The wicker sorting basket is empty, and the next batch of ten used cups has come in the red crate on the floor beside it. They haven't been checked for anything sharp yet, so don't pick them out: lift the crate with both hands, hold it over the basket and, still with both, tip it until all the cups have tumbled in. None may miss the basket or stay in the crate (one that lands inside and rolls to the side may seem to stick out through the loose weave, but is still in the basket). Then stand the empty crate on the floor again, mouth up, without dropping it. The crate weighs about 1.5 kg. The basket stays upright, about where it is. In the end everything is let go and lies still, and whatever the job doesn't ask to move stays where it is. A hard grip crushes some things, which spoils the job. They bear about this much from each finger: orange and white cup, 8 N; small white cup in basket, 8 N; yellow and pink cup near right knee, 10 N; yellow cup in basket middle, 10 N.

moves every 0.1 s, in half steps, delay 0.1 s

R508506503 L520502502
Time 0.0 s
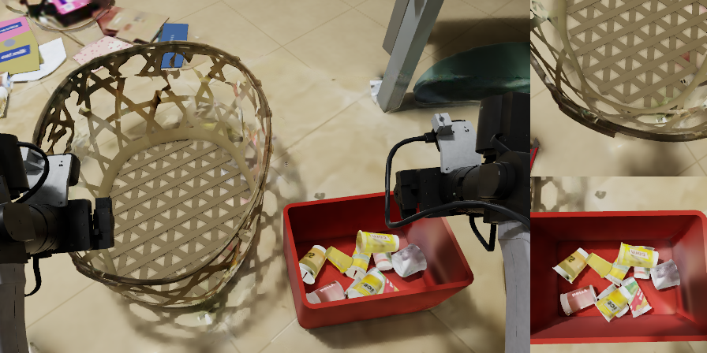C557 R564633329494586550599500512094 L434633314494588548599501512094

R518512504498500500500 L538504506498500500500
R529522507494498499500 L567506509496500500500
R539528512494498499500 L582506509494494497500
R546540517492494501500 L601512511492490497500
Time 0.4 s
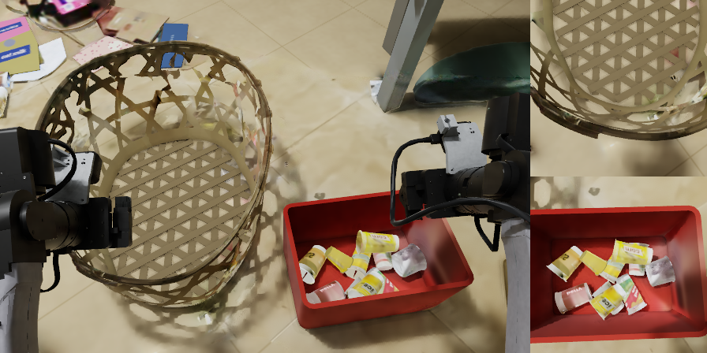C557 R568634329496587549599499510094 L442634316496588547600501506094

R552548520492492503500 L611518512490486497500
R558554524490490503500 L623530513486482499500
R560560526490488503500 L627534516484478498500
R560566526490488503500 L625538515486476499500
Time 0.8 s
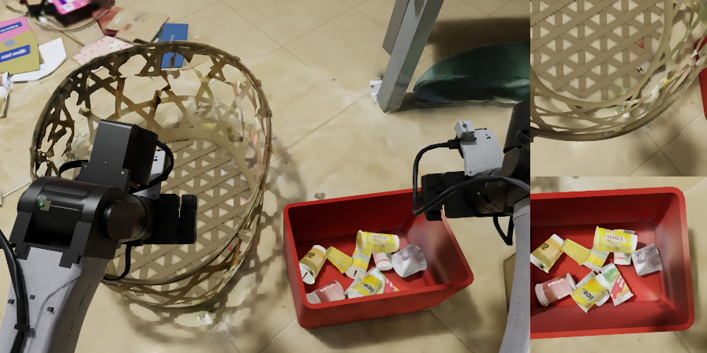C557 R578642331496591542600500509094 L465639318499591541600500502094

R560570524490488501500 L623536517488476499500
R560574524490488501500 L619546515488476499500
R560578526490488501500 L621552519488478497500
R560588524488490503500 L613570518488480497500
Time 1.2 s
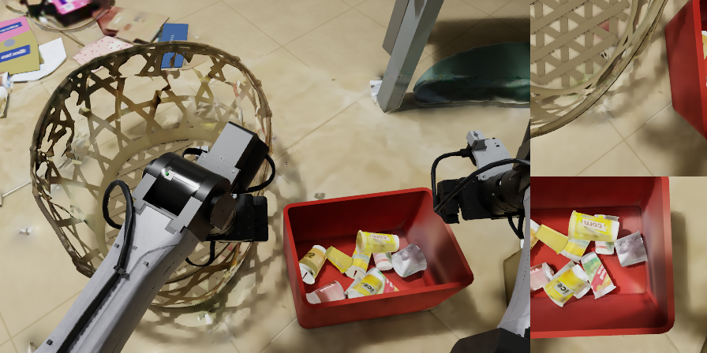C557 R589654334496594534599501510094 L488648320498595532600500505094

R558594522486490502500 L612578522490480497500
R554602520486490502500 L606592523490482495500
R550608517484490500500 L602604525491486493500
R545610511484492498500 L586614523489488491500
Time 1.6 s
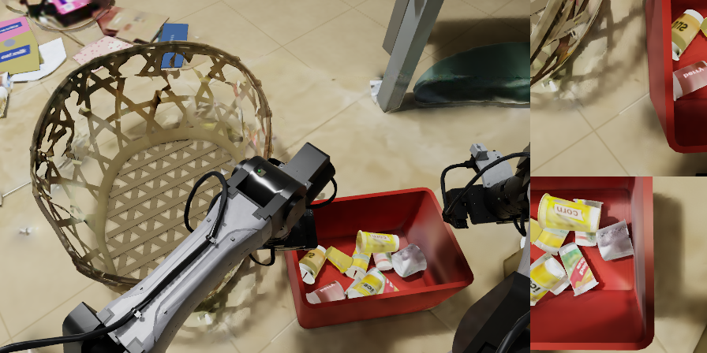C557 R599669337493596525599503513094 L506663322495597523600503509094

R541608508484494498500 L573624516487490491500
R534596504484494496500 L553624508485490492500
R528584503486496497500 L542616504487492493500
R520568498488496497500 L532594501491494491500
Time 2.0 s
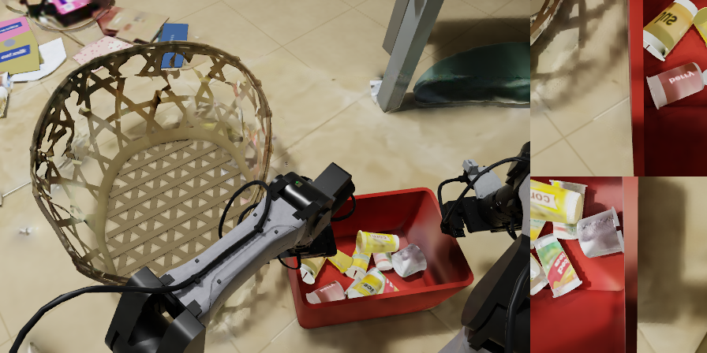C557 R604685339493598517599505515094 L515682324496599516599502513094

R515558496488496497500 L524576501493496491500
R509538493492498499500 L518548500495498493500
R505526490492498499500 L514528499494498495500
R501516488494498501500 L508516499
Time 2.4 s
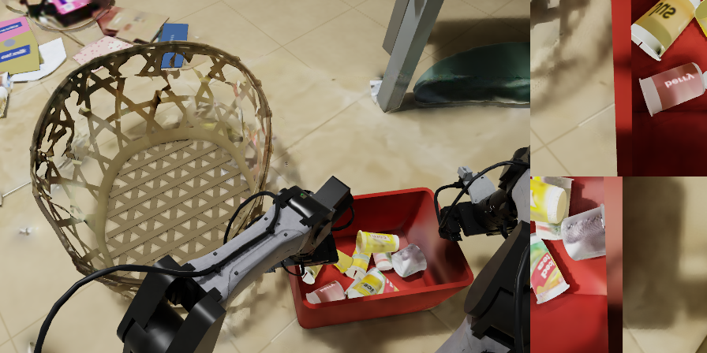C557 R606692340494599515599504516094 L518692325499599514599499514094

R499514488494498501500 L503514494
R498514486494498503500 L501514494494498501500
R498514486492498503500 L501514494494498501500
R497514488492500503500 L499512494
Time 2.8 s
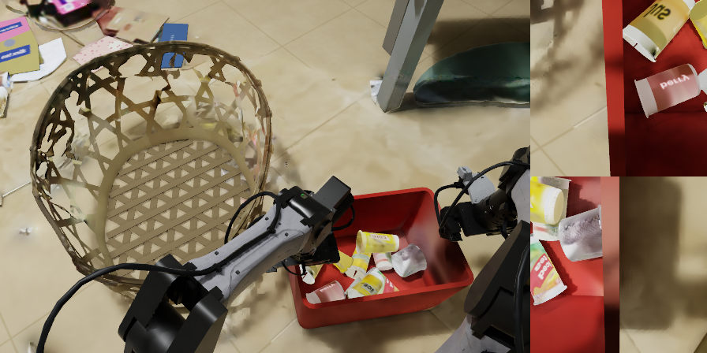C557 R606692340494599515599503517094 L519693325500599514599498514094

R499510490494500503500 L498506496
R499504492
R499500494
R496500496
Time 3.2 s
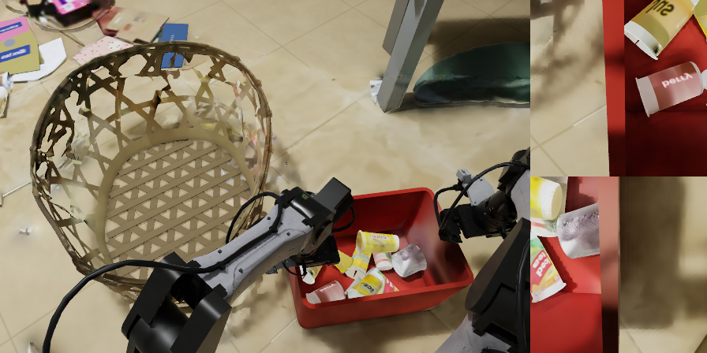C557 R607694339494599514599504517094 L519694325500599512599498515094

R496498496
R496498496
R496500496
R496498498
hold
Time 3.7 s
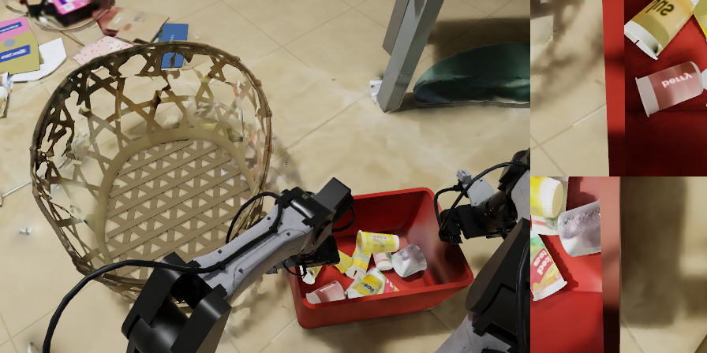C557 R606694339493599513598504517094 L519694325500599512599498515094

hold
hold
hold
hold
R500516502502500498483 L500516502500500500482
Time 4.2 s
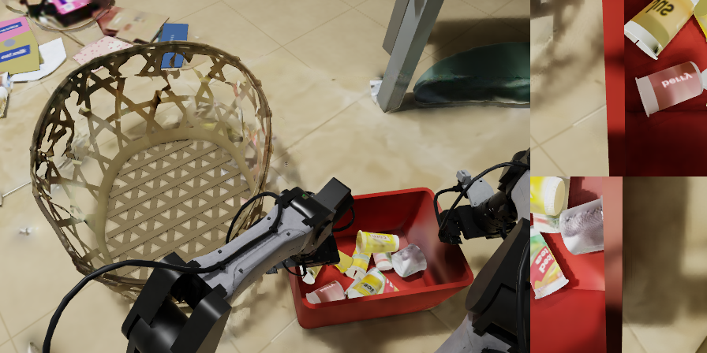C557 R606694339493599512598505517094 L519694325500599512599498515094

R500534502502502498483 L500534504500500500482
R497564506502502498472 L499564508500502500472
R500580516504502496480 L499590510500502500481
R503588526506502497471 L501600512500502500471
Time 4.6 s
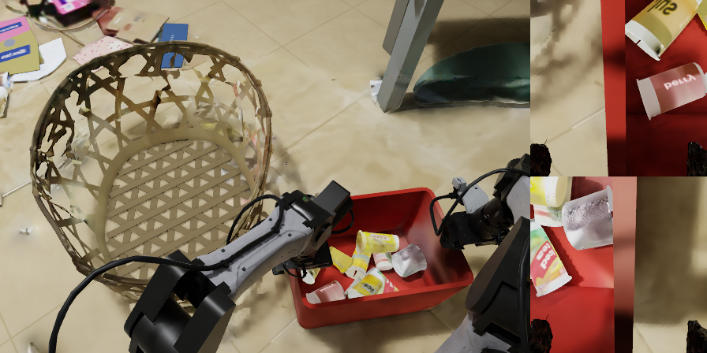C557 R605699336491599510598507517064 L519699324499599511599499515063

R505588533509502495481 L502594520502502498480
R504570537509502493472 L503572524506502497472
R504554537511502493481 L504554523506502497481
R504530535511502493483 L502532516506504497482
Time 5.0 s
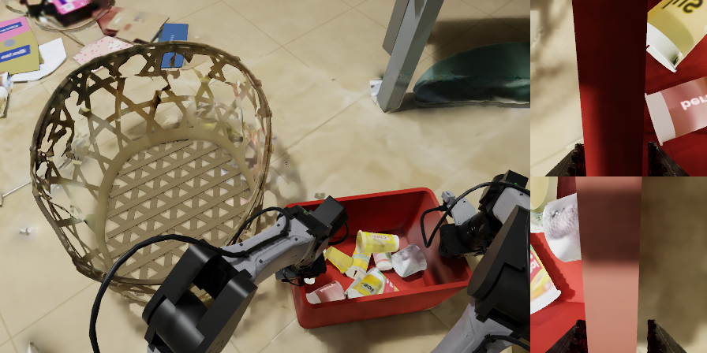C557 R605712337491599509598507517026 L519713325498599510599500516026

R503516526509504495492 L501520512504504496491
R502508520506504497495 L497514508502504498495
R500506518506504497500 L495512506
R498506516504502496500 L496512504
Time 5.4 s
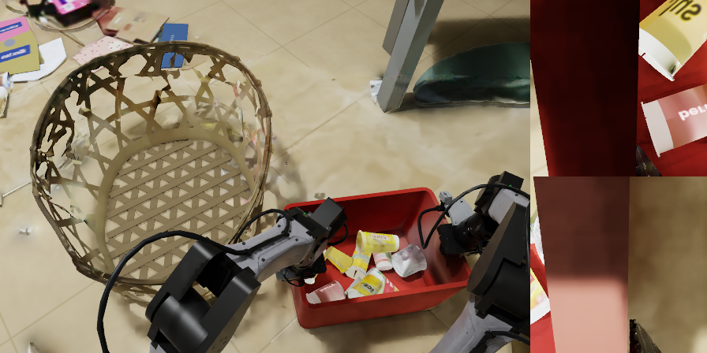C557 R605714338492599510598506517014 L519714326499599511599499516013

R500506516504504496500 L498510504
R501506514504502496487 L498510504502504500487
R501506510504502498487 L498506502500502500487
R503504506502502498490 L500506502502506500491
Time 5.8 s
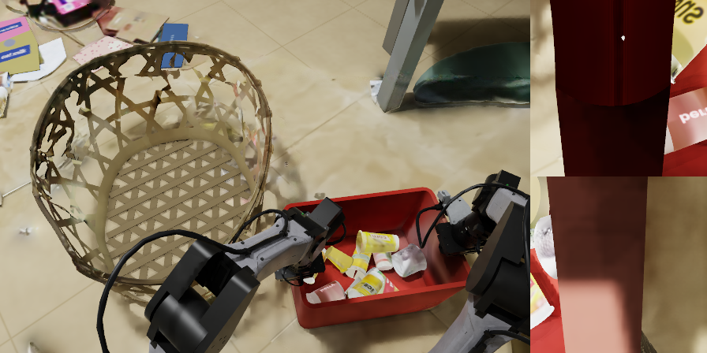C557 R605714339493599511598505517011 L519715327500599511598498517010

R503504506504502498490 L500506500502506500490
R503504506504504498490 L500506502502506500490
R504484504 L500486500502508502490
R506462503 L502464500502508500490
R511428489504508498490 L504430498504512500490
R514392477506512499490 L510396497504514500490
R523354456510518499490 L515358494508522501490
R529318439516524498490 L519324492512524501490
R530294429524526499490 L521304492520528500490
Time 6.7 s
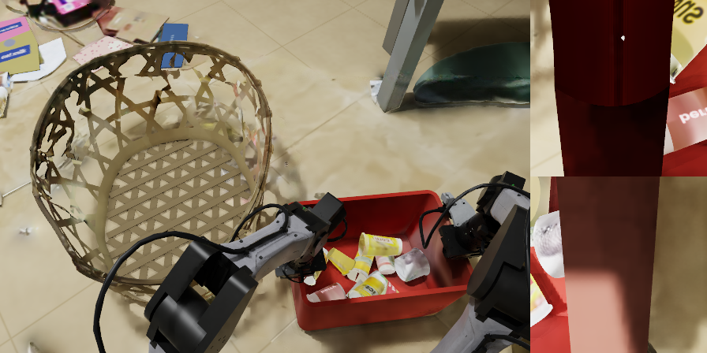C557 R606710335494600507599505513011 L520710326500600508599499512010

R518288423530526499490 L511292489526528501490
R502298422532526501490 L498294482528526503490
R490306425534524502490 L486296480532524505490
R475308433540522502490 L475294485536522504490
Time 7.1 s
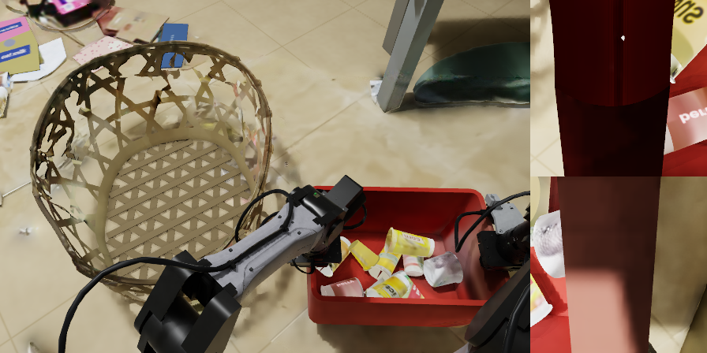C557 R612688320499599513600502498011 L526691325505599513600495497010

R468302442546520501490 L469288491542522502490
R454292457553518498490 L456280497548518499490
R441286470557514496490 L443276502553516498490
R421288488561510496490 L423274508557510498490
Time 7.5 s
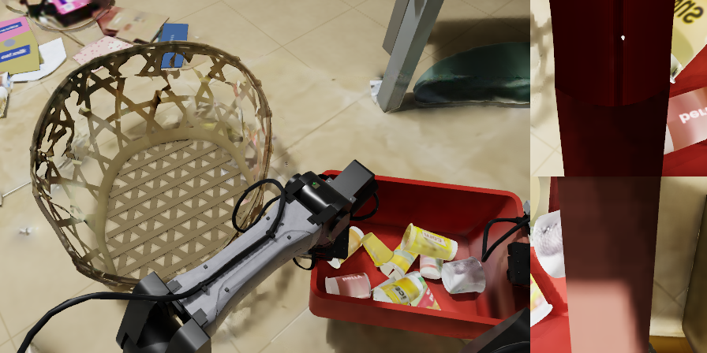C557 R611669308502598522599501486011 L526672323508597521599495485010

R405294500563506497490 L408274510559508496490
R393302521565502497490 L394282513561504498490
R386304534565498497490 L386286516563500497490
R380310554567494497490 L373290521563494497490
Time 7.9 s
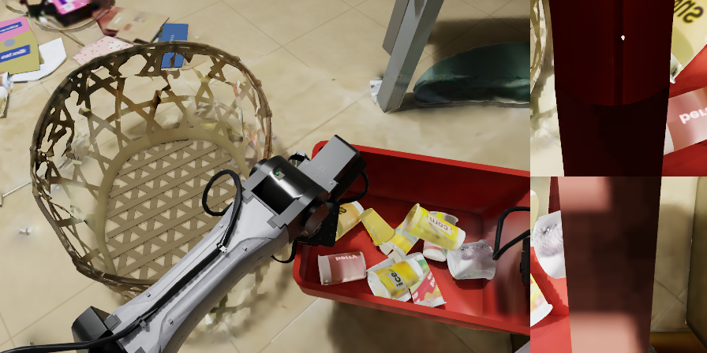C557 R602647304507593535598500482011 L518651323513593534598494480010

R375314563569490497490 L369292522564492499490
R372320569570490499490 L365296524566490499490
R376320571570488499490 L367300520566488499490
R378320571570488499490 L371306519566488499490
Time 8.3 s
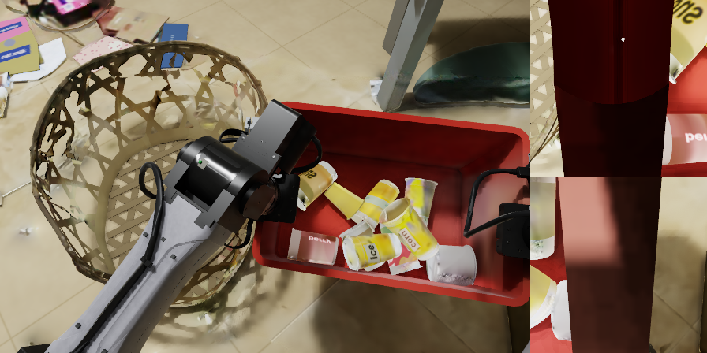C557 R587630313506587549599500488011 L502633328512587548599495485010

R384320574570486499490 L376308517566486499490
R395328577570486499490 L385318518564484499490
R405334576568486501490 L397326519564486501490
R425344566566488503490 L418340517562488501490
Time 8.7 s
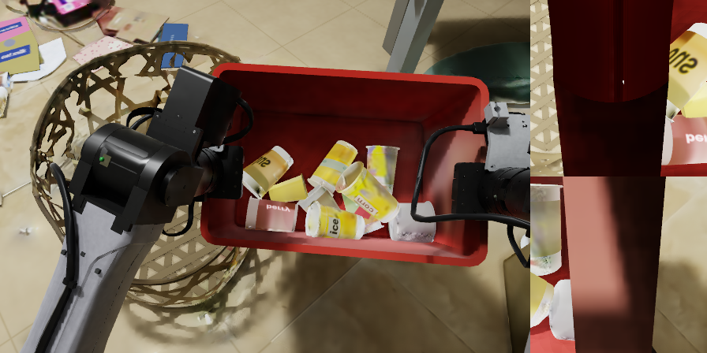C557 R569618323502581559600501496011 L483619330507581558600497493010

R441346560566490503490 L436346519562492501490
R466362541562496503490 L462362516558496500490
R483372526560500502490 L478374514554500502490
R494382519556502504490 L491384513552502502490
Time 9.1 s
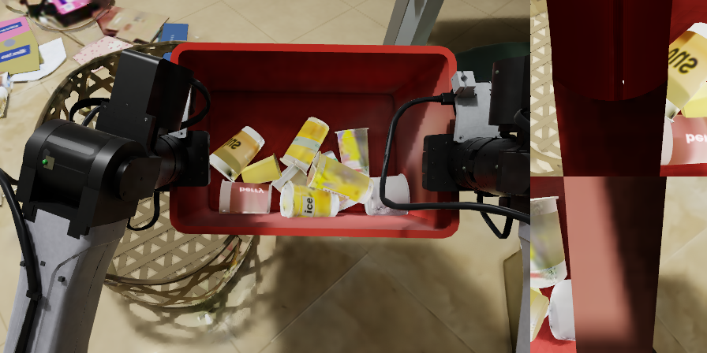C557 R561612330498578563600501503011 L474613331503578563600497499010

R496384518556502504490 L495386513552502502490
R496384518556500504490 L495386513552502502490
R496384518556500504490 L495386513552502500490
R496388518554502504490 L495390513550502501490
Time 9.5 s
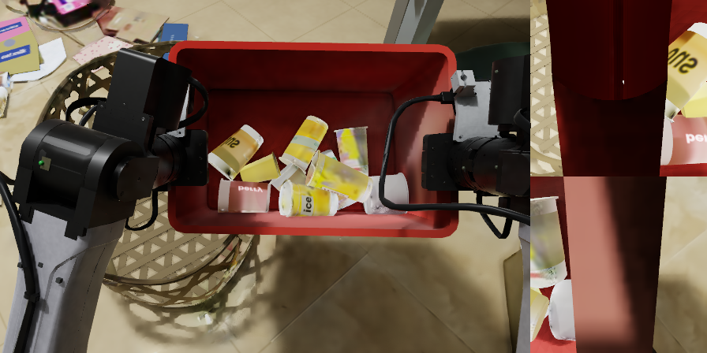C557 R560611330497577564600501503011 L474612331503577564600498499010

R498398520550502503490 L495400513546502501490
R496412522546500503490 L493416513540502500490
R495432528538498502490 L492436515532500499490
R496452534528498503490 L494456519522500500490
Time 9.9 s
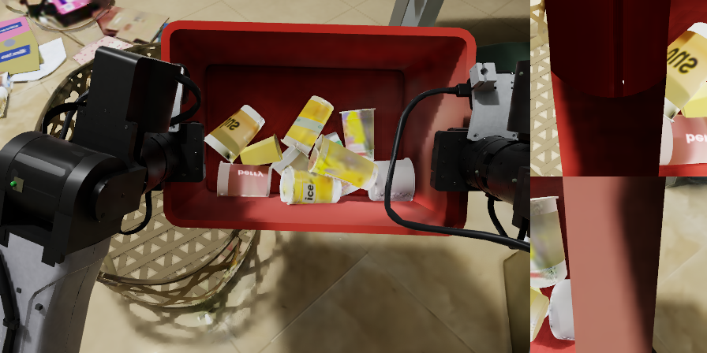C557 R560603328498568573600501501011 L474603331504568573600498497010

R498466538520498500490 L498474522514498499490
R498476536514498499490 L502486520508500499490
R499482532512498499490 L502492516
R499486528510498501490 L503496512
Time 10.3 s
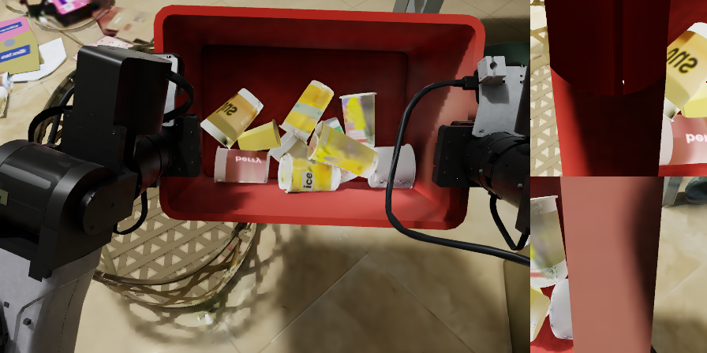C557 R560600329498564577600502501011 L474599332504563577600499497010

R499490526508498501490 L503500510
R498494522 L503504506
R498496516 L506508505
R501496512 L508510503
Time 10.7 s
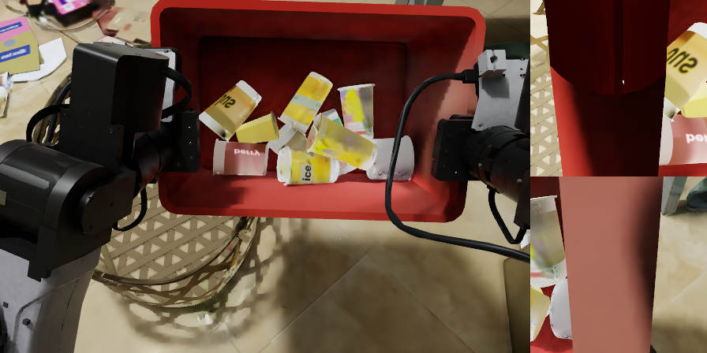C557 R559598331497561579600502503011 L473597333503561579600499497010

R503496510 L508510503
R503494508 L508508501
R503494508 L508508501
R501494506 L508508501
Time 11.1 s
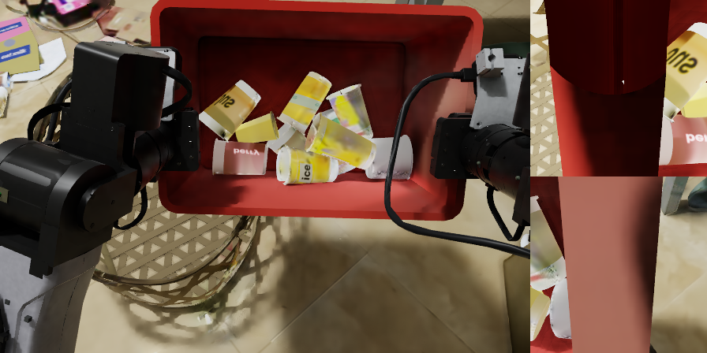C557 R559599331496562579600502503011 L473598333502561579600499498010

R501492506 L508506499
R501492506 L506506499
R501492506 L506504497
R501492506 L506506497
R501492506 L506504497
R499490506 L504504496
R499490506 L504502496
R500490504 L502502496
R499490506 L502502496
R499490506 L500502496
R500488504 L500502496
R500488504
R500488504 L502500496
R500488504 L500502496
R500488504
R500488504
R502488504 L502502496
R482492514506500499490 L483504506
R465496524508500499490 L466508518502500498490
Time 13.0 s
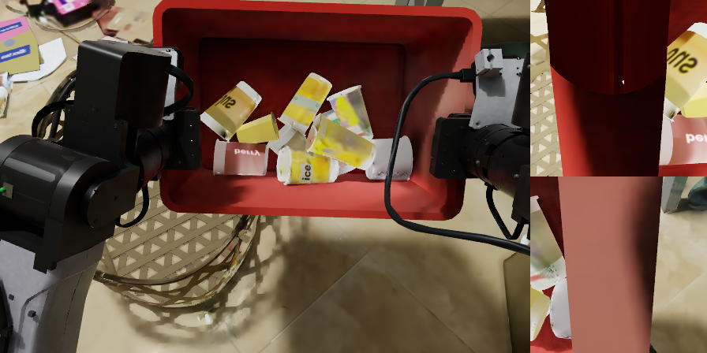C557 R560599332497562578600502503011 L473599334503562579600499497010

R437500542510502499490 L436512533
R418494556516502500490 L417508543508500499490
R398484570522502498490 L397498557516500498490
R388480585526502497490 L388494569521500496490
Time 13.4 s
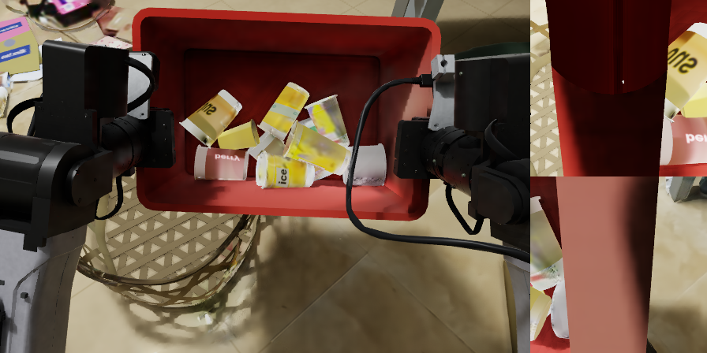C557 R549605335496566575600503503011 L463604338503565576600499497010

R384480592528504497490 L383492580524502497490
R386480590530506497490 L384492586524502499490
R392480589532510497490 L391494595526506497490
R398480588533512495490 L398500606527510495490
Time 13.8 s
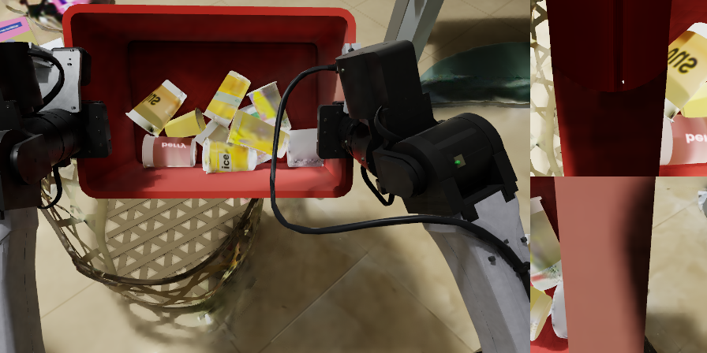C557 R526608346490562578600504509011 L440606344498562578600500502010

R402478592535514494490 L402504612529510493490
R402476594537514494490 L402504612533510491490
R405468597545512493490 L406500613541510490490
R409460599553512494490 L409490615549510491490
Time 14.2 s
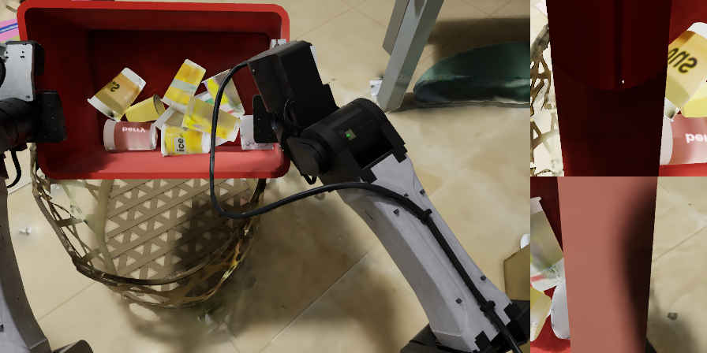C557 R506615359490558581599505510011 L420613356497558581600501503010

R421452602565512495490 L421482620559510492490
R428448609573512498490 L428476625569510493490
R447446603579512498490 L443474619575510494490
R458438596581512497490 L456468612577510494490
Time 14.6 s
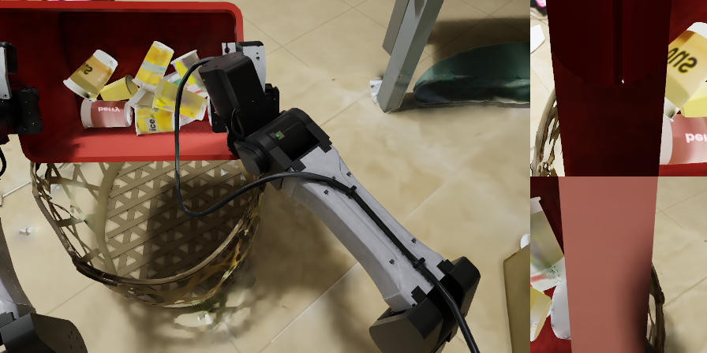C557 R491622374489543590599503511011 L404619369496543590600501504010

R471426581585510499490 L472456598579510494490
R480412572587510499490 L481440584583508495490
R490400559586508501490 L489426569587508497490
R495394548586508503490 L492416557589506497490
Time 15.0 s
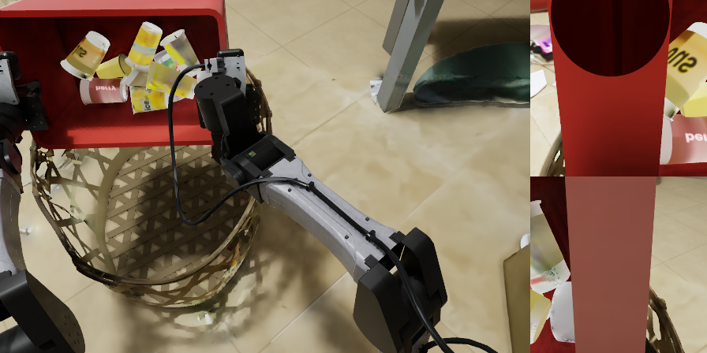C557 R484627387489518598599500511011 L397626383496521598600499504010

R500392534586506505490 L497408544589506499491
R506392523586506505490 L504406535588506501491
R509392513586504505490 L508408521588504501490
R507392507584502505490 L507410511588502501490
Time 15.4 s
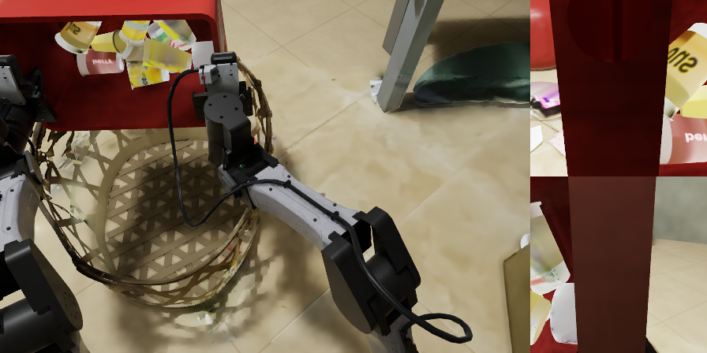C557 R481626396490489599600498509011 L395625392497492600600499503010

R506392497584502505490 L506410499586502501490
R503388490584500505490 L503408492587502499490
R498376482584500505490 L498396482588502501490
R495360469588498505490 L497380472592502502490
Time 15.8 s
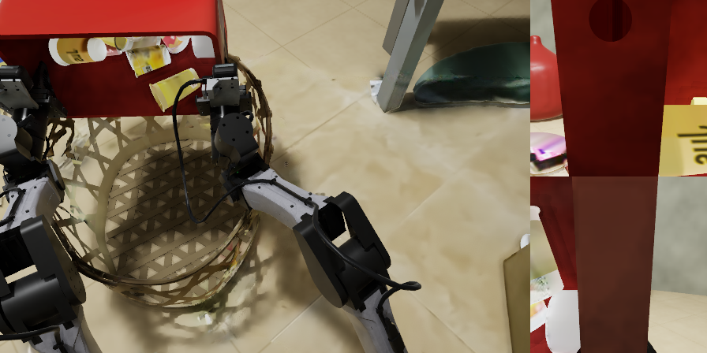C557 R481628402492464593600497508011 L394627398498467594600500502010

R494352459586498505490 L496374459590502502491
R493354451584498505490 L495376449586502501490
R490366447572496502490 L492392445576500500490
R487386448560496500490 L489416449565500497490
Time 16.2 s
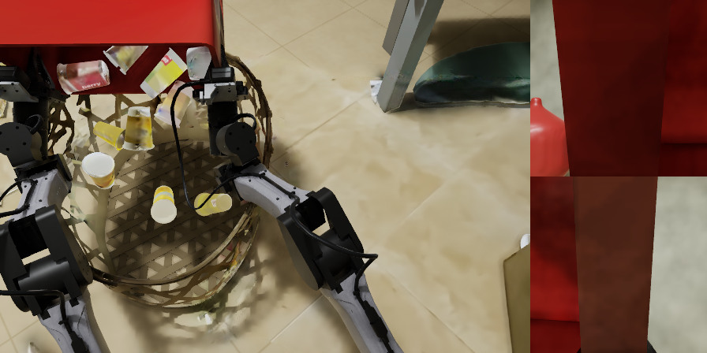C557 R480620403494437578600498506011 L393617399500440580600503502010

R489410457541498496490 L490448459545502493490
R485434468527496495490 L487478470529500491490
R484452480513496491490 L484500484517500490490
R481462490507496491490 L481510494511500489490
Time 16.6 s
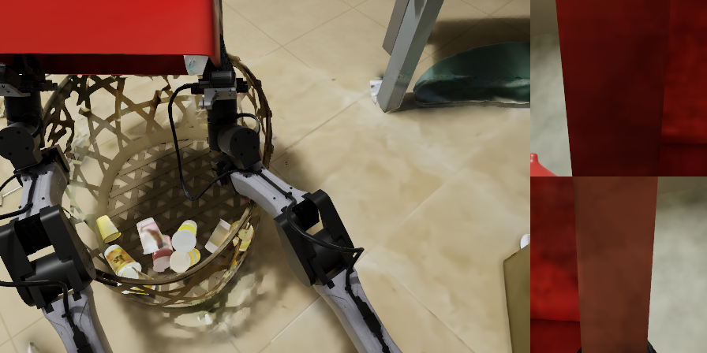C557 R481611398496423564600500505011 L394606394503425566600506502010

R478466496505496490490 L480514500507500489490
R478466496503496490490 L482514502505500488490
R480470498503496492490 L484512500505500490490
R486478502498496496490 L490510503503500492490
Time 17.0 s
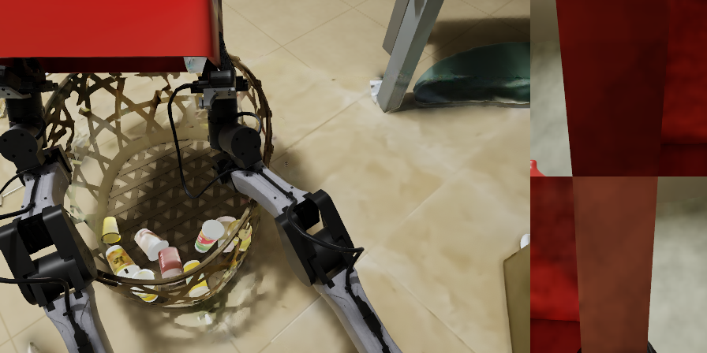C557 R480609397495421561600497505011 L394607393501423564600503501010

R490484503 L492508503
R494494503 L496506502
R498496502
R498494500
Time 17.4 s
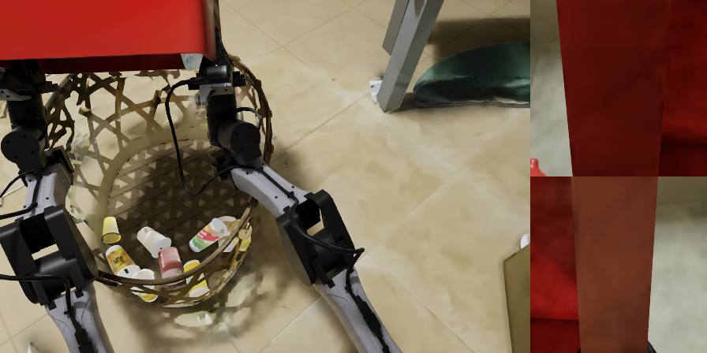C557 R479607398492421561600494505011 L392608394499422563600500502010

R500494500
R500494498 L502496500
R500494498 L502496500
R502494498 L504496500
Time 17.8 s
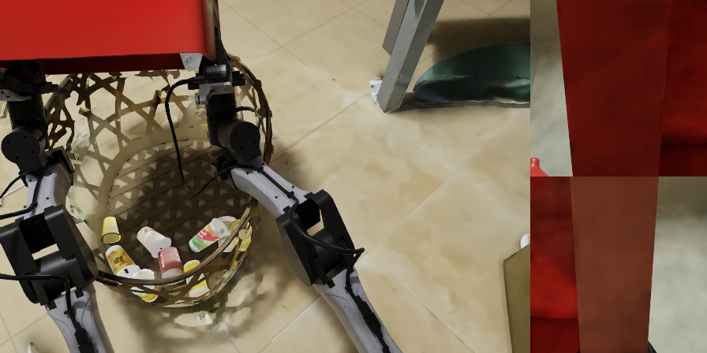C557 R479608398492422562600494505011 L392608394498422563600499502010

R502494496 L504496500
R502494496 L504496500
R502492496 L502496500
R503492494 L502496500
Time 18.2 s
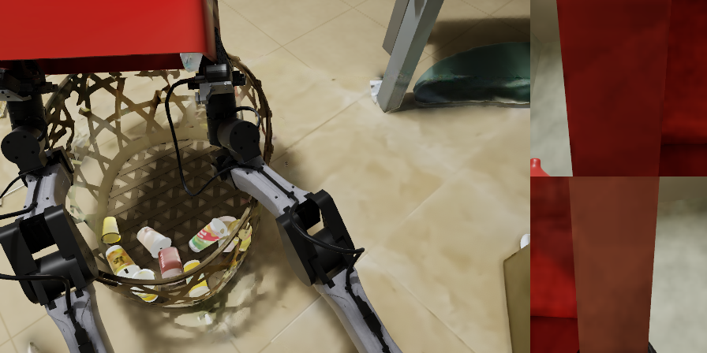C557 R478608398492422563600494506011 L392608394498422563600500502010

R503492494
R501492494
R501492494
R501492494
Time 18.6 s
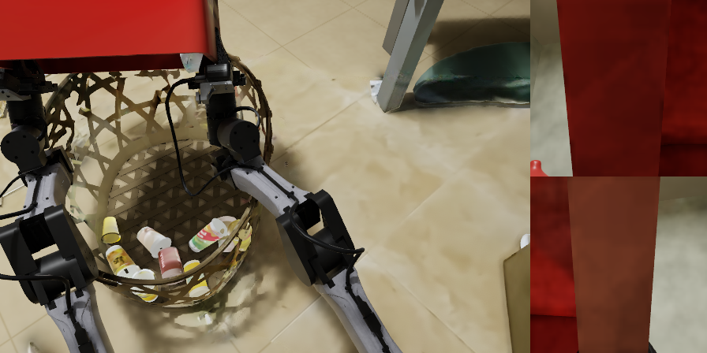C557 R479608399492423563600495506011 L392608394499422563600501503010

R501492494
R518492482496500502490 L517500490490502499490
R533492469488500501490 L533502477484502498490
R564492448476500499490 L561500456472502497490
R590474427476500503490 L586474433470500501490
R619452404475500507490 L613442405469500505490
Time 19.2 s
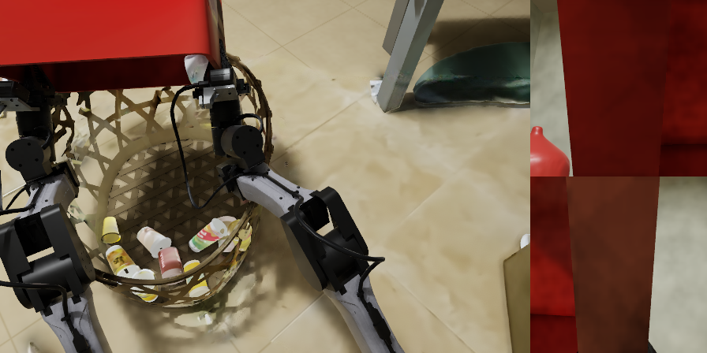C557 R481615397489435575599491506011 L395618393496434575600496502010

R634436390479500510490 L628418391471500509490
R643438382477502510490 L637418386469502509491
R643450388473502509490 L636438390465502506490
R633474400467500507490 L629468399459500504490
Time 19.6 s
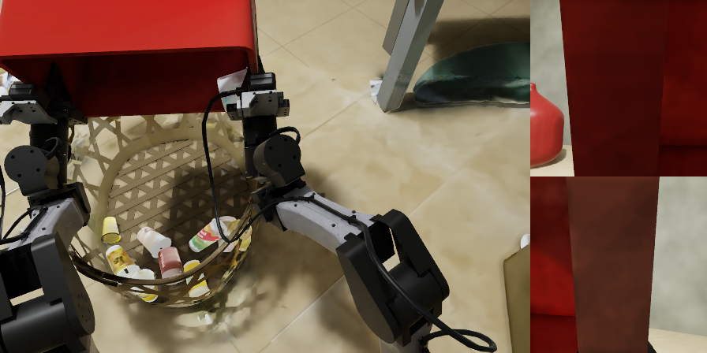C557 R500610381492453588600494506011 L414611379499451587600498500010

R626500413459500504490 L622502408452500501490
R621522422454498501490 L615526418444498500490
R614534428448498500490 L611542419438498499490
R608540431446496500490 L605548419436496499490
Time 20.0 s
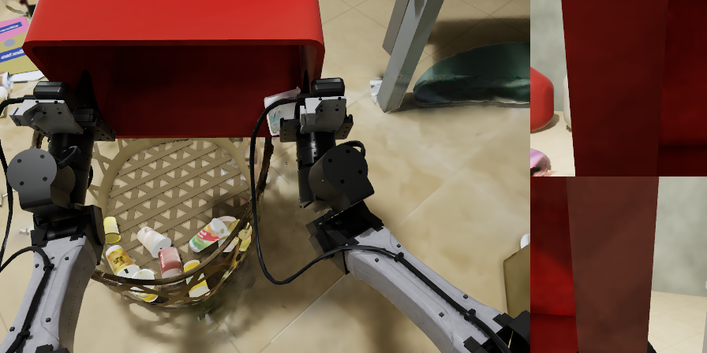C557 R522604363495472596600497504011 L435604363502470595600499498010

R602540434446494498490 L600554414436494499490
R595542438446490498490 L594554411434492499490
R591534441446490498490 L590548411434490499490
R585516441448488498490 L586534407438488499491
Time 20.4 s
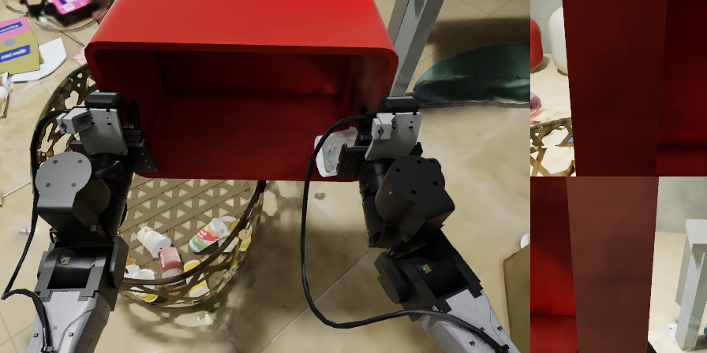C557 R542609348498503600600499503011 L455607350504500600600500496010

R583498436454486497490 L581522398442488498491
R581496434458486496490 L580520394446488498491
R579500434460488496490 L577526396448488498491
R579516438460490496490 L576544410448492498491
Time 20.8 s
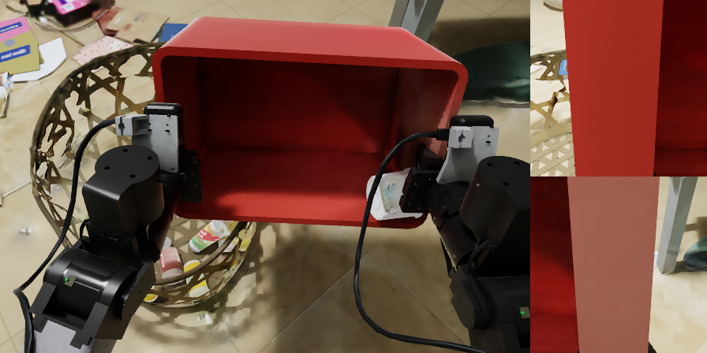C557 R560612332499532595600502501011 L474609336504528596600501495010

R582536444456494495490 L580566426444496498491
R586560451456496497490 L583590440444500498491
R587574455456496499490 L584606447444502500491
R585586455457496504490 L585614455445504502491
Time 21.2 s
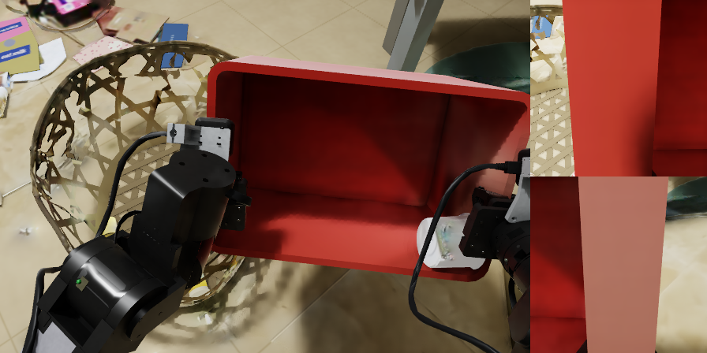C557 R575614315507551586600502490011 L489611325510548587599501488010

R588590451461496508490 L587612459449506505490
R586594449463498512490 L586614463453510505490
R584598445464500514490 L588616465455512507490
R584608447466502517490 L588622469455514509490
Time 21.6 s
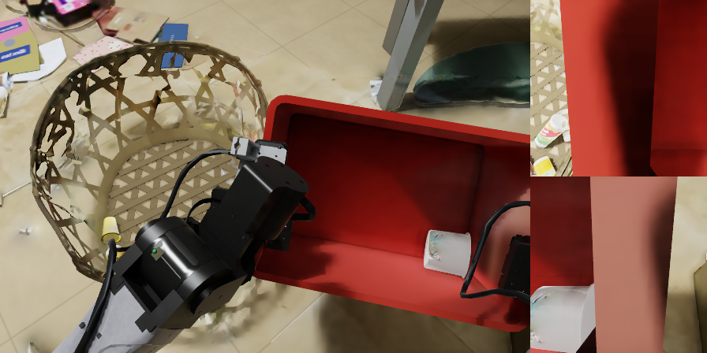C557 R589625302517567572598498479011 L504625321517566574598499479010

R584622447467502523490 L588628471455514511490
R580644462465500528490 L583642477452512515490
R581658476465498530490 L579650480452508519490
R568662519465488530490 L555650490452496519490
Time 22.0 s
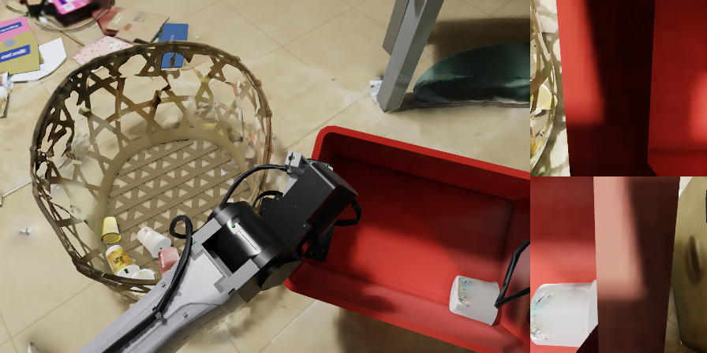C557 R601639292523580555595495468011 L520641321522579557595496468010

R556660556468478533490 L534644498454486519490
R536648598471468531490 L502630502460474518490
R516642618475462531490 L480616502462466518490
R497636624475460528490 L464606498466462517490
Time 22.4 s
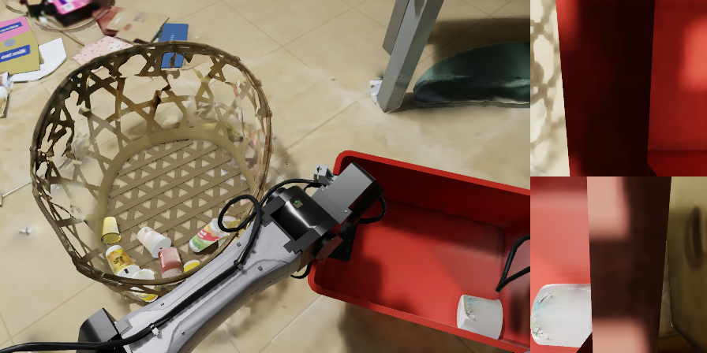C557 R611656299516590540596494474011 L528661324517590540596494473010

R489636624473460527490 L458600494466462517490
R479640618473460523490 L457604485466462517490
R478640614472460521490 L458608479464460512490
R475640604472462517490 L462614476467462511490
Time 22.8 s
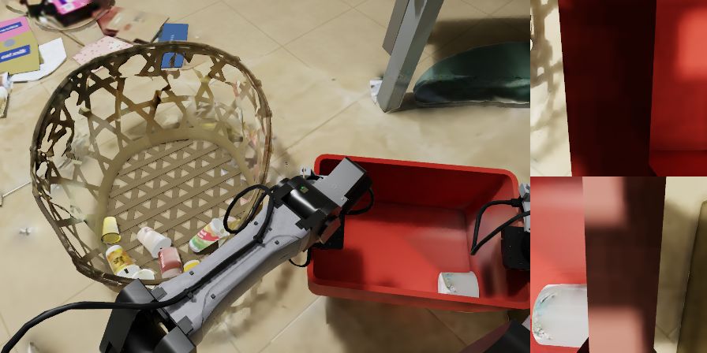C557 R610670321505594533600497492011 L524673330508594534599495490010

R474642598472462515490 L465622470469462509490
R476650574474468513490 L472632465471466507490
R478658552474472513490 L474638457471472507490
R482650520476480514490 L479628450473480507490
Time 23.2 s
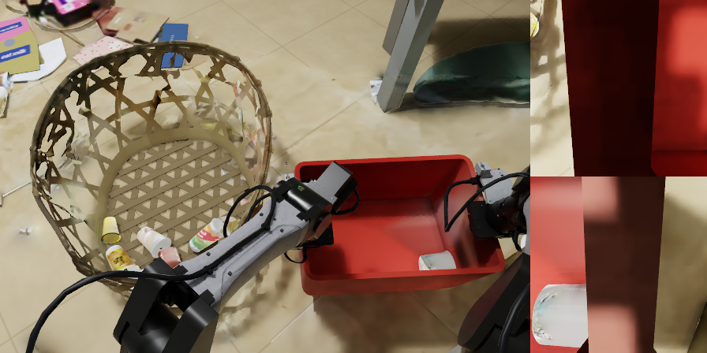C557 R607683339500596528600498508011 L521687335503595529600494507010

R484644498478486514490 L480616444475486509490
R486618482480490514490 L480586442475490511490
R483602472480492516490 L475562437474492513490
R479592468478492518490 L471548433474492515490
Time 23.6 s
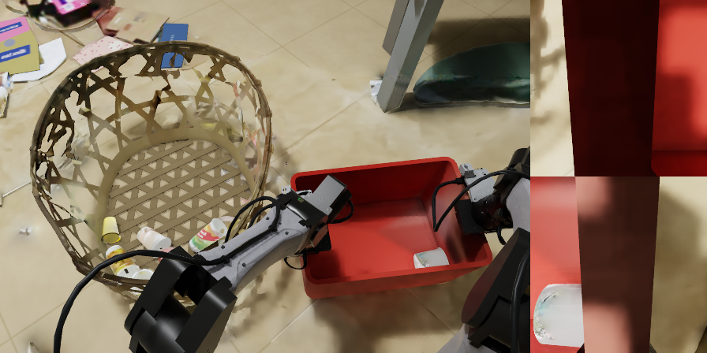C557 R608692344501596527599496512011 L522698336505595529599492511010

R478588465478492518490 L469544430474492515490
R478588465478492518490 L469544430474492515490
R478588463478492518490 L469544430474492515490
R478582465478492518490 L469540432474494515490
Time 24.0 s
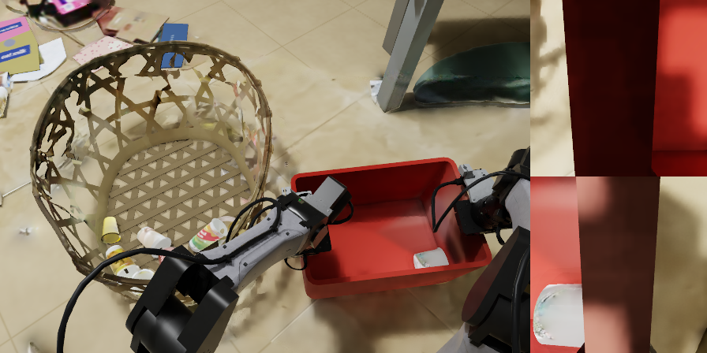C557 R608694344500596526599496513011 L522699336504596529599492512010

R481566470482494516490 L472528443476494514490
R486540476487496513490 L476514457483498510490
R492518485493498507490 L483504472487500507490
R495506491 L486500480491500505490
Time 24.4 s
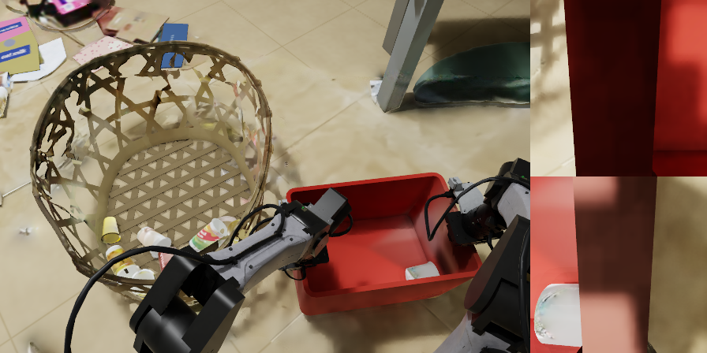C557 R605702341495598519599502516011 L520704330500598522599497515010

R495502493 L488498485494502503490
R495502493 L489498487494502503490
R495502493 L489498487494502503490
R495500493 L491498489496502504490
R494500495 L491498491
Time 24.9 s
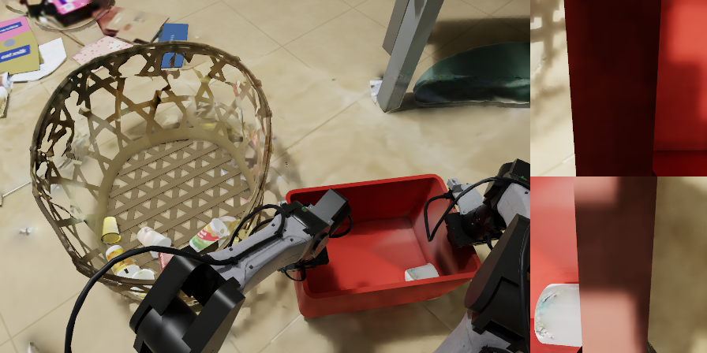C557 R605703341494598518599503517011 L519704329499598521599497516010

R496498498 L493496493
R496498498 L493496493
R496496500 L493496493
R496496500 L492496495
R498496500 L492496495
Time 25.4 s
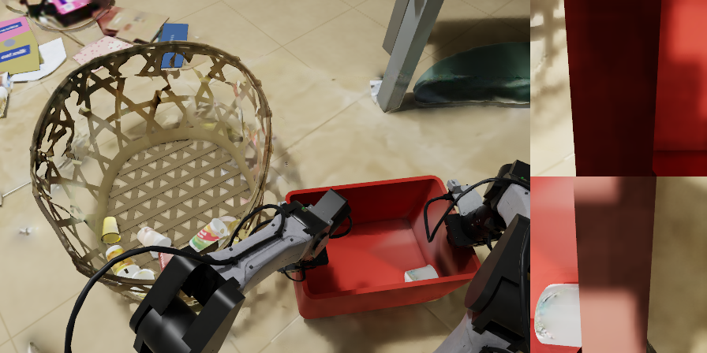C557 R605703340494598517599503517011 L519704329499598520599498516010

R498496502 L494496495
R498496502 L494498497
R498496502 L496498498
R500496504 L496498500
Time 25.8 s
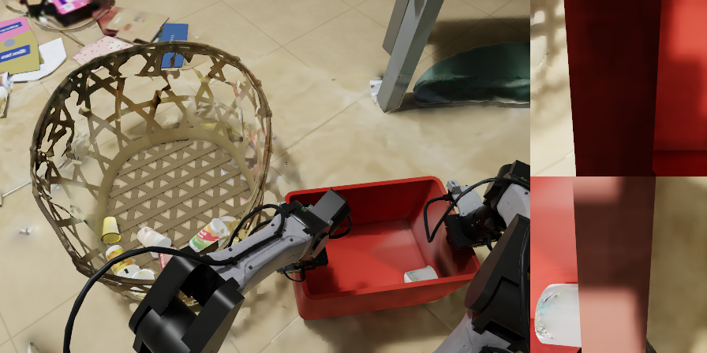C557 R605703340493598517599504517011 L519704328499598519599498516010

R500496504
R500496504
R500508504 L498512500
R500522504 L498526502
R502536504 L498540502
R503544508 L500550504
R507544513 L503552506
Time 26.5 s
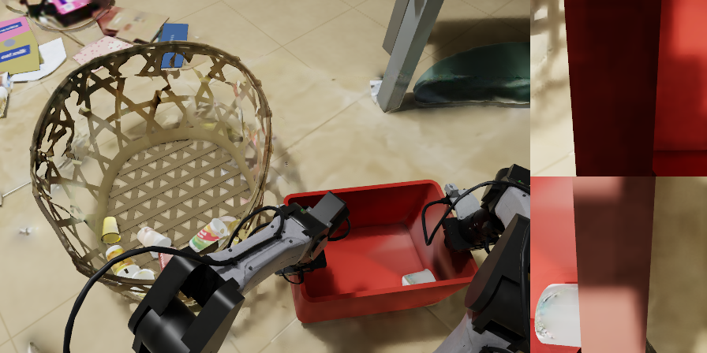C557 R604706339492598516598505516011 L518705327498598518599499515010

R508540515 L507552511
R512534519506502497490 L508548515
R516530520507502495490 L512548517
R518528520507502493490 L514548518
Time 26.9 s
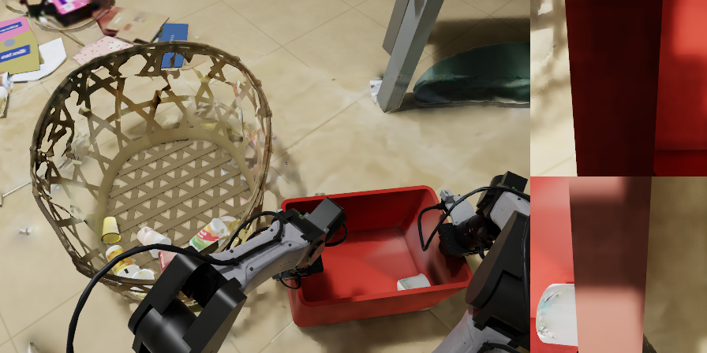C557 R602710338490598515598508517011 L517708326497598518599500516010

R518530518505502492490 L514548516
R518528516505502492490 L515548514
R518528516505502492490 L515548514
R518524516505502492490 L515544514
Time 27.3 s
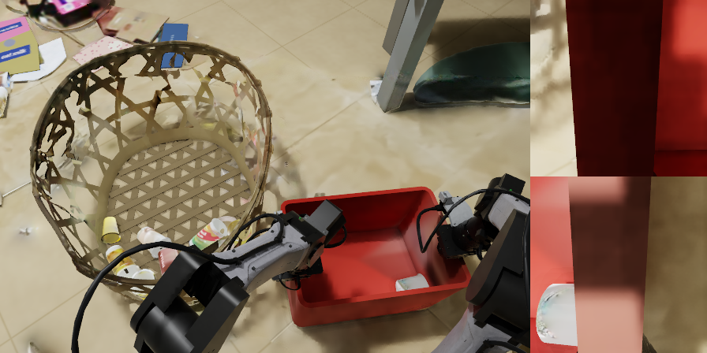C557 R602712338489598516598508517011 L517710326497598518599500516010

R518520516505502492490 L514540516
R518516516505502492537 L514536516500502496538
R518516516505502492537 L515536514500502496538
R518516504499502492526 L512536515502498496526
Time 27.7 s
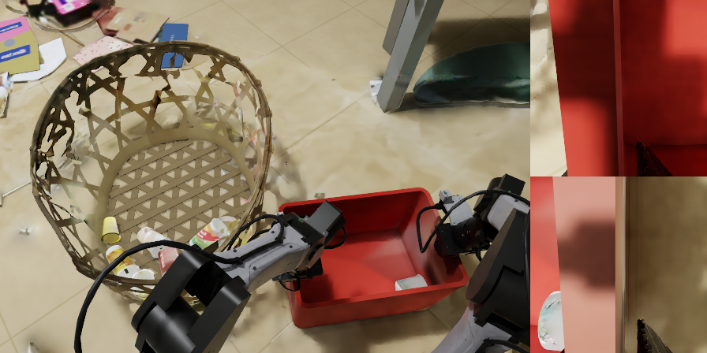C557 R603712342489597522598507517034 L517711326498598517599500513033

R509524473483500492500 L508534521504492498500
R502528458476500495500 L504534523506490499500
R502528458476500495500 L504532523504490498500
R502522460478500496500 L502524520506490499500
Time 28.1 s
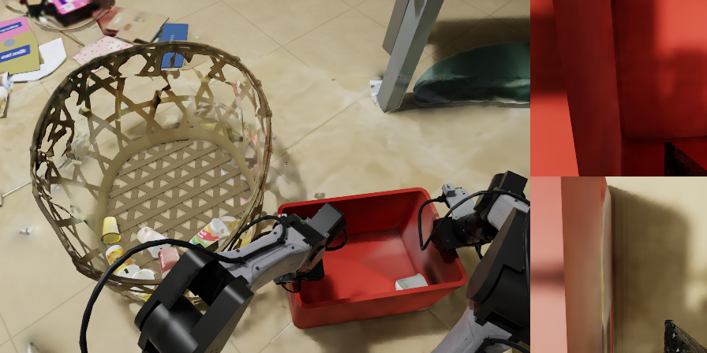C557 R604712346491596528598505517047 L518713325499599516599500510046

R504494462485500494519 L503490512508490499519
R504468464490500497519 L502460504510492499519
R506430466498500498524 L496424496512494501524
R509394471506498497515 L497390490514496501515
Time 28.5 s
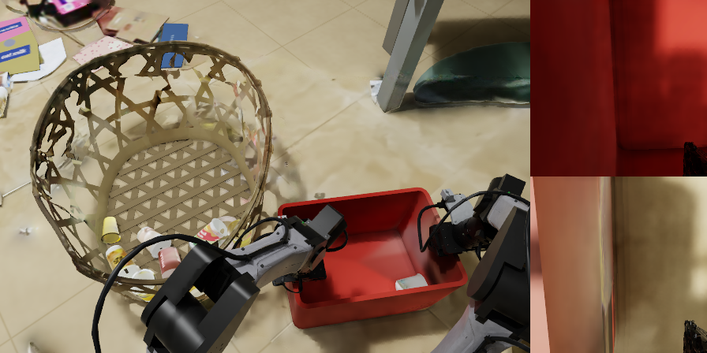C557 R604714341491597521599506515069 L519715326499599517599499513068

R513354475515496496521 L496348481518498500522
R510332479519496496515 L495324475520498500515
R503340474518494500508 L491326475520496502508
R491356469513494505500 L485342472517496506500
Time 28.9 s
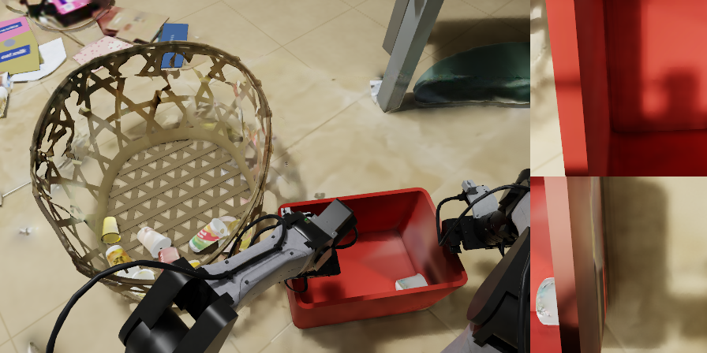C557 R608699338494597525599503513093 L520701324500597523599497513092

R483386470511492507500 L477374471511496509500
R479404474509492507500 L473396473507496511500
R476434479507492507500 L470426479505496509500
R477452488506492505500 L474446483505496507500
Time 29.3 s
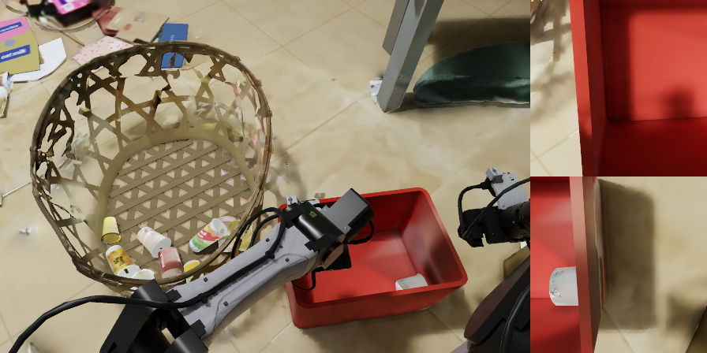C557 R610681335494595530599503513094 L522682322499595530599497513093

R479466492506494503500 L475458487506496505500
R482470496508494501500 L481460490506496503500
R486468499510494499500 L485460492506498501500
R486468501510494499500 L487460493
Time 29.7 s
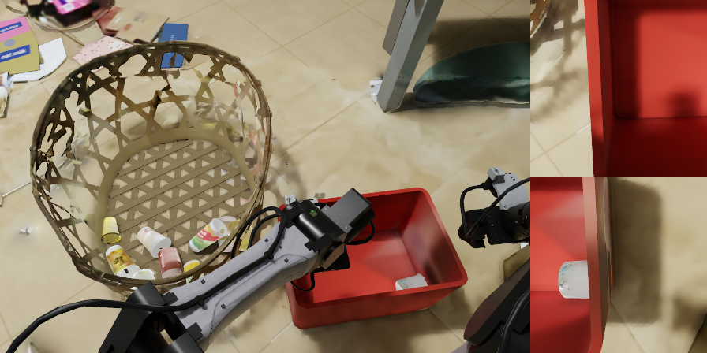C557 R609679334492596528599505513094 L520681321497595530599499514093

R488472501508496499500 L490464495
R492484501506498501500 L494474497
R496496502 L498490502
hold
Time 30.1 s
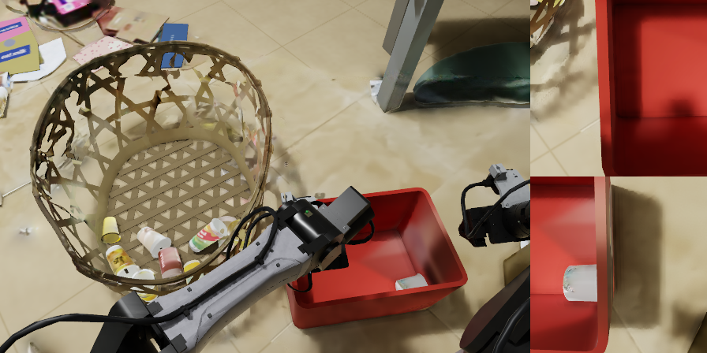C557 R608675334491594532599504516094 L519676320497595532599498514093

hold
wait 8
R497514514496500500500 L500514502496500500500
R491526525494500499500 L498526504494500499500
R486544541488500499500 L495544508490500499500
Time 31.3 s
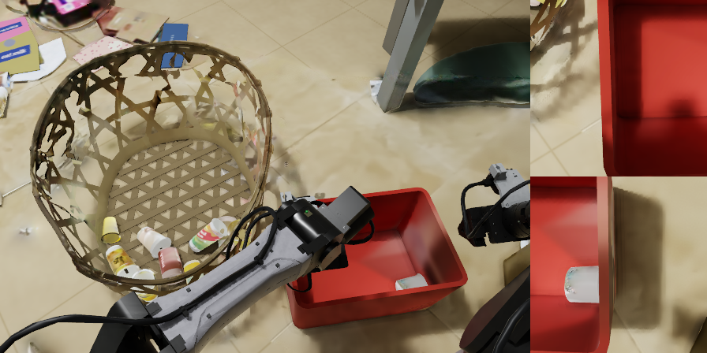C557 R607675334491594533599504516094 L519676320497595532599498514093

R482560554484500498500 L493560505484502498500
R487572563480502496500 L491580507480502498500
R495570564481506492500 L491592505476504499500
R501568562481508488500 L496598502472506497500
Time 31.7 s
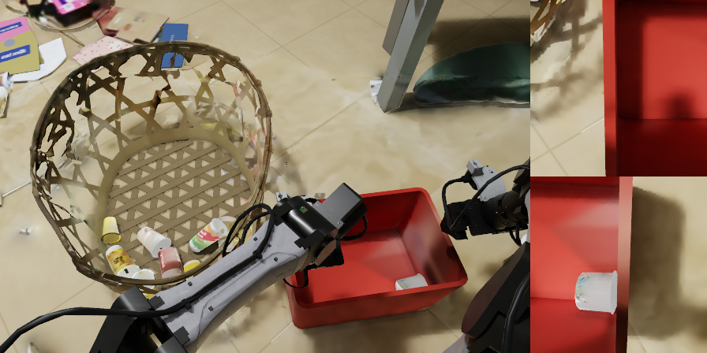C557 R602683340487596525598508519094 L517680322497596529599498516093

R502570557479508488500 L500598502470506495500
R505578549479506488480 L500602500472506495480
R506584541481506488480 L500604500476508495480
R507588531487506489474 L502608496482508496474
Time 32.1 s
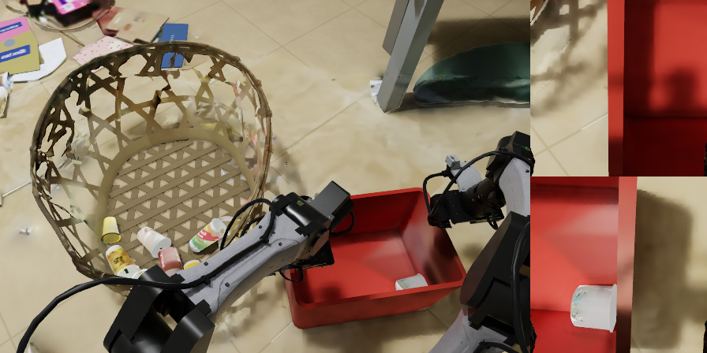C557 R600693348489598516598508518079 L516691324497598519598499517079

R507590527493506489484 L504608498486508497484
R506592523495506491473 L506606501490506495473
R502602514495504493481 L506606505492506495481
R499598510492504495472 L502594504494504495472
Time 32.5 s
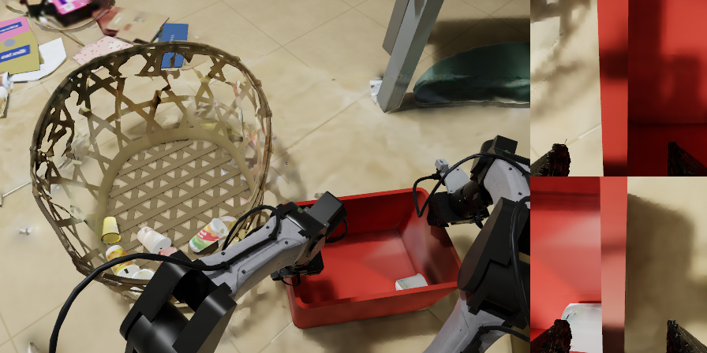C557 R600703352491598515598507517045 L516704324497599514599500516045

R499588508493504493481 L502582502494504495480
R499562506495504493482 L500558498494504495482
R500546502495502493491 L498544496494504497491
R500536498492502495500 L497536492492504497495
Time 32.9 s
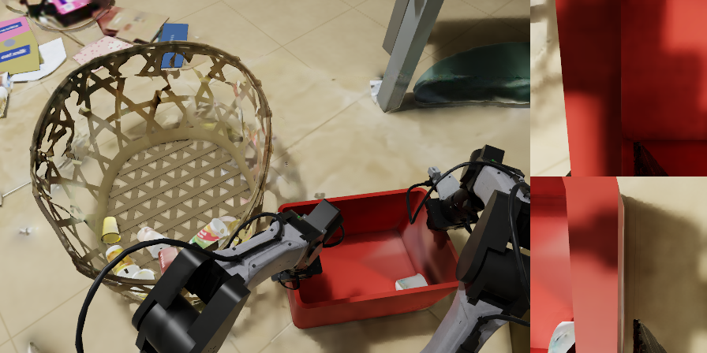C557 R600711353491598515598507517016 L517711326498599515599499516016

R502534496492504495500 L499534490492504497500
R504534496492504495500 L499534490492506497500
R504534496492504495500 L499534490492506497500
R504532496494502495487 L497530490494504499486
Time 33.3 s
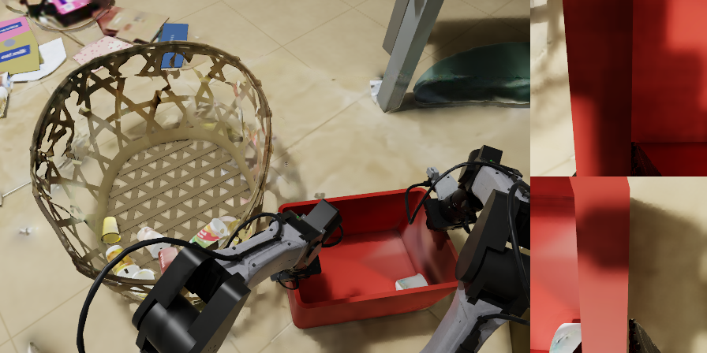C557 R599712353491599514598507517014 L516713326499599515599499516013

R504522496494502495487 L497520492494502499487
R504514496496504496490 L499512492496504500490
R504514496496504498490 L499512490496504502490
R504514496496504498490 L499512490496504502490
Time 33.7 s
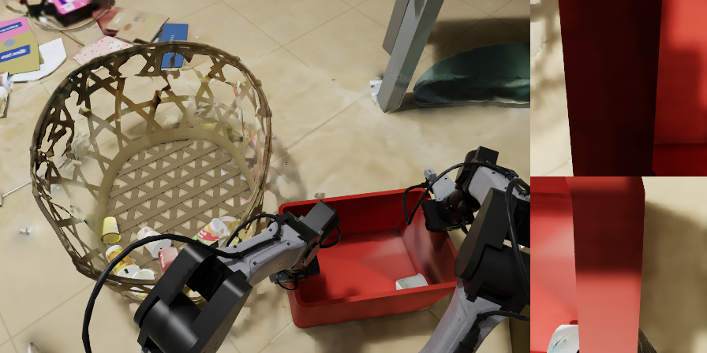C557 R599713353492599513598506517011 L516714326499599514599498516010

R505494492 L499492490496504502490
R507474491498506498490 L499472490496506502490
R512444479498508498490 L501440488498510502490
R520412466500512498490 L507410489500512500490
R528376447504518498490 L512376485502520500490
R536340425508524499490 L514344485506526501490
R539310414516530498490 L516322486512530499490
R534296411523530496490 L511310487520530500490
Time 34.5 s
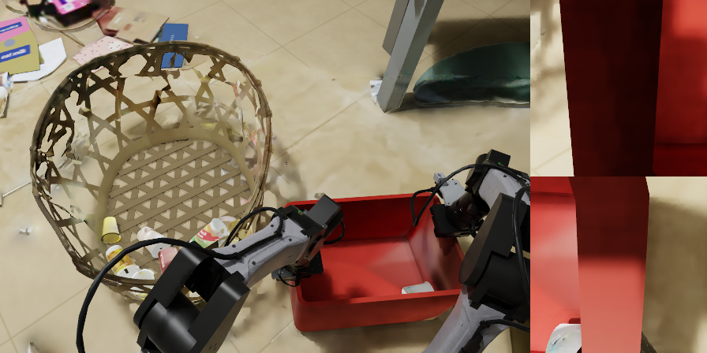C557 R603708346494599510599505510011 L519708324501599510600498509010

R520300410526530499490 L500310484524530501490
R508316406528528501490 L492318481524528503490
R496326407530526501490 L482322478526526505490
R485330410532526501490 L476322479530526505490
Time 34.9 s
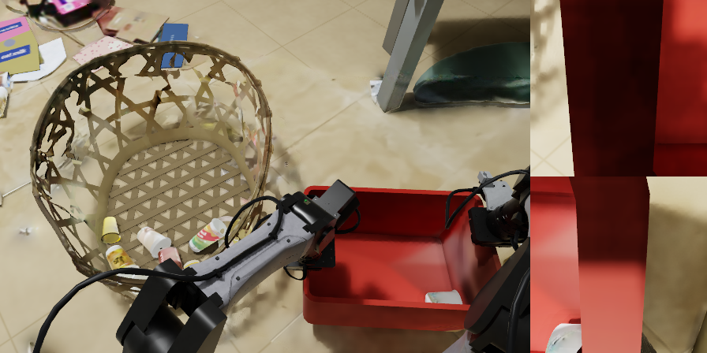C557 R610686331500599517600501495011 L523690323506598516600494494010

R472324421538522502490 L466318480536522504490
R460320425542520500490 L456314481540520502490
R444316438546516499490 L443310484544516501490
R437308447551514497490 L435306489548514499490
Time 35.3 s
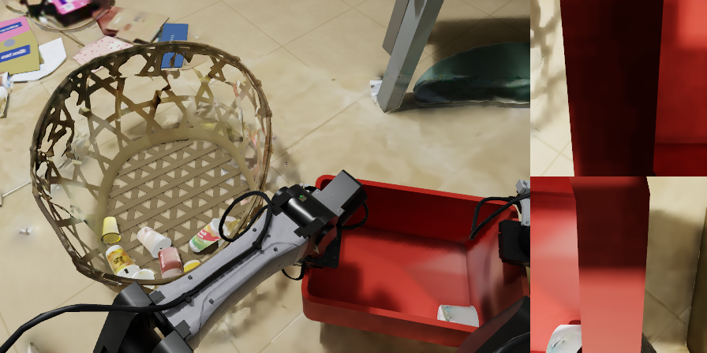C557 R610668317504597524598501483011 L523674320510597522598494481010

R425302466555508496490 L424304492553508496490
R416298479559504494490 L414304495557504496490
R402304496561498494490 L400306495557500496490
R391312506561496496490 L390312496559498498490
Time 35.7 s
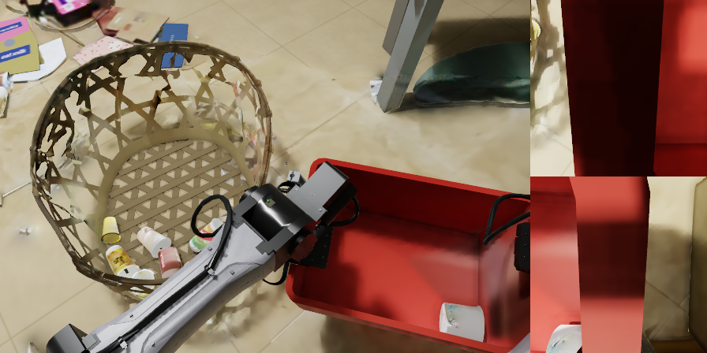C557 R603648309508593536598499478011 L517657317515593534597493476010

R381320522563492497490 L377316499559492498490
R374324533563488497490 L369320500560488500491
R371326541564486499490 L367322500560484500491
R373326543564484499490 L367324498562484501491
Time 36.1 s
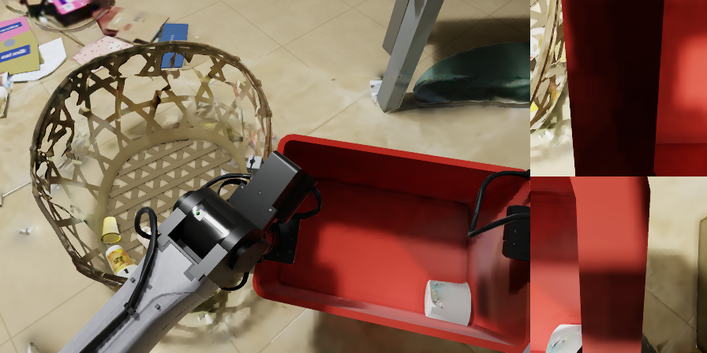C557 R590630312509587549599499483011 L503640316516587548598493479010

R375330543564484501490 L371330498562484503491
R379332545564482501490 L376334497560482502490
R384338552564480503490 L379340499560478504490
R387338556564480505490 L383342502560478504491
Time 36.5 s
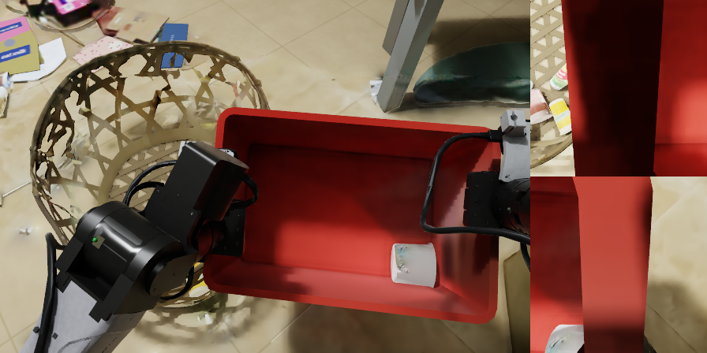C557 R572615319505579561600499493011 L485626316511579560599495490010

R396340553564480507490 L395348505560480504490
R404340550565482509490 L403348506562482507490
R424350538563486511490 L423356506560486506490
R437358527561488511490 L435364503555490508490
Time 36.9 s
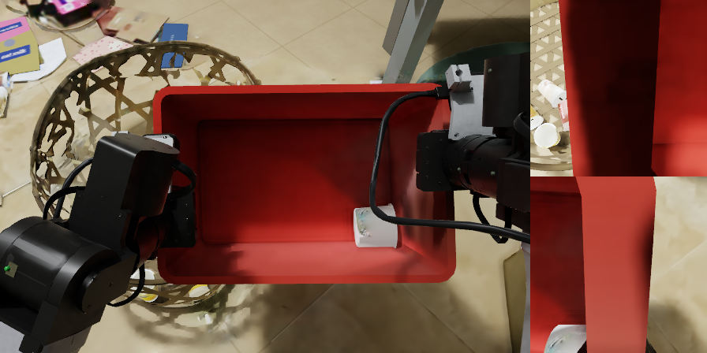C557 R555606329497574568600499506011 L470617316502573568600496502010

R460372514555492512490 L459378504551494507490
R477380504553496512490 L476388503550498507490
R490388497551496511490 L485394504548502507490
R490390497551498511490 L485396504548502507490
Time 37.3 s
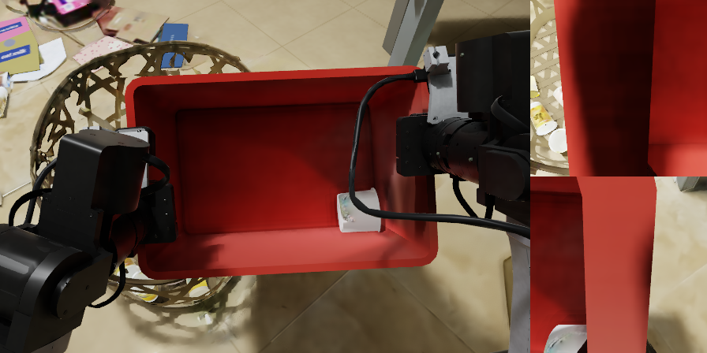C557 R550603332494571570600499509011 L465614316498571570600497506010

R490390497551498511490 L487396505548502507490
R490390497551498511490 L487396505548502507490
R492394499549498511490 L487398505546502505490
R496402502545498511490 L491408509542502504490
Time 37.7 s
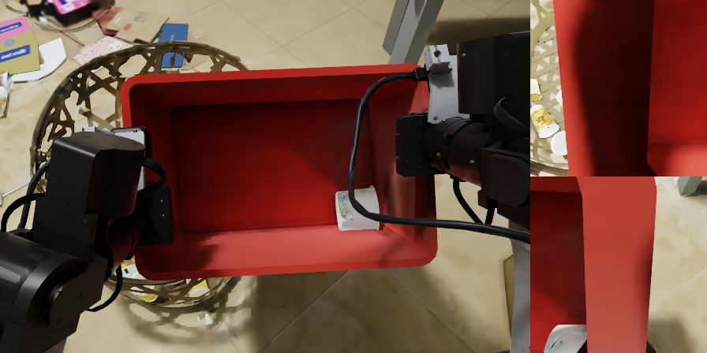C557 R549600331493569572600500510011 L464611315497569573600498506010

R497418510539498508490 L494428515534502504490
R496438522532498505490 L496452522524498503491
R495458530524496503490 L496472520514498499490
R493468529518496502490 L497484514508496499490
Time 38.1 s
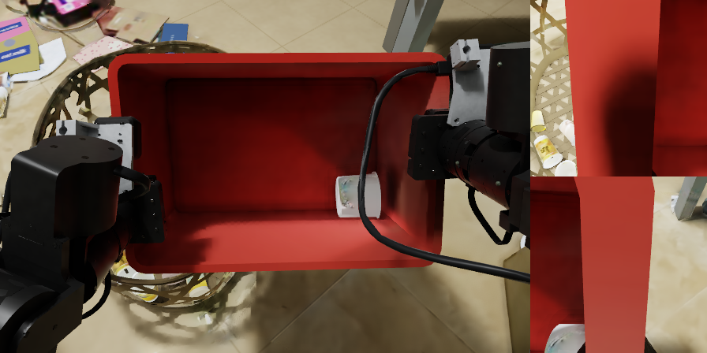C557 R550593328492560579600502508011 L464603315498558581600499503010

R495474528516496500490 L497490510506496499490
R493478523512496499490 L501494508
R494482519510496499490 L499500506
R494488515508496499490 L500504502
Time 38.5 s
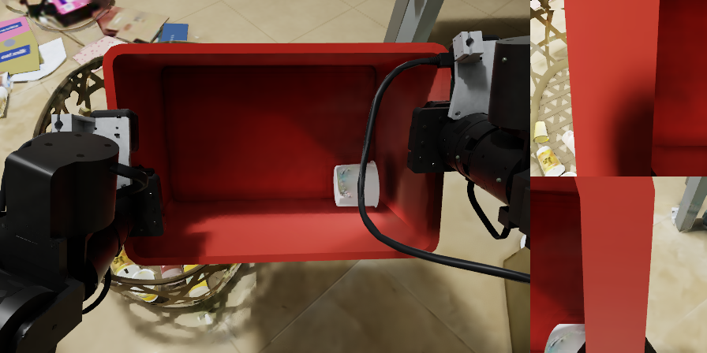C557 R549591330491557582600502509011 L463601316497555584600500504010

R497490514506498499490 L502508500
R497492514506498499490 L504508500
R497490512506498499490 L504508500
R499490512506498499490 L504508500
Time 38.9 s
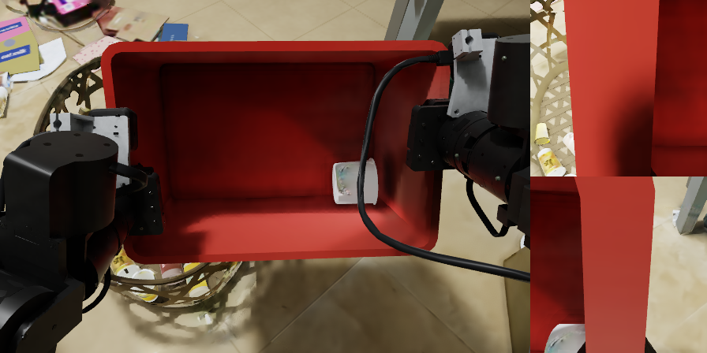C557 R549590330491556582600503510011 L463600317496554584600500504010

R499490510 L506508501
R499490510 L506508499
R499490508 L504508500
R499490508 L504508500
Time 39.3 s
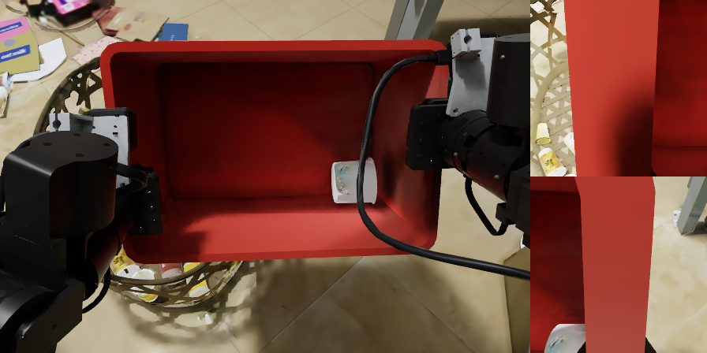C557 R549590331490556582599503510011 L463600317496554584600500505010

R499490508 L504508498
R501490506 L506508499
R501490506 L506508499
R502488504506500499490 L506506499
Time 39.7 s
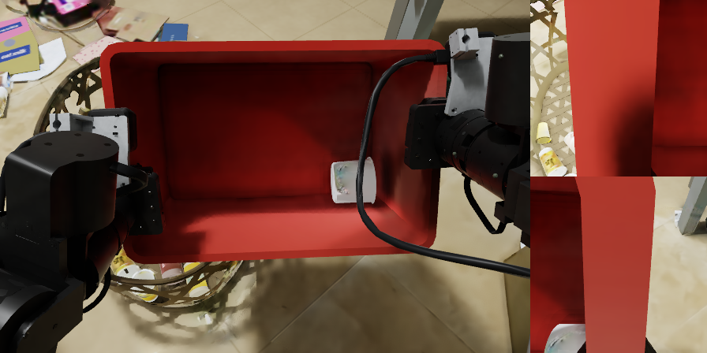C557 R549591331490556582599503510011 L463601317496554584600500505010

R502486504506500499490 L504504498
R500486504506500499490 L504504498
R500486504506500499490 L504504498
R500486504506500501490 L504504498
R502486504506500501490
R483492512506498501490 L486508501
R461498522506494501490 L470512501500496498490
R434508537508490503490 L444520500500492500490
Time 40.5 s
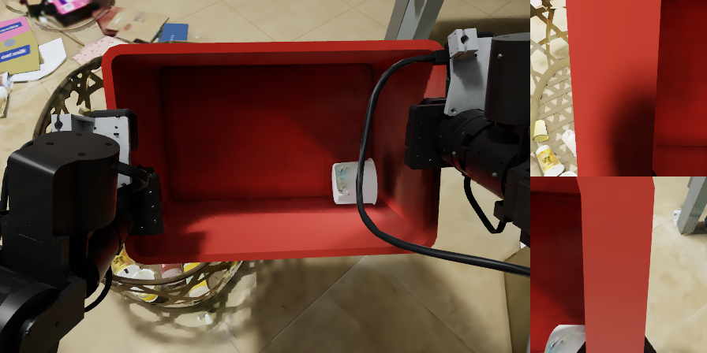C557 R548591331491556582599501511011 L463602317497556583600498505010

R412518553508488505490 L421516502504488504490
R391522565507488507490 L400514510507486507491
R382516566509490507490 L395510519511488507490
R380516574511492507490 L392508533515490510491
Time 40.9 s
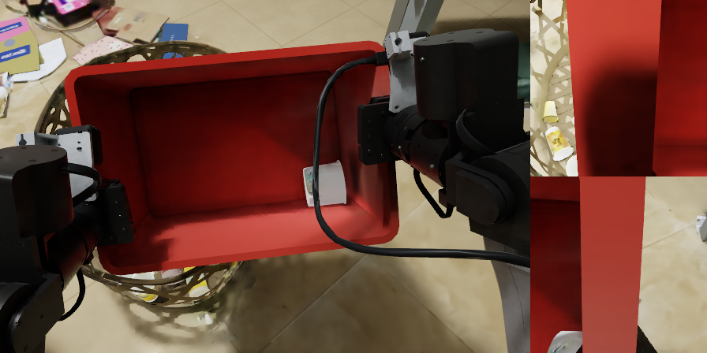C557 R534596337483557580598500521011 L450609315492560580599495513010

R379520578509496507490 L391506543515492510491
R383520578509500509490 L390506555515494512491
R385518576511502509490 L389502563517498512491
R389512579513506509490 L387500579521502512491
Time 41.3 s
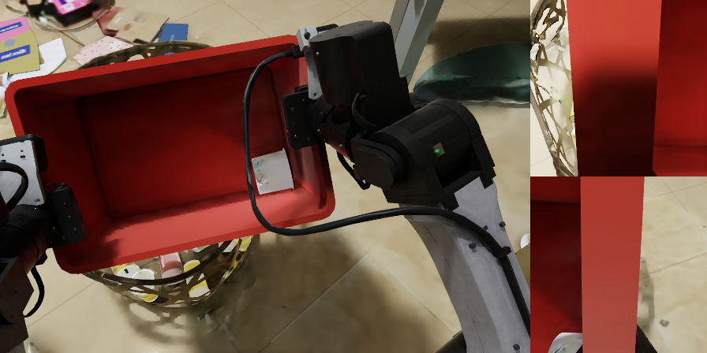C557 R512602348474556579595500531011 L432615317484560579597495524010

R391504577515508510490 L386496590525506513491
R397494578521512512490 L387488603531508513491
R401490578525514515490 L388480611537510516491
R413484577532516518490 L395476622544512519491
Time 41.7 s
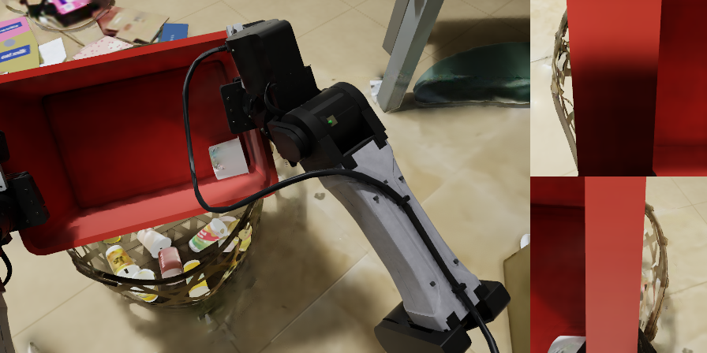C557 R493609361472553580594498534011 L413623327481559579596494527010

R421480578538516518490 L400472628550514519491
R435476578546516521490 L413468636560514522491
R443476578554516524490 L421462638568514525490
R458470570558514526490 L436454632572512526491
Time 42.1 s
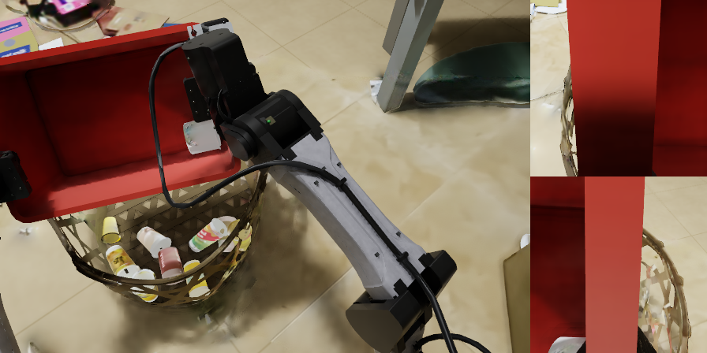C557 R480613373474540588595496530011 L399630345483547587597493523010

R467462563562514527490 L448440625575510528491
R482448552566512527490 L464424613581508529491
R491436543569510529490 L473410604585508529491
R500430534571510530490 L478398590587504529491
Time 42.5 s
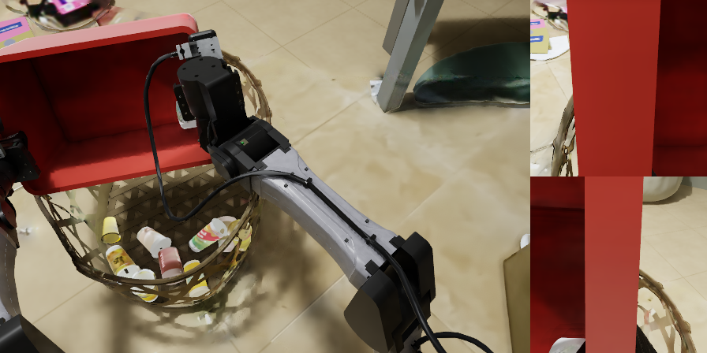C557 R475618384477518596597492525011 L392638363487526596598491516010

R507428527571508530490 L485390581587504529491
R508428517571506530490 L493386568588502527491
R513430511569504529490 L498382558588500527491
R519430506571502532490 L503372551589498530491
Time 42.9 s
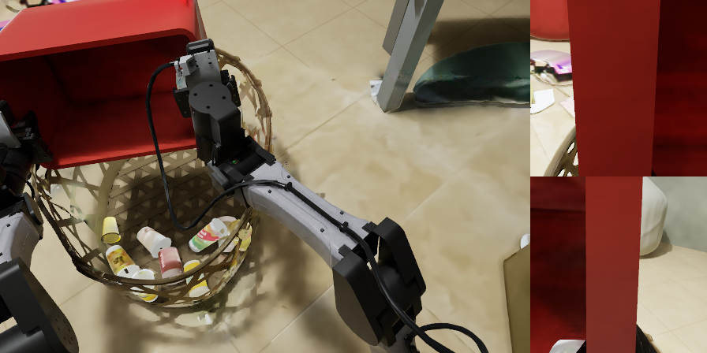C557 R474617390481491598598488518011 L390640378490500599599489510010

R526424499571498534490 L507356543591498532491
R531418491575496534490 L513342534595496534491
R532414485575492532490 L514336524597494532491
R530414481577488530490 L515336512599492531491
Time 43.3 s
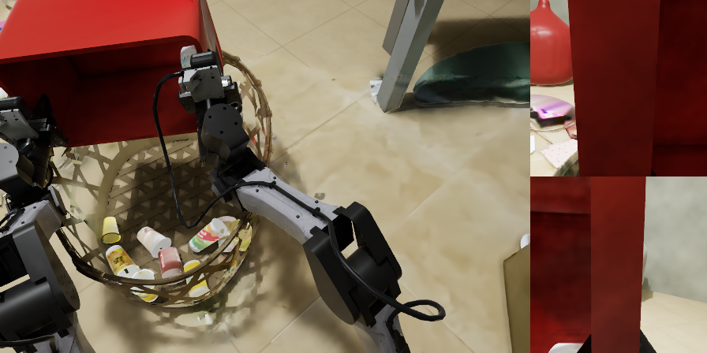C557 R476617394487466593599487509011 L391641391494476597599489504010

R528414481576486526490 L514344503598490526491
R522412482572484522490 L511350491594488522491
R518414478568482519490 L510358481588486519490
R515420475559480516490 L509370469581484517490
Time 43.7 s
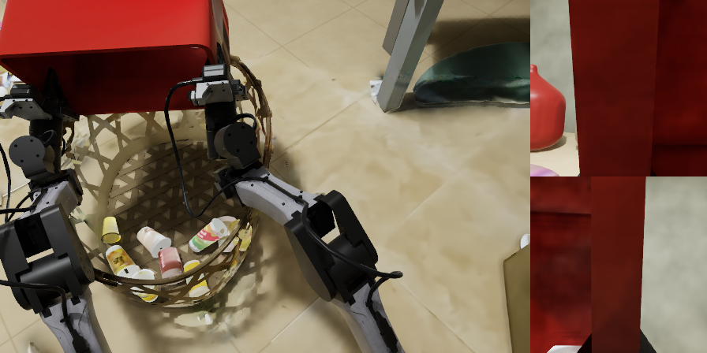C557 R479614397492440580599490503011 L394633402498449586600494499010

R513428475549480515490 L508384463571484514491
R509438477535480512490 L501404454557484512490
R502450478525480511490 L497422449545484511491
R500460482517480510490 L495436451535484510490
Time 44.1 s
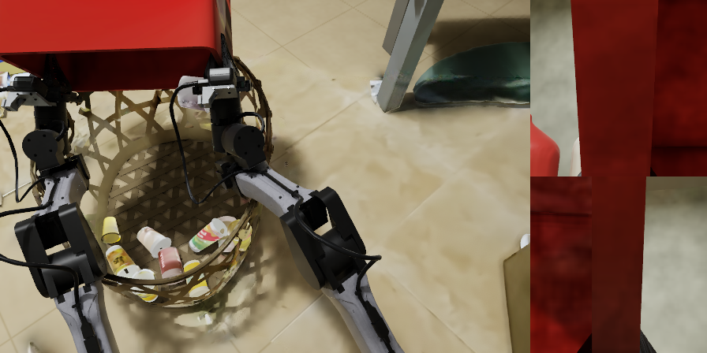C557 R481609396493426567600492502011 L396625405499433574600496498010

R499466486513480509490 L499442456531484509490
R499470488509480509490 L500446460529486509490
R499470488509480509490 L498448460527486509490
R499474490507480509490 L498452462525486509490
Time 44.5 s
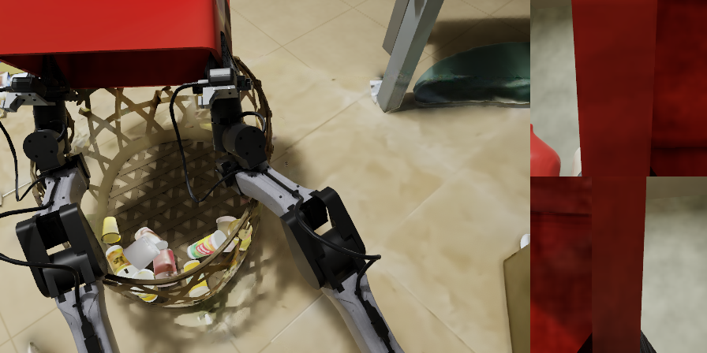C557 R482607395492424564600492502011 L396623403499430571600497498010

R497478494505482509490 L500460466521488508490
R496488496503484508490 L499470472517488508490
R494494499499486508490 L499478476513490507491
R494502501497486508490 L498488482509490507490
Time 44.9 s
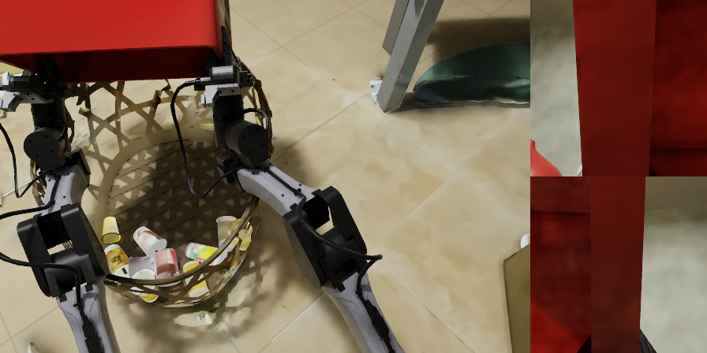C557 R482604394491421561600492504011 L396618401498425567600497500010

R494504501495488508490 L498492486507492507490
R494504503495490506490 L499496490505494507490
R496504504495492506490 L499498492503496506490
R496504504496494504490 L498502496
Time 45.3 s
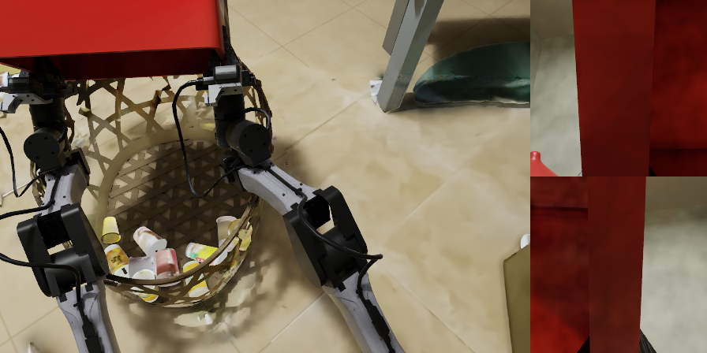C557 R483604394491421560600494507011 L396616399497423564600499503010

R496504504496496502490 L498506500
R496504502 L498508502
R496502502 L500508502
R496502502 L500510504
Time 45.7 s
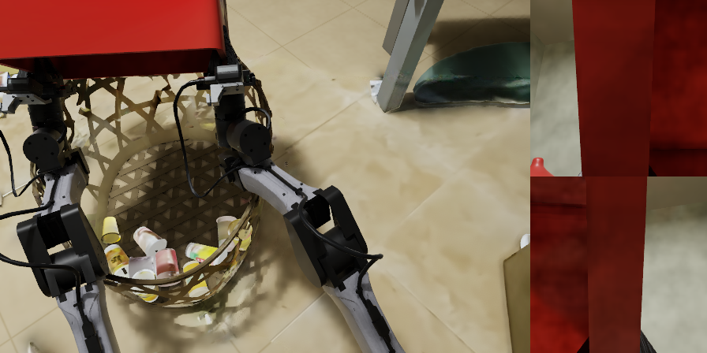C557 R483604395491421560600495508011 L396615399497422562600500505010

R496502502 L500512504
L501512506
L501512506
L502510504
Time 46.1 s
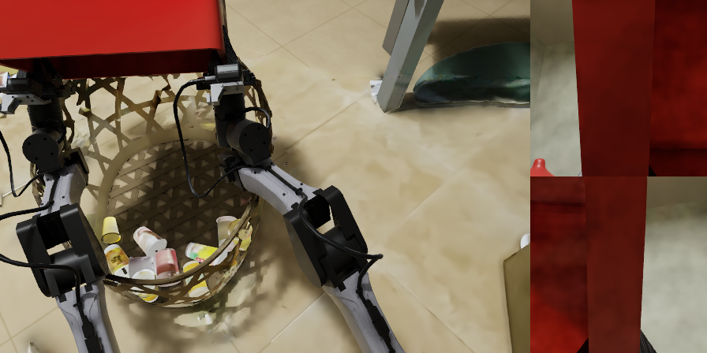C557 R482604395491421561599495509011 L396615398497422562600501505010

L502508504
R498498496 L504506504
R500498496 L504504502
R500498496 L502504502
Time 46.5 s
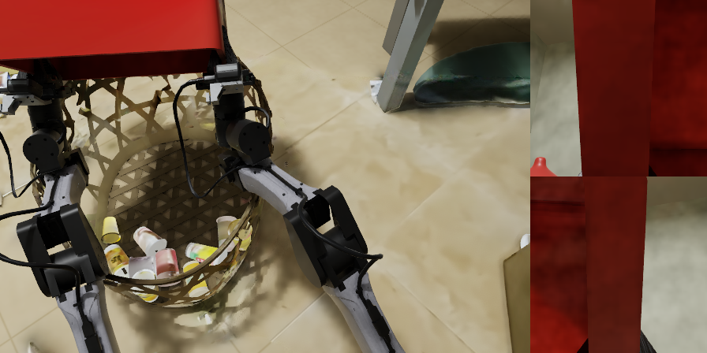C557 R482605395490422562599495509011 L395616399497422562600501506010

R500498496 L502504502
R500496496 L502502502
R500496496 L504502502
R500496496 L504502502
R502494496 L504502502
R502494496 L504502502
R502496496 L504502502
R502496496 L504502502
R502496496 L502502502
R500494496
R500494496
R502494496
R517488488496502500490 L518498498492504497491
R534482480488504499490 L535494492484506498490
R562470464478508500490 L564486481474508497490
R588434445478508502490 L590444463472510499490
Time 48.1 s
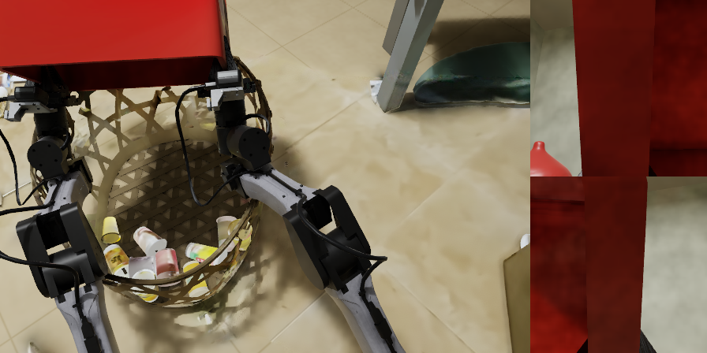C557 R483612396490429570599493508011 L397625400497428570600499504010

R618398416479510506490 L618398434476510503490
R636376398483508508490 L634366416479510506490
R642380390483508510490 L639366404477508508490
R638402396479506510490 L635390404473506507490
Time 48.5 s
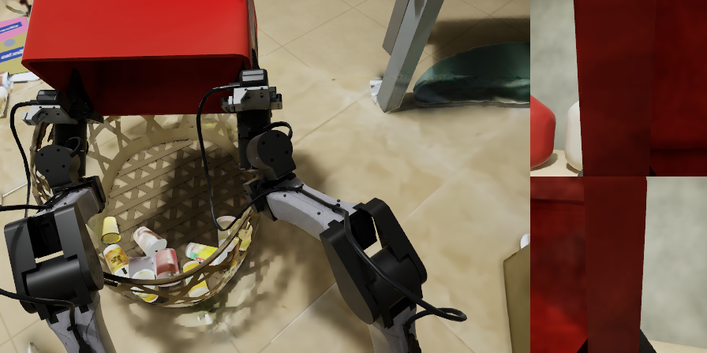C557 R498610386495448585600493502011 L412626393502447585600497496010

R632436409471504509490 L630432409465504506490
R625470423461504506490 L625474419455504503490
R622492434453504505490 L620502426447504502490
R619504440449504505490 L618514426441502504490
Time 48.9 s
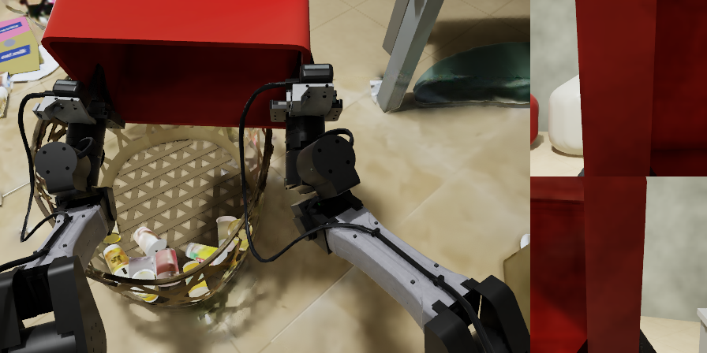C557 R519598368500461592600496498011 L434612378508459591600499491010

R617506440447502506490 L615514422439502504490
R613506438447500506490 L612512413439500506490
R609506437447500504490 L606514407439498506490
R603502439445498502490 L601520404437496503490
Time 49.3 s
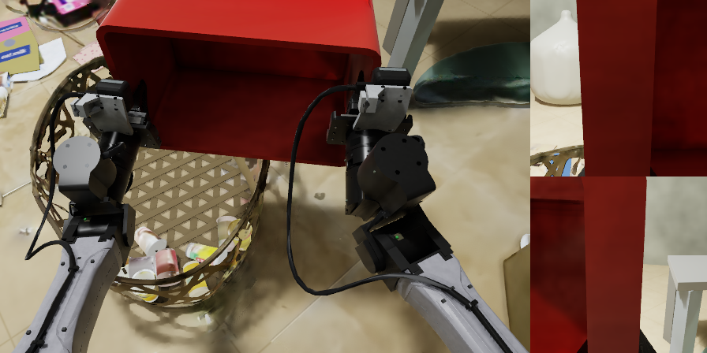C557 R540598356507486599600499493011 L455612366514485598599501486010

R601502436445498502490 L597520402437496503490
R604500431447498504490 L597510400441496506490
R601502422453500505490 L596508396445498508490
R595506418455500505490 L590510391447498508490
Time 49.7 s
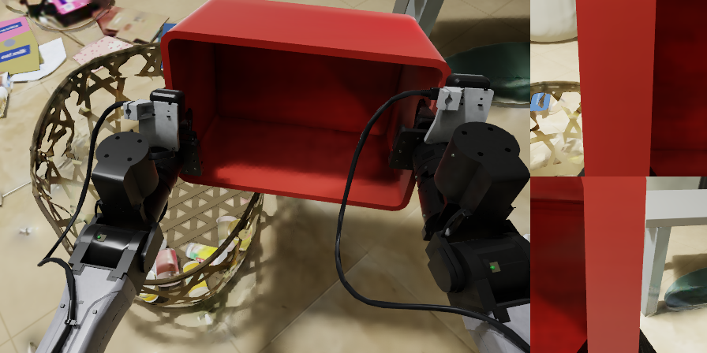C557 R560601344511517598599499489011 L474616354518515597598499482010

R587516417459500508490 L580518394451498509490
R583524422461498506490 L575528395453498509490
R580538430461496506490 L573542403453496509491
R581548438461496508490 L572554411453498511491
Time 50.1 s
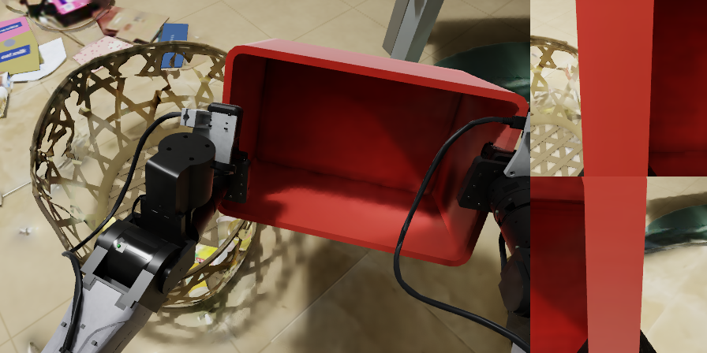C557 R578605327518539590598502480011 L493617340524537590597499474010

R582564448459496510490 L573568417451496511491
R583576457459492512490 L573580417448496513491
R584592467456488513490 L569592419446492514490
R582604466456486517490 L567598417446492516490
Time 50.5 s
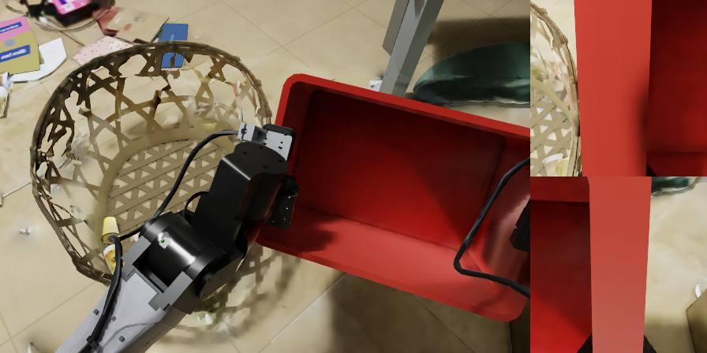C557 R593614313524556579596500471011 L509625331528555579595499468010

R575616480454484519490 L559606420446488518490
R569624491453480521490 L548608423446486518490
R552636520453476523490 L529614433446478520490
R538652536451472527490 L515620437443476522490
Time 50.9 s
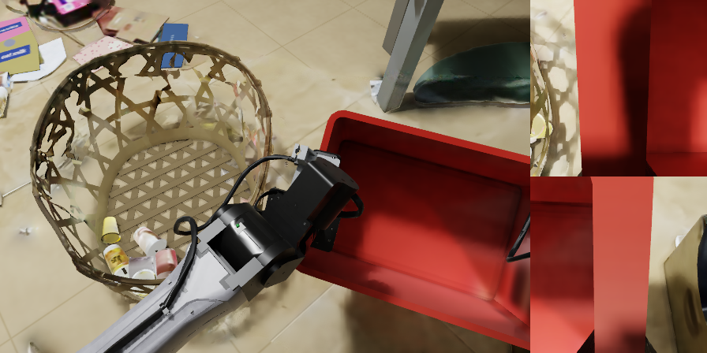C557 R608628309523573564595498469011 L523639326526572564594496467010

R518658562451466527490 L494622447443470522490
R503656581453464525490 L481618454445466522490
R486650591457462526490 L468608458450462521490
R474648594457462524490 L462602462452464519490
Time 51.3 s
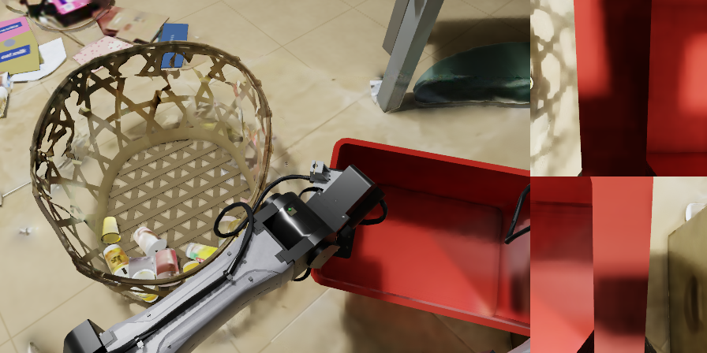C557 R614646318514586549598496479011 L528656325517585549597493477010

R466646591459462522490 L458600463454464517490
R460648588459464522490 L456600461456464517490
R457650582460464520490 L458602457456464515490
R458650576458466516490 L461606454456464513490
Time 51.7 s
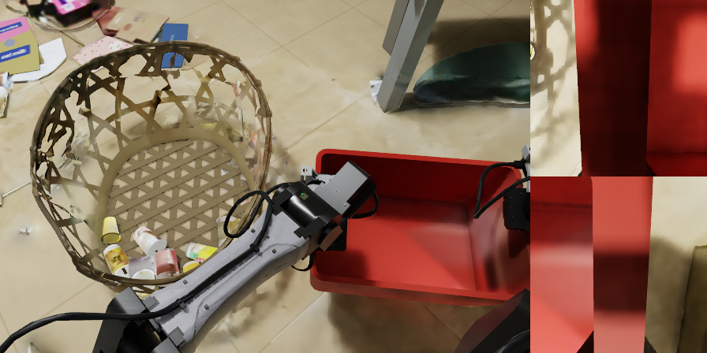C557 R612663336505592539600498493011 L525670330508592539599495491010

R457650568459466512490 L465614452457466509490
R459650562461468510490 L471620453459468508490
R465650543465474508490 L475620451463472506490
R471648527467476509490 L478618445465476506490
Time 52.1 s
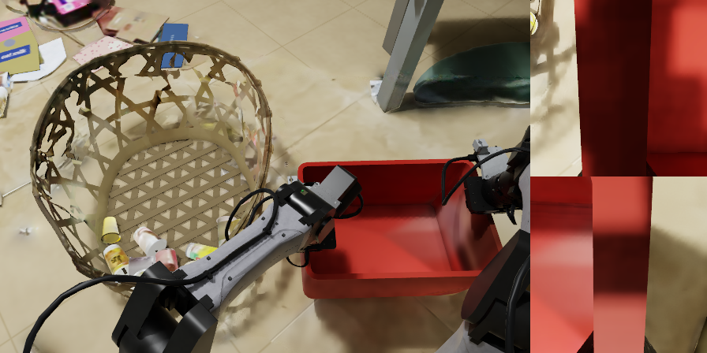C557 R607681351499596529600499506011 L522686333503595530600495505010

R476634501471482511490 L480602438469482507490
R479626486473486511490 L481590432471484509490
R481604470473488511490 L480560425471488511490
R478590459470490513490 L474540421470490513490
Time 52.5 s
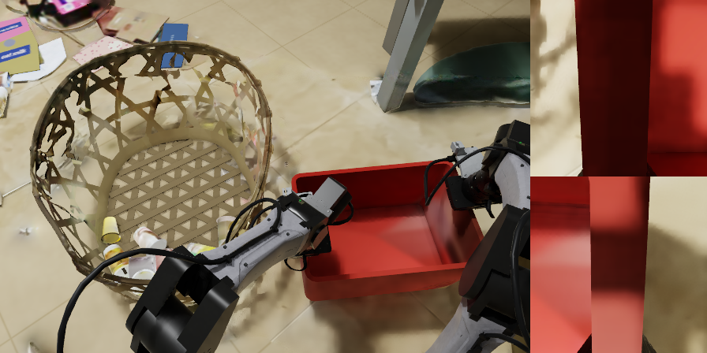C557 R607692358500596528599496512011 L522700336505596529599492510010

R476580457470490515490 L471528416468490515490
R475576455470490515490 L471522414468490515490
R475576455468490515490 L471522414468490515490
R475578455468490515490 L471522414468490515490
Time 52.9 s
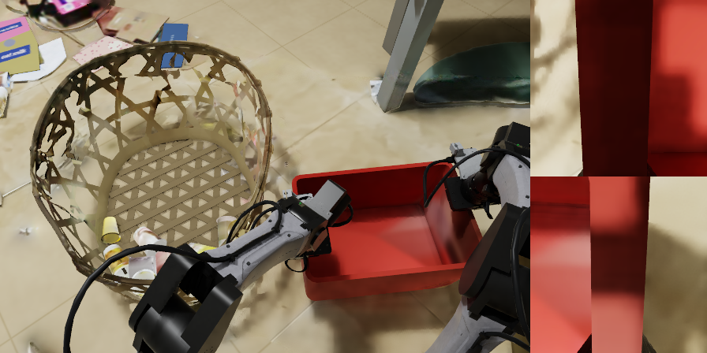C557 R607693359500596529599496512011 L523702336506595529599491510010

R477572455470492515490 L470520418470490515490
R479560455472494513490 L472512427472494515490
R484542458479498512490 L472506443476496514490
R487526466483500508490 L474500457483500512490
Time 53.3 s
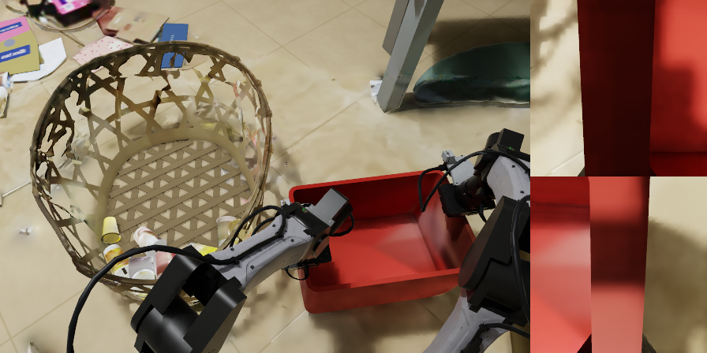C557 R605700357496598522599500516011 L522704330502597523599494515010

R493512473487502507490 L477498469487500509490
R494504479491502505490 L480496478489502509491
R496500483493502505490 L482494482491502507490
R493498487495502506490 L481494486493502507491
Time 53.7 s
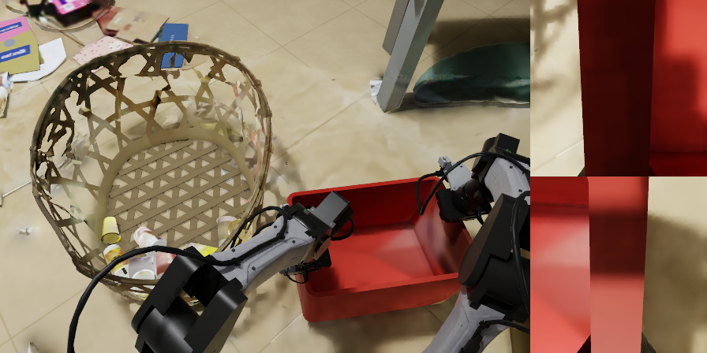C557 R604703355495598518599502517011 L521705328501598519599496516010

R493498491497502506490 L483494490497502508491
R493496493 L485494492497502508491
R492496495 L485494494499502508491
R494496497 L485494494499502508490
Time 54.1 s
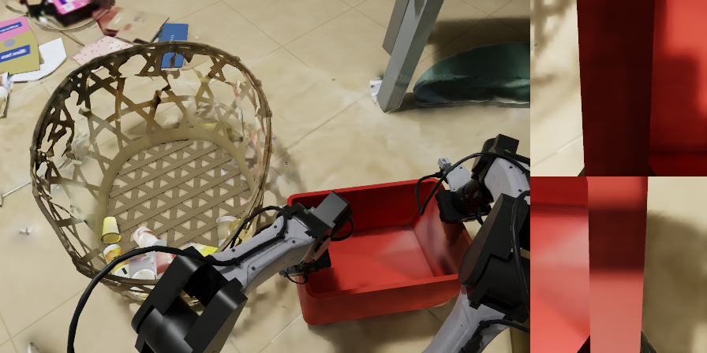C557 R604703354495599516599502517011 L521705327501599517599496516010

R494496499 L486496497499502506490
R496496502 L488496499501500506491
R498496502 L490498499
R498496504 L490500501
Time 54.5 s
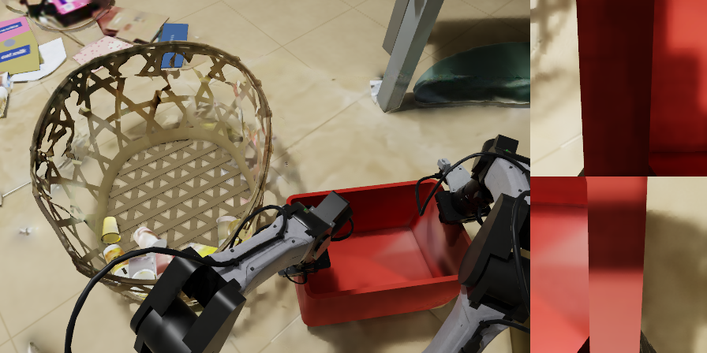C557 R604703353494599515599503517011 L520704326501599516599497516010

R498496502 L492500501
R500496502 L494502501
R500496502 L494502501
R502496502 L496504502
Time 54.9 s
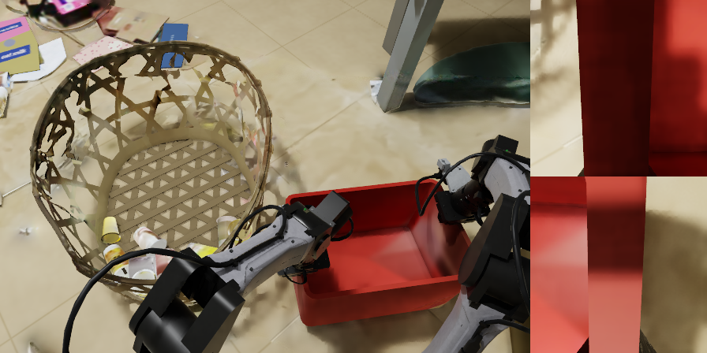C557 R603703353493599515598505517011 L520704326500599517599498516010

R502496502 L496504500
R502496502 L498504500
R502496502 L498504500
R502496502 L498504500
R502496502 L498504500
R502496502 L498504500
R502496502 L498504500
R502496502 L498504500
R502510500 L498516500
R502522500 L498530500
R502536502 L498544500
R502546500 L498556498
R506546503 L502558500
R506548505 L502560502
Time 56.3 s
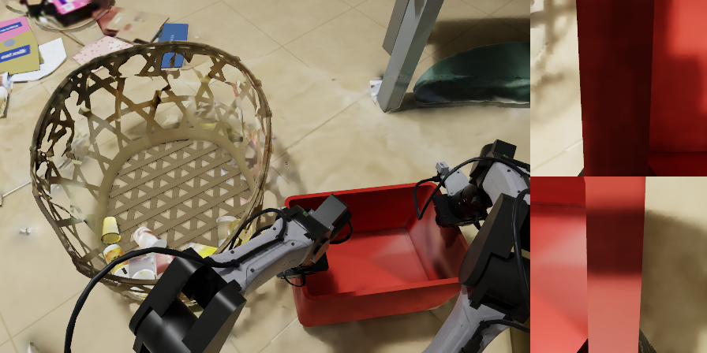C557 R602706353492598516598506516011 L519706326499598518599499516010

R507546507 L504556502
R509546507 L506558503
R510546505 L506556503
R510544505 L506556501
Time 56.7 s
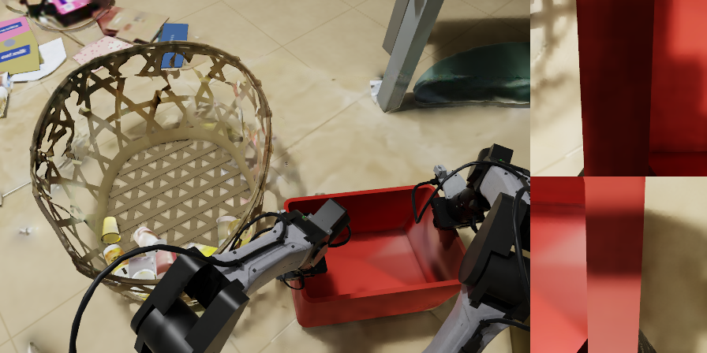C557 R602709353491598517598506517011 L519708326498598519599499516010

R510542503496500496490 L506554501
R510540503497500494490 L506552501
R510536503497500494490 L504548498
R508534501497500494490 L504546498
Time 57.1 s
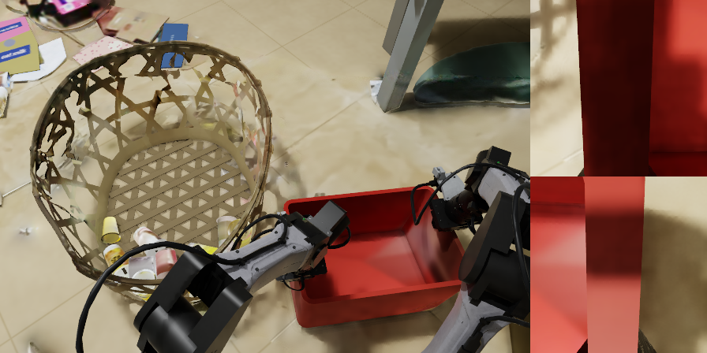C557 R602711353491598517598506517011 L519710326498598519599499516010

R508530501496500496537 L504542498494502497538
R508530503496500496537 L504542498494502497538
R510530497495498491526 L504542500494498497526
R515534488489496487500 L500542502494490497500
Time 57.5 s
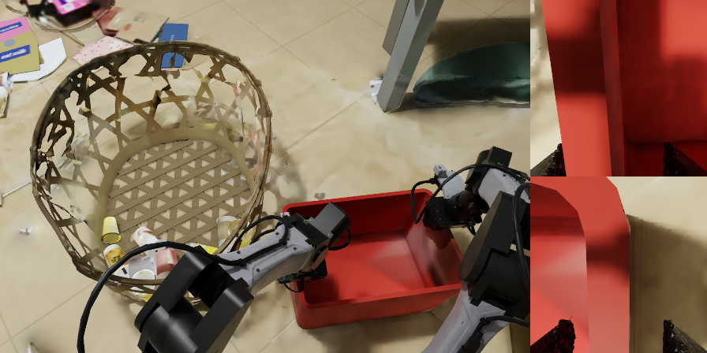C557 R601710355488597521598509515046 L519711326499598518599499511045

R516536482485496486500 L498540504496488498500
R512536477483496488500 L496536504496488498500
R512534477483496488500 L496528502498490500500
R513506475489496491519 L498492500500492498519
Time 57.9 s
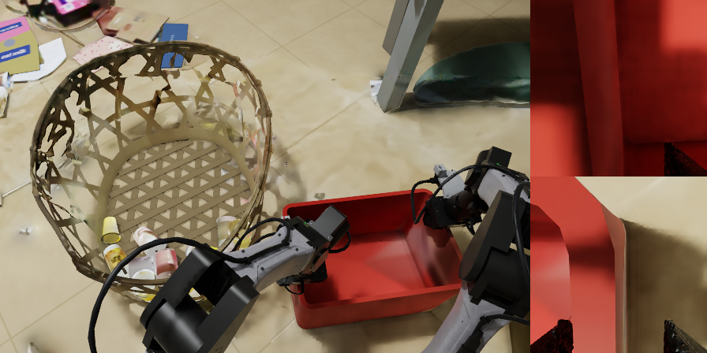C557 R602712356489597521599508514047 L520715325499599516599499510046

R512472477495498491519 L498462498504492498519
R510432477503498494524 L497426492508496501524
R509396475506498497515 L499390488512496499515
R511354469512498497522 L496348481516498502522
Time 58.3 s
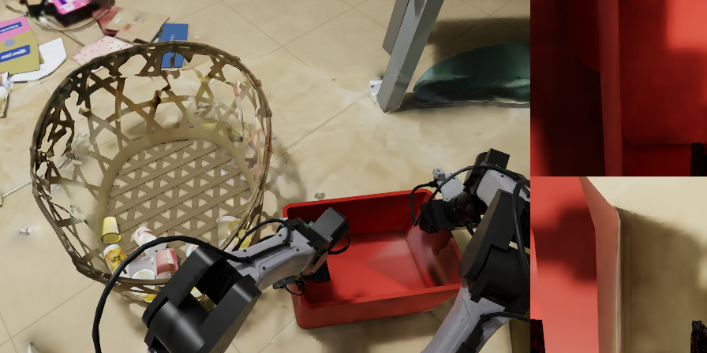C557 R603712354491598519599506515076 L520714324499599516599499514075

R514328467514500498515 L496320479522498502515
R509328471516498500508 L494320481522498504508
R499342470514498503500 L484332480519496506500
R489374467509496507500 L476364479515496510500
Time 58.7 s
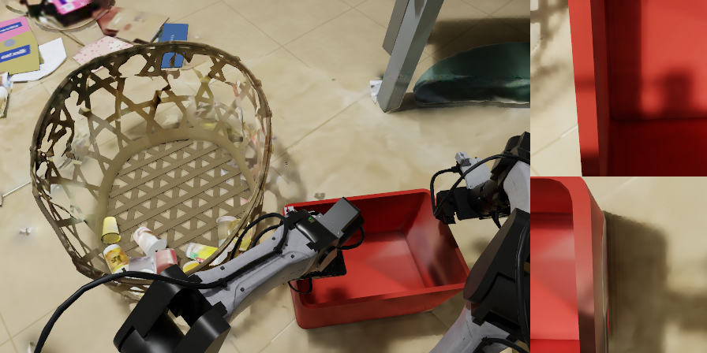C557 R608691352495596526599501514094 L523693322502597524599495513093

R484396464507496509500 L470386479513496511500
R481428470503496508500 L472418483509496509500
R480446478503496506500 L473438489509498507500
R484458484504496504500 L476448495510498505500
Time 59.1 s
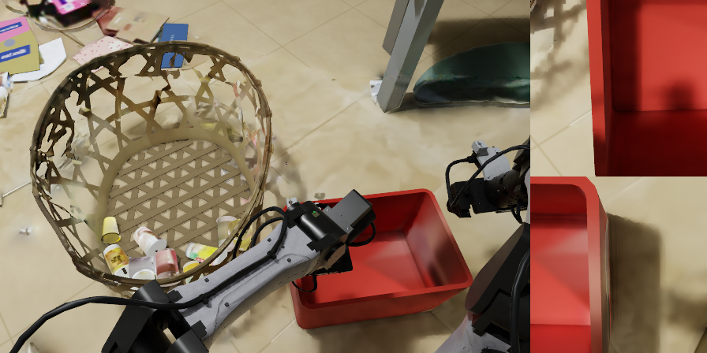C557 R608680349493596528599503515094 L522683320499597526599497514093

R485460486506498503500 L482450498510498503500
R489460491508498501500 L484450498510498503500
R489460493508498501500 L486450499510498501500
R491464493506498501500 L490454501510500501500
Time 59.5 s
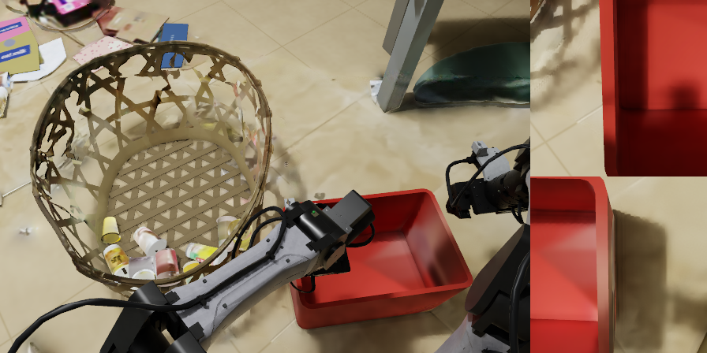C557 R607679348492596528599504515094 L520681319497596526599499514093

R494476495 L494468501508500501500
R498490498 L498488502
L498504500
L500508500
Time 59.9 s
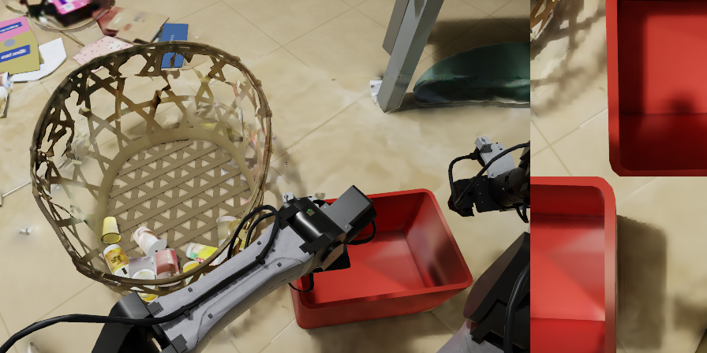C557 R606675348491595530599504516094 L519675319497595531599498514093

L502508500
L502508500
L502508500
L502508500
L502508500
L502506500
L502506500
L502506500
L502506500
L502506500
L502506500
L502506500
L502506500
L502504500
L502504500
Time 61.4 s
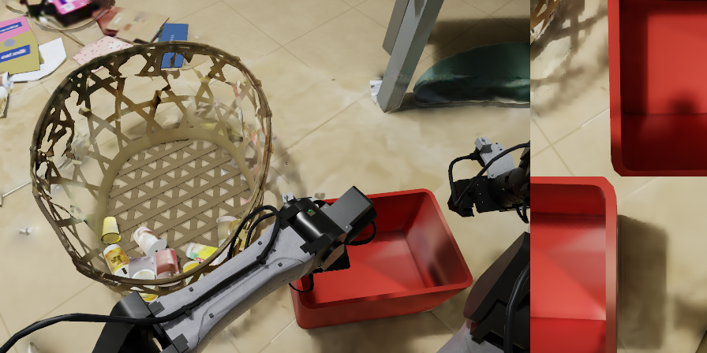C557 R606675348491595530599504516094 L519676319497595530599499514093

hold
hold
hold
hold
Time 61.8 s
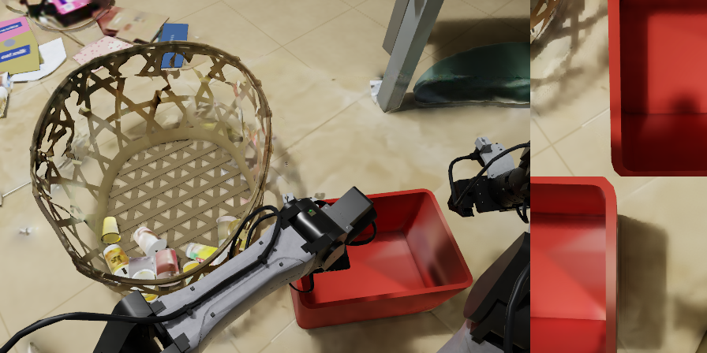C557 R606675348491595530599504516094 L519676319496595530599499514093

done
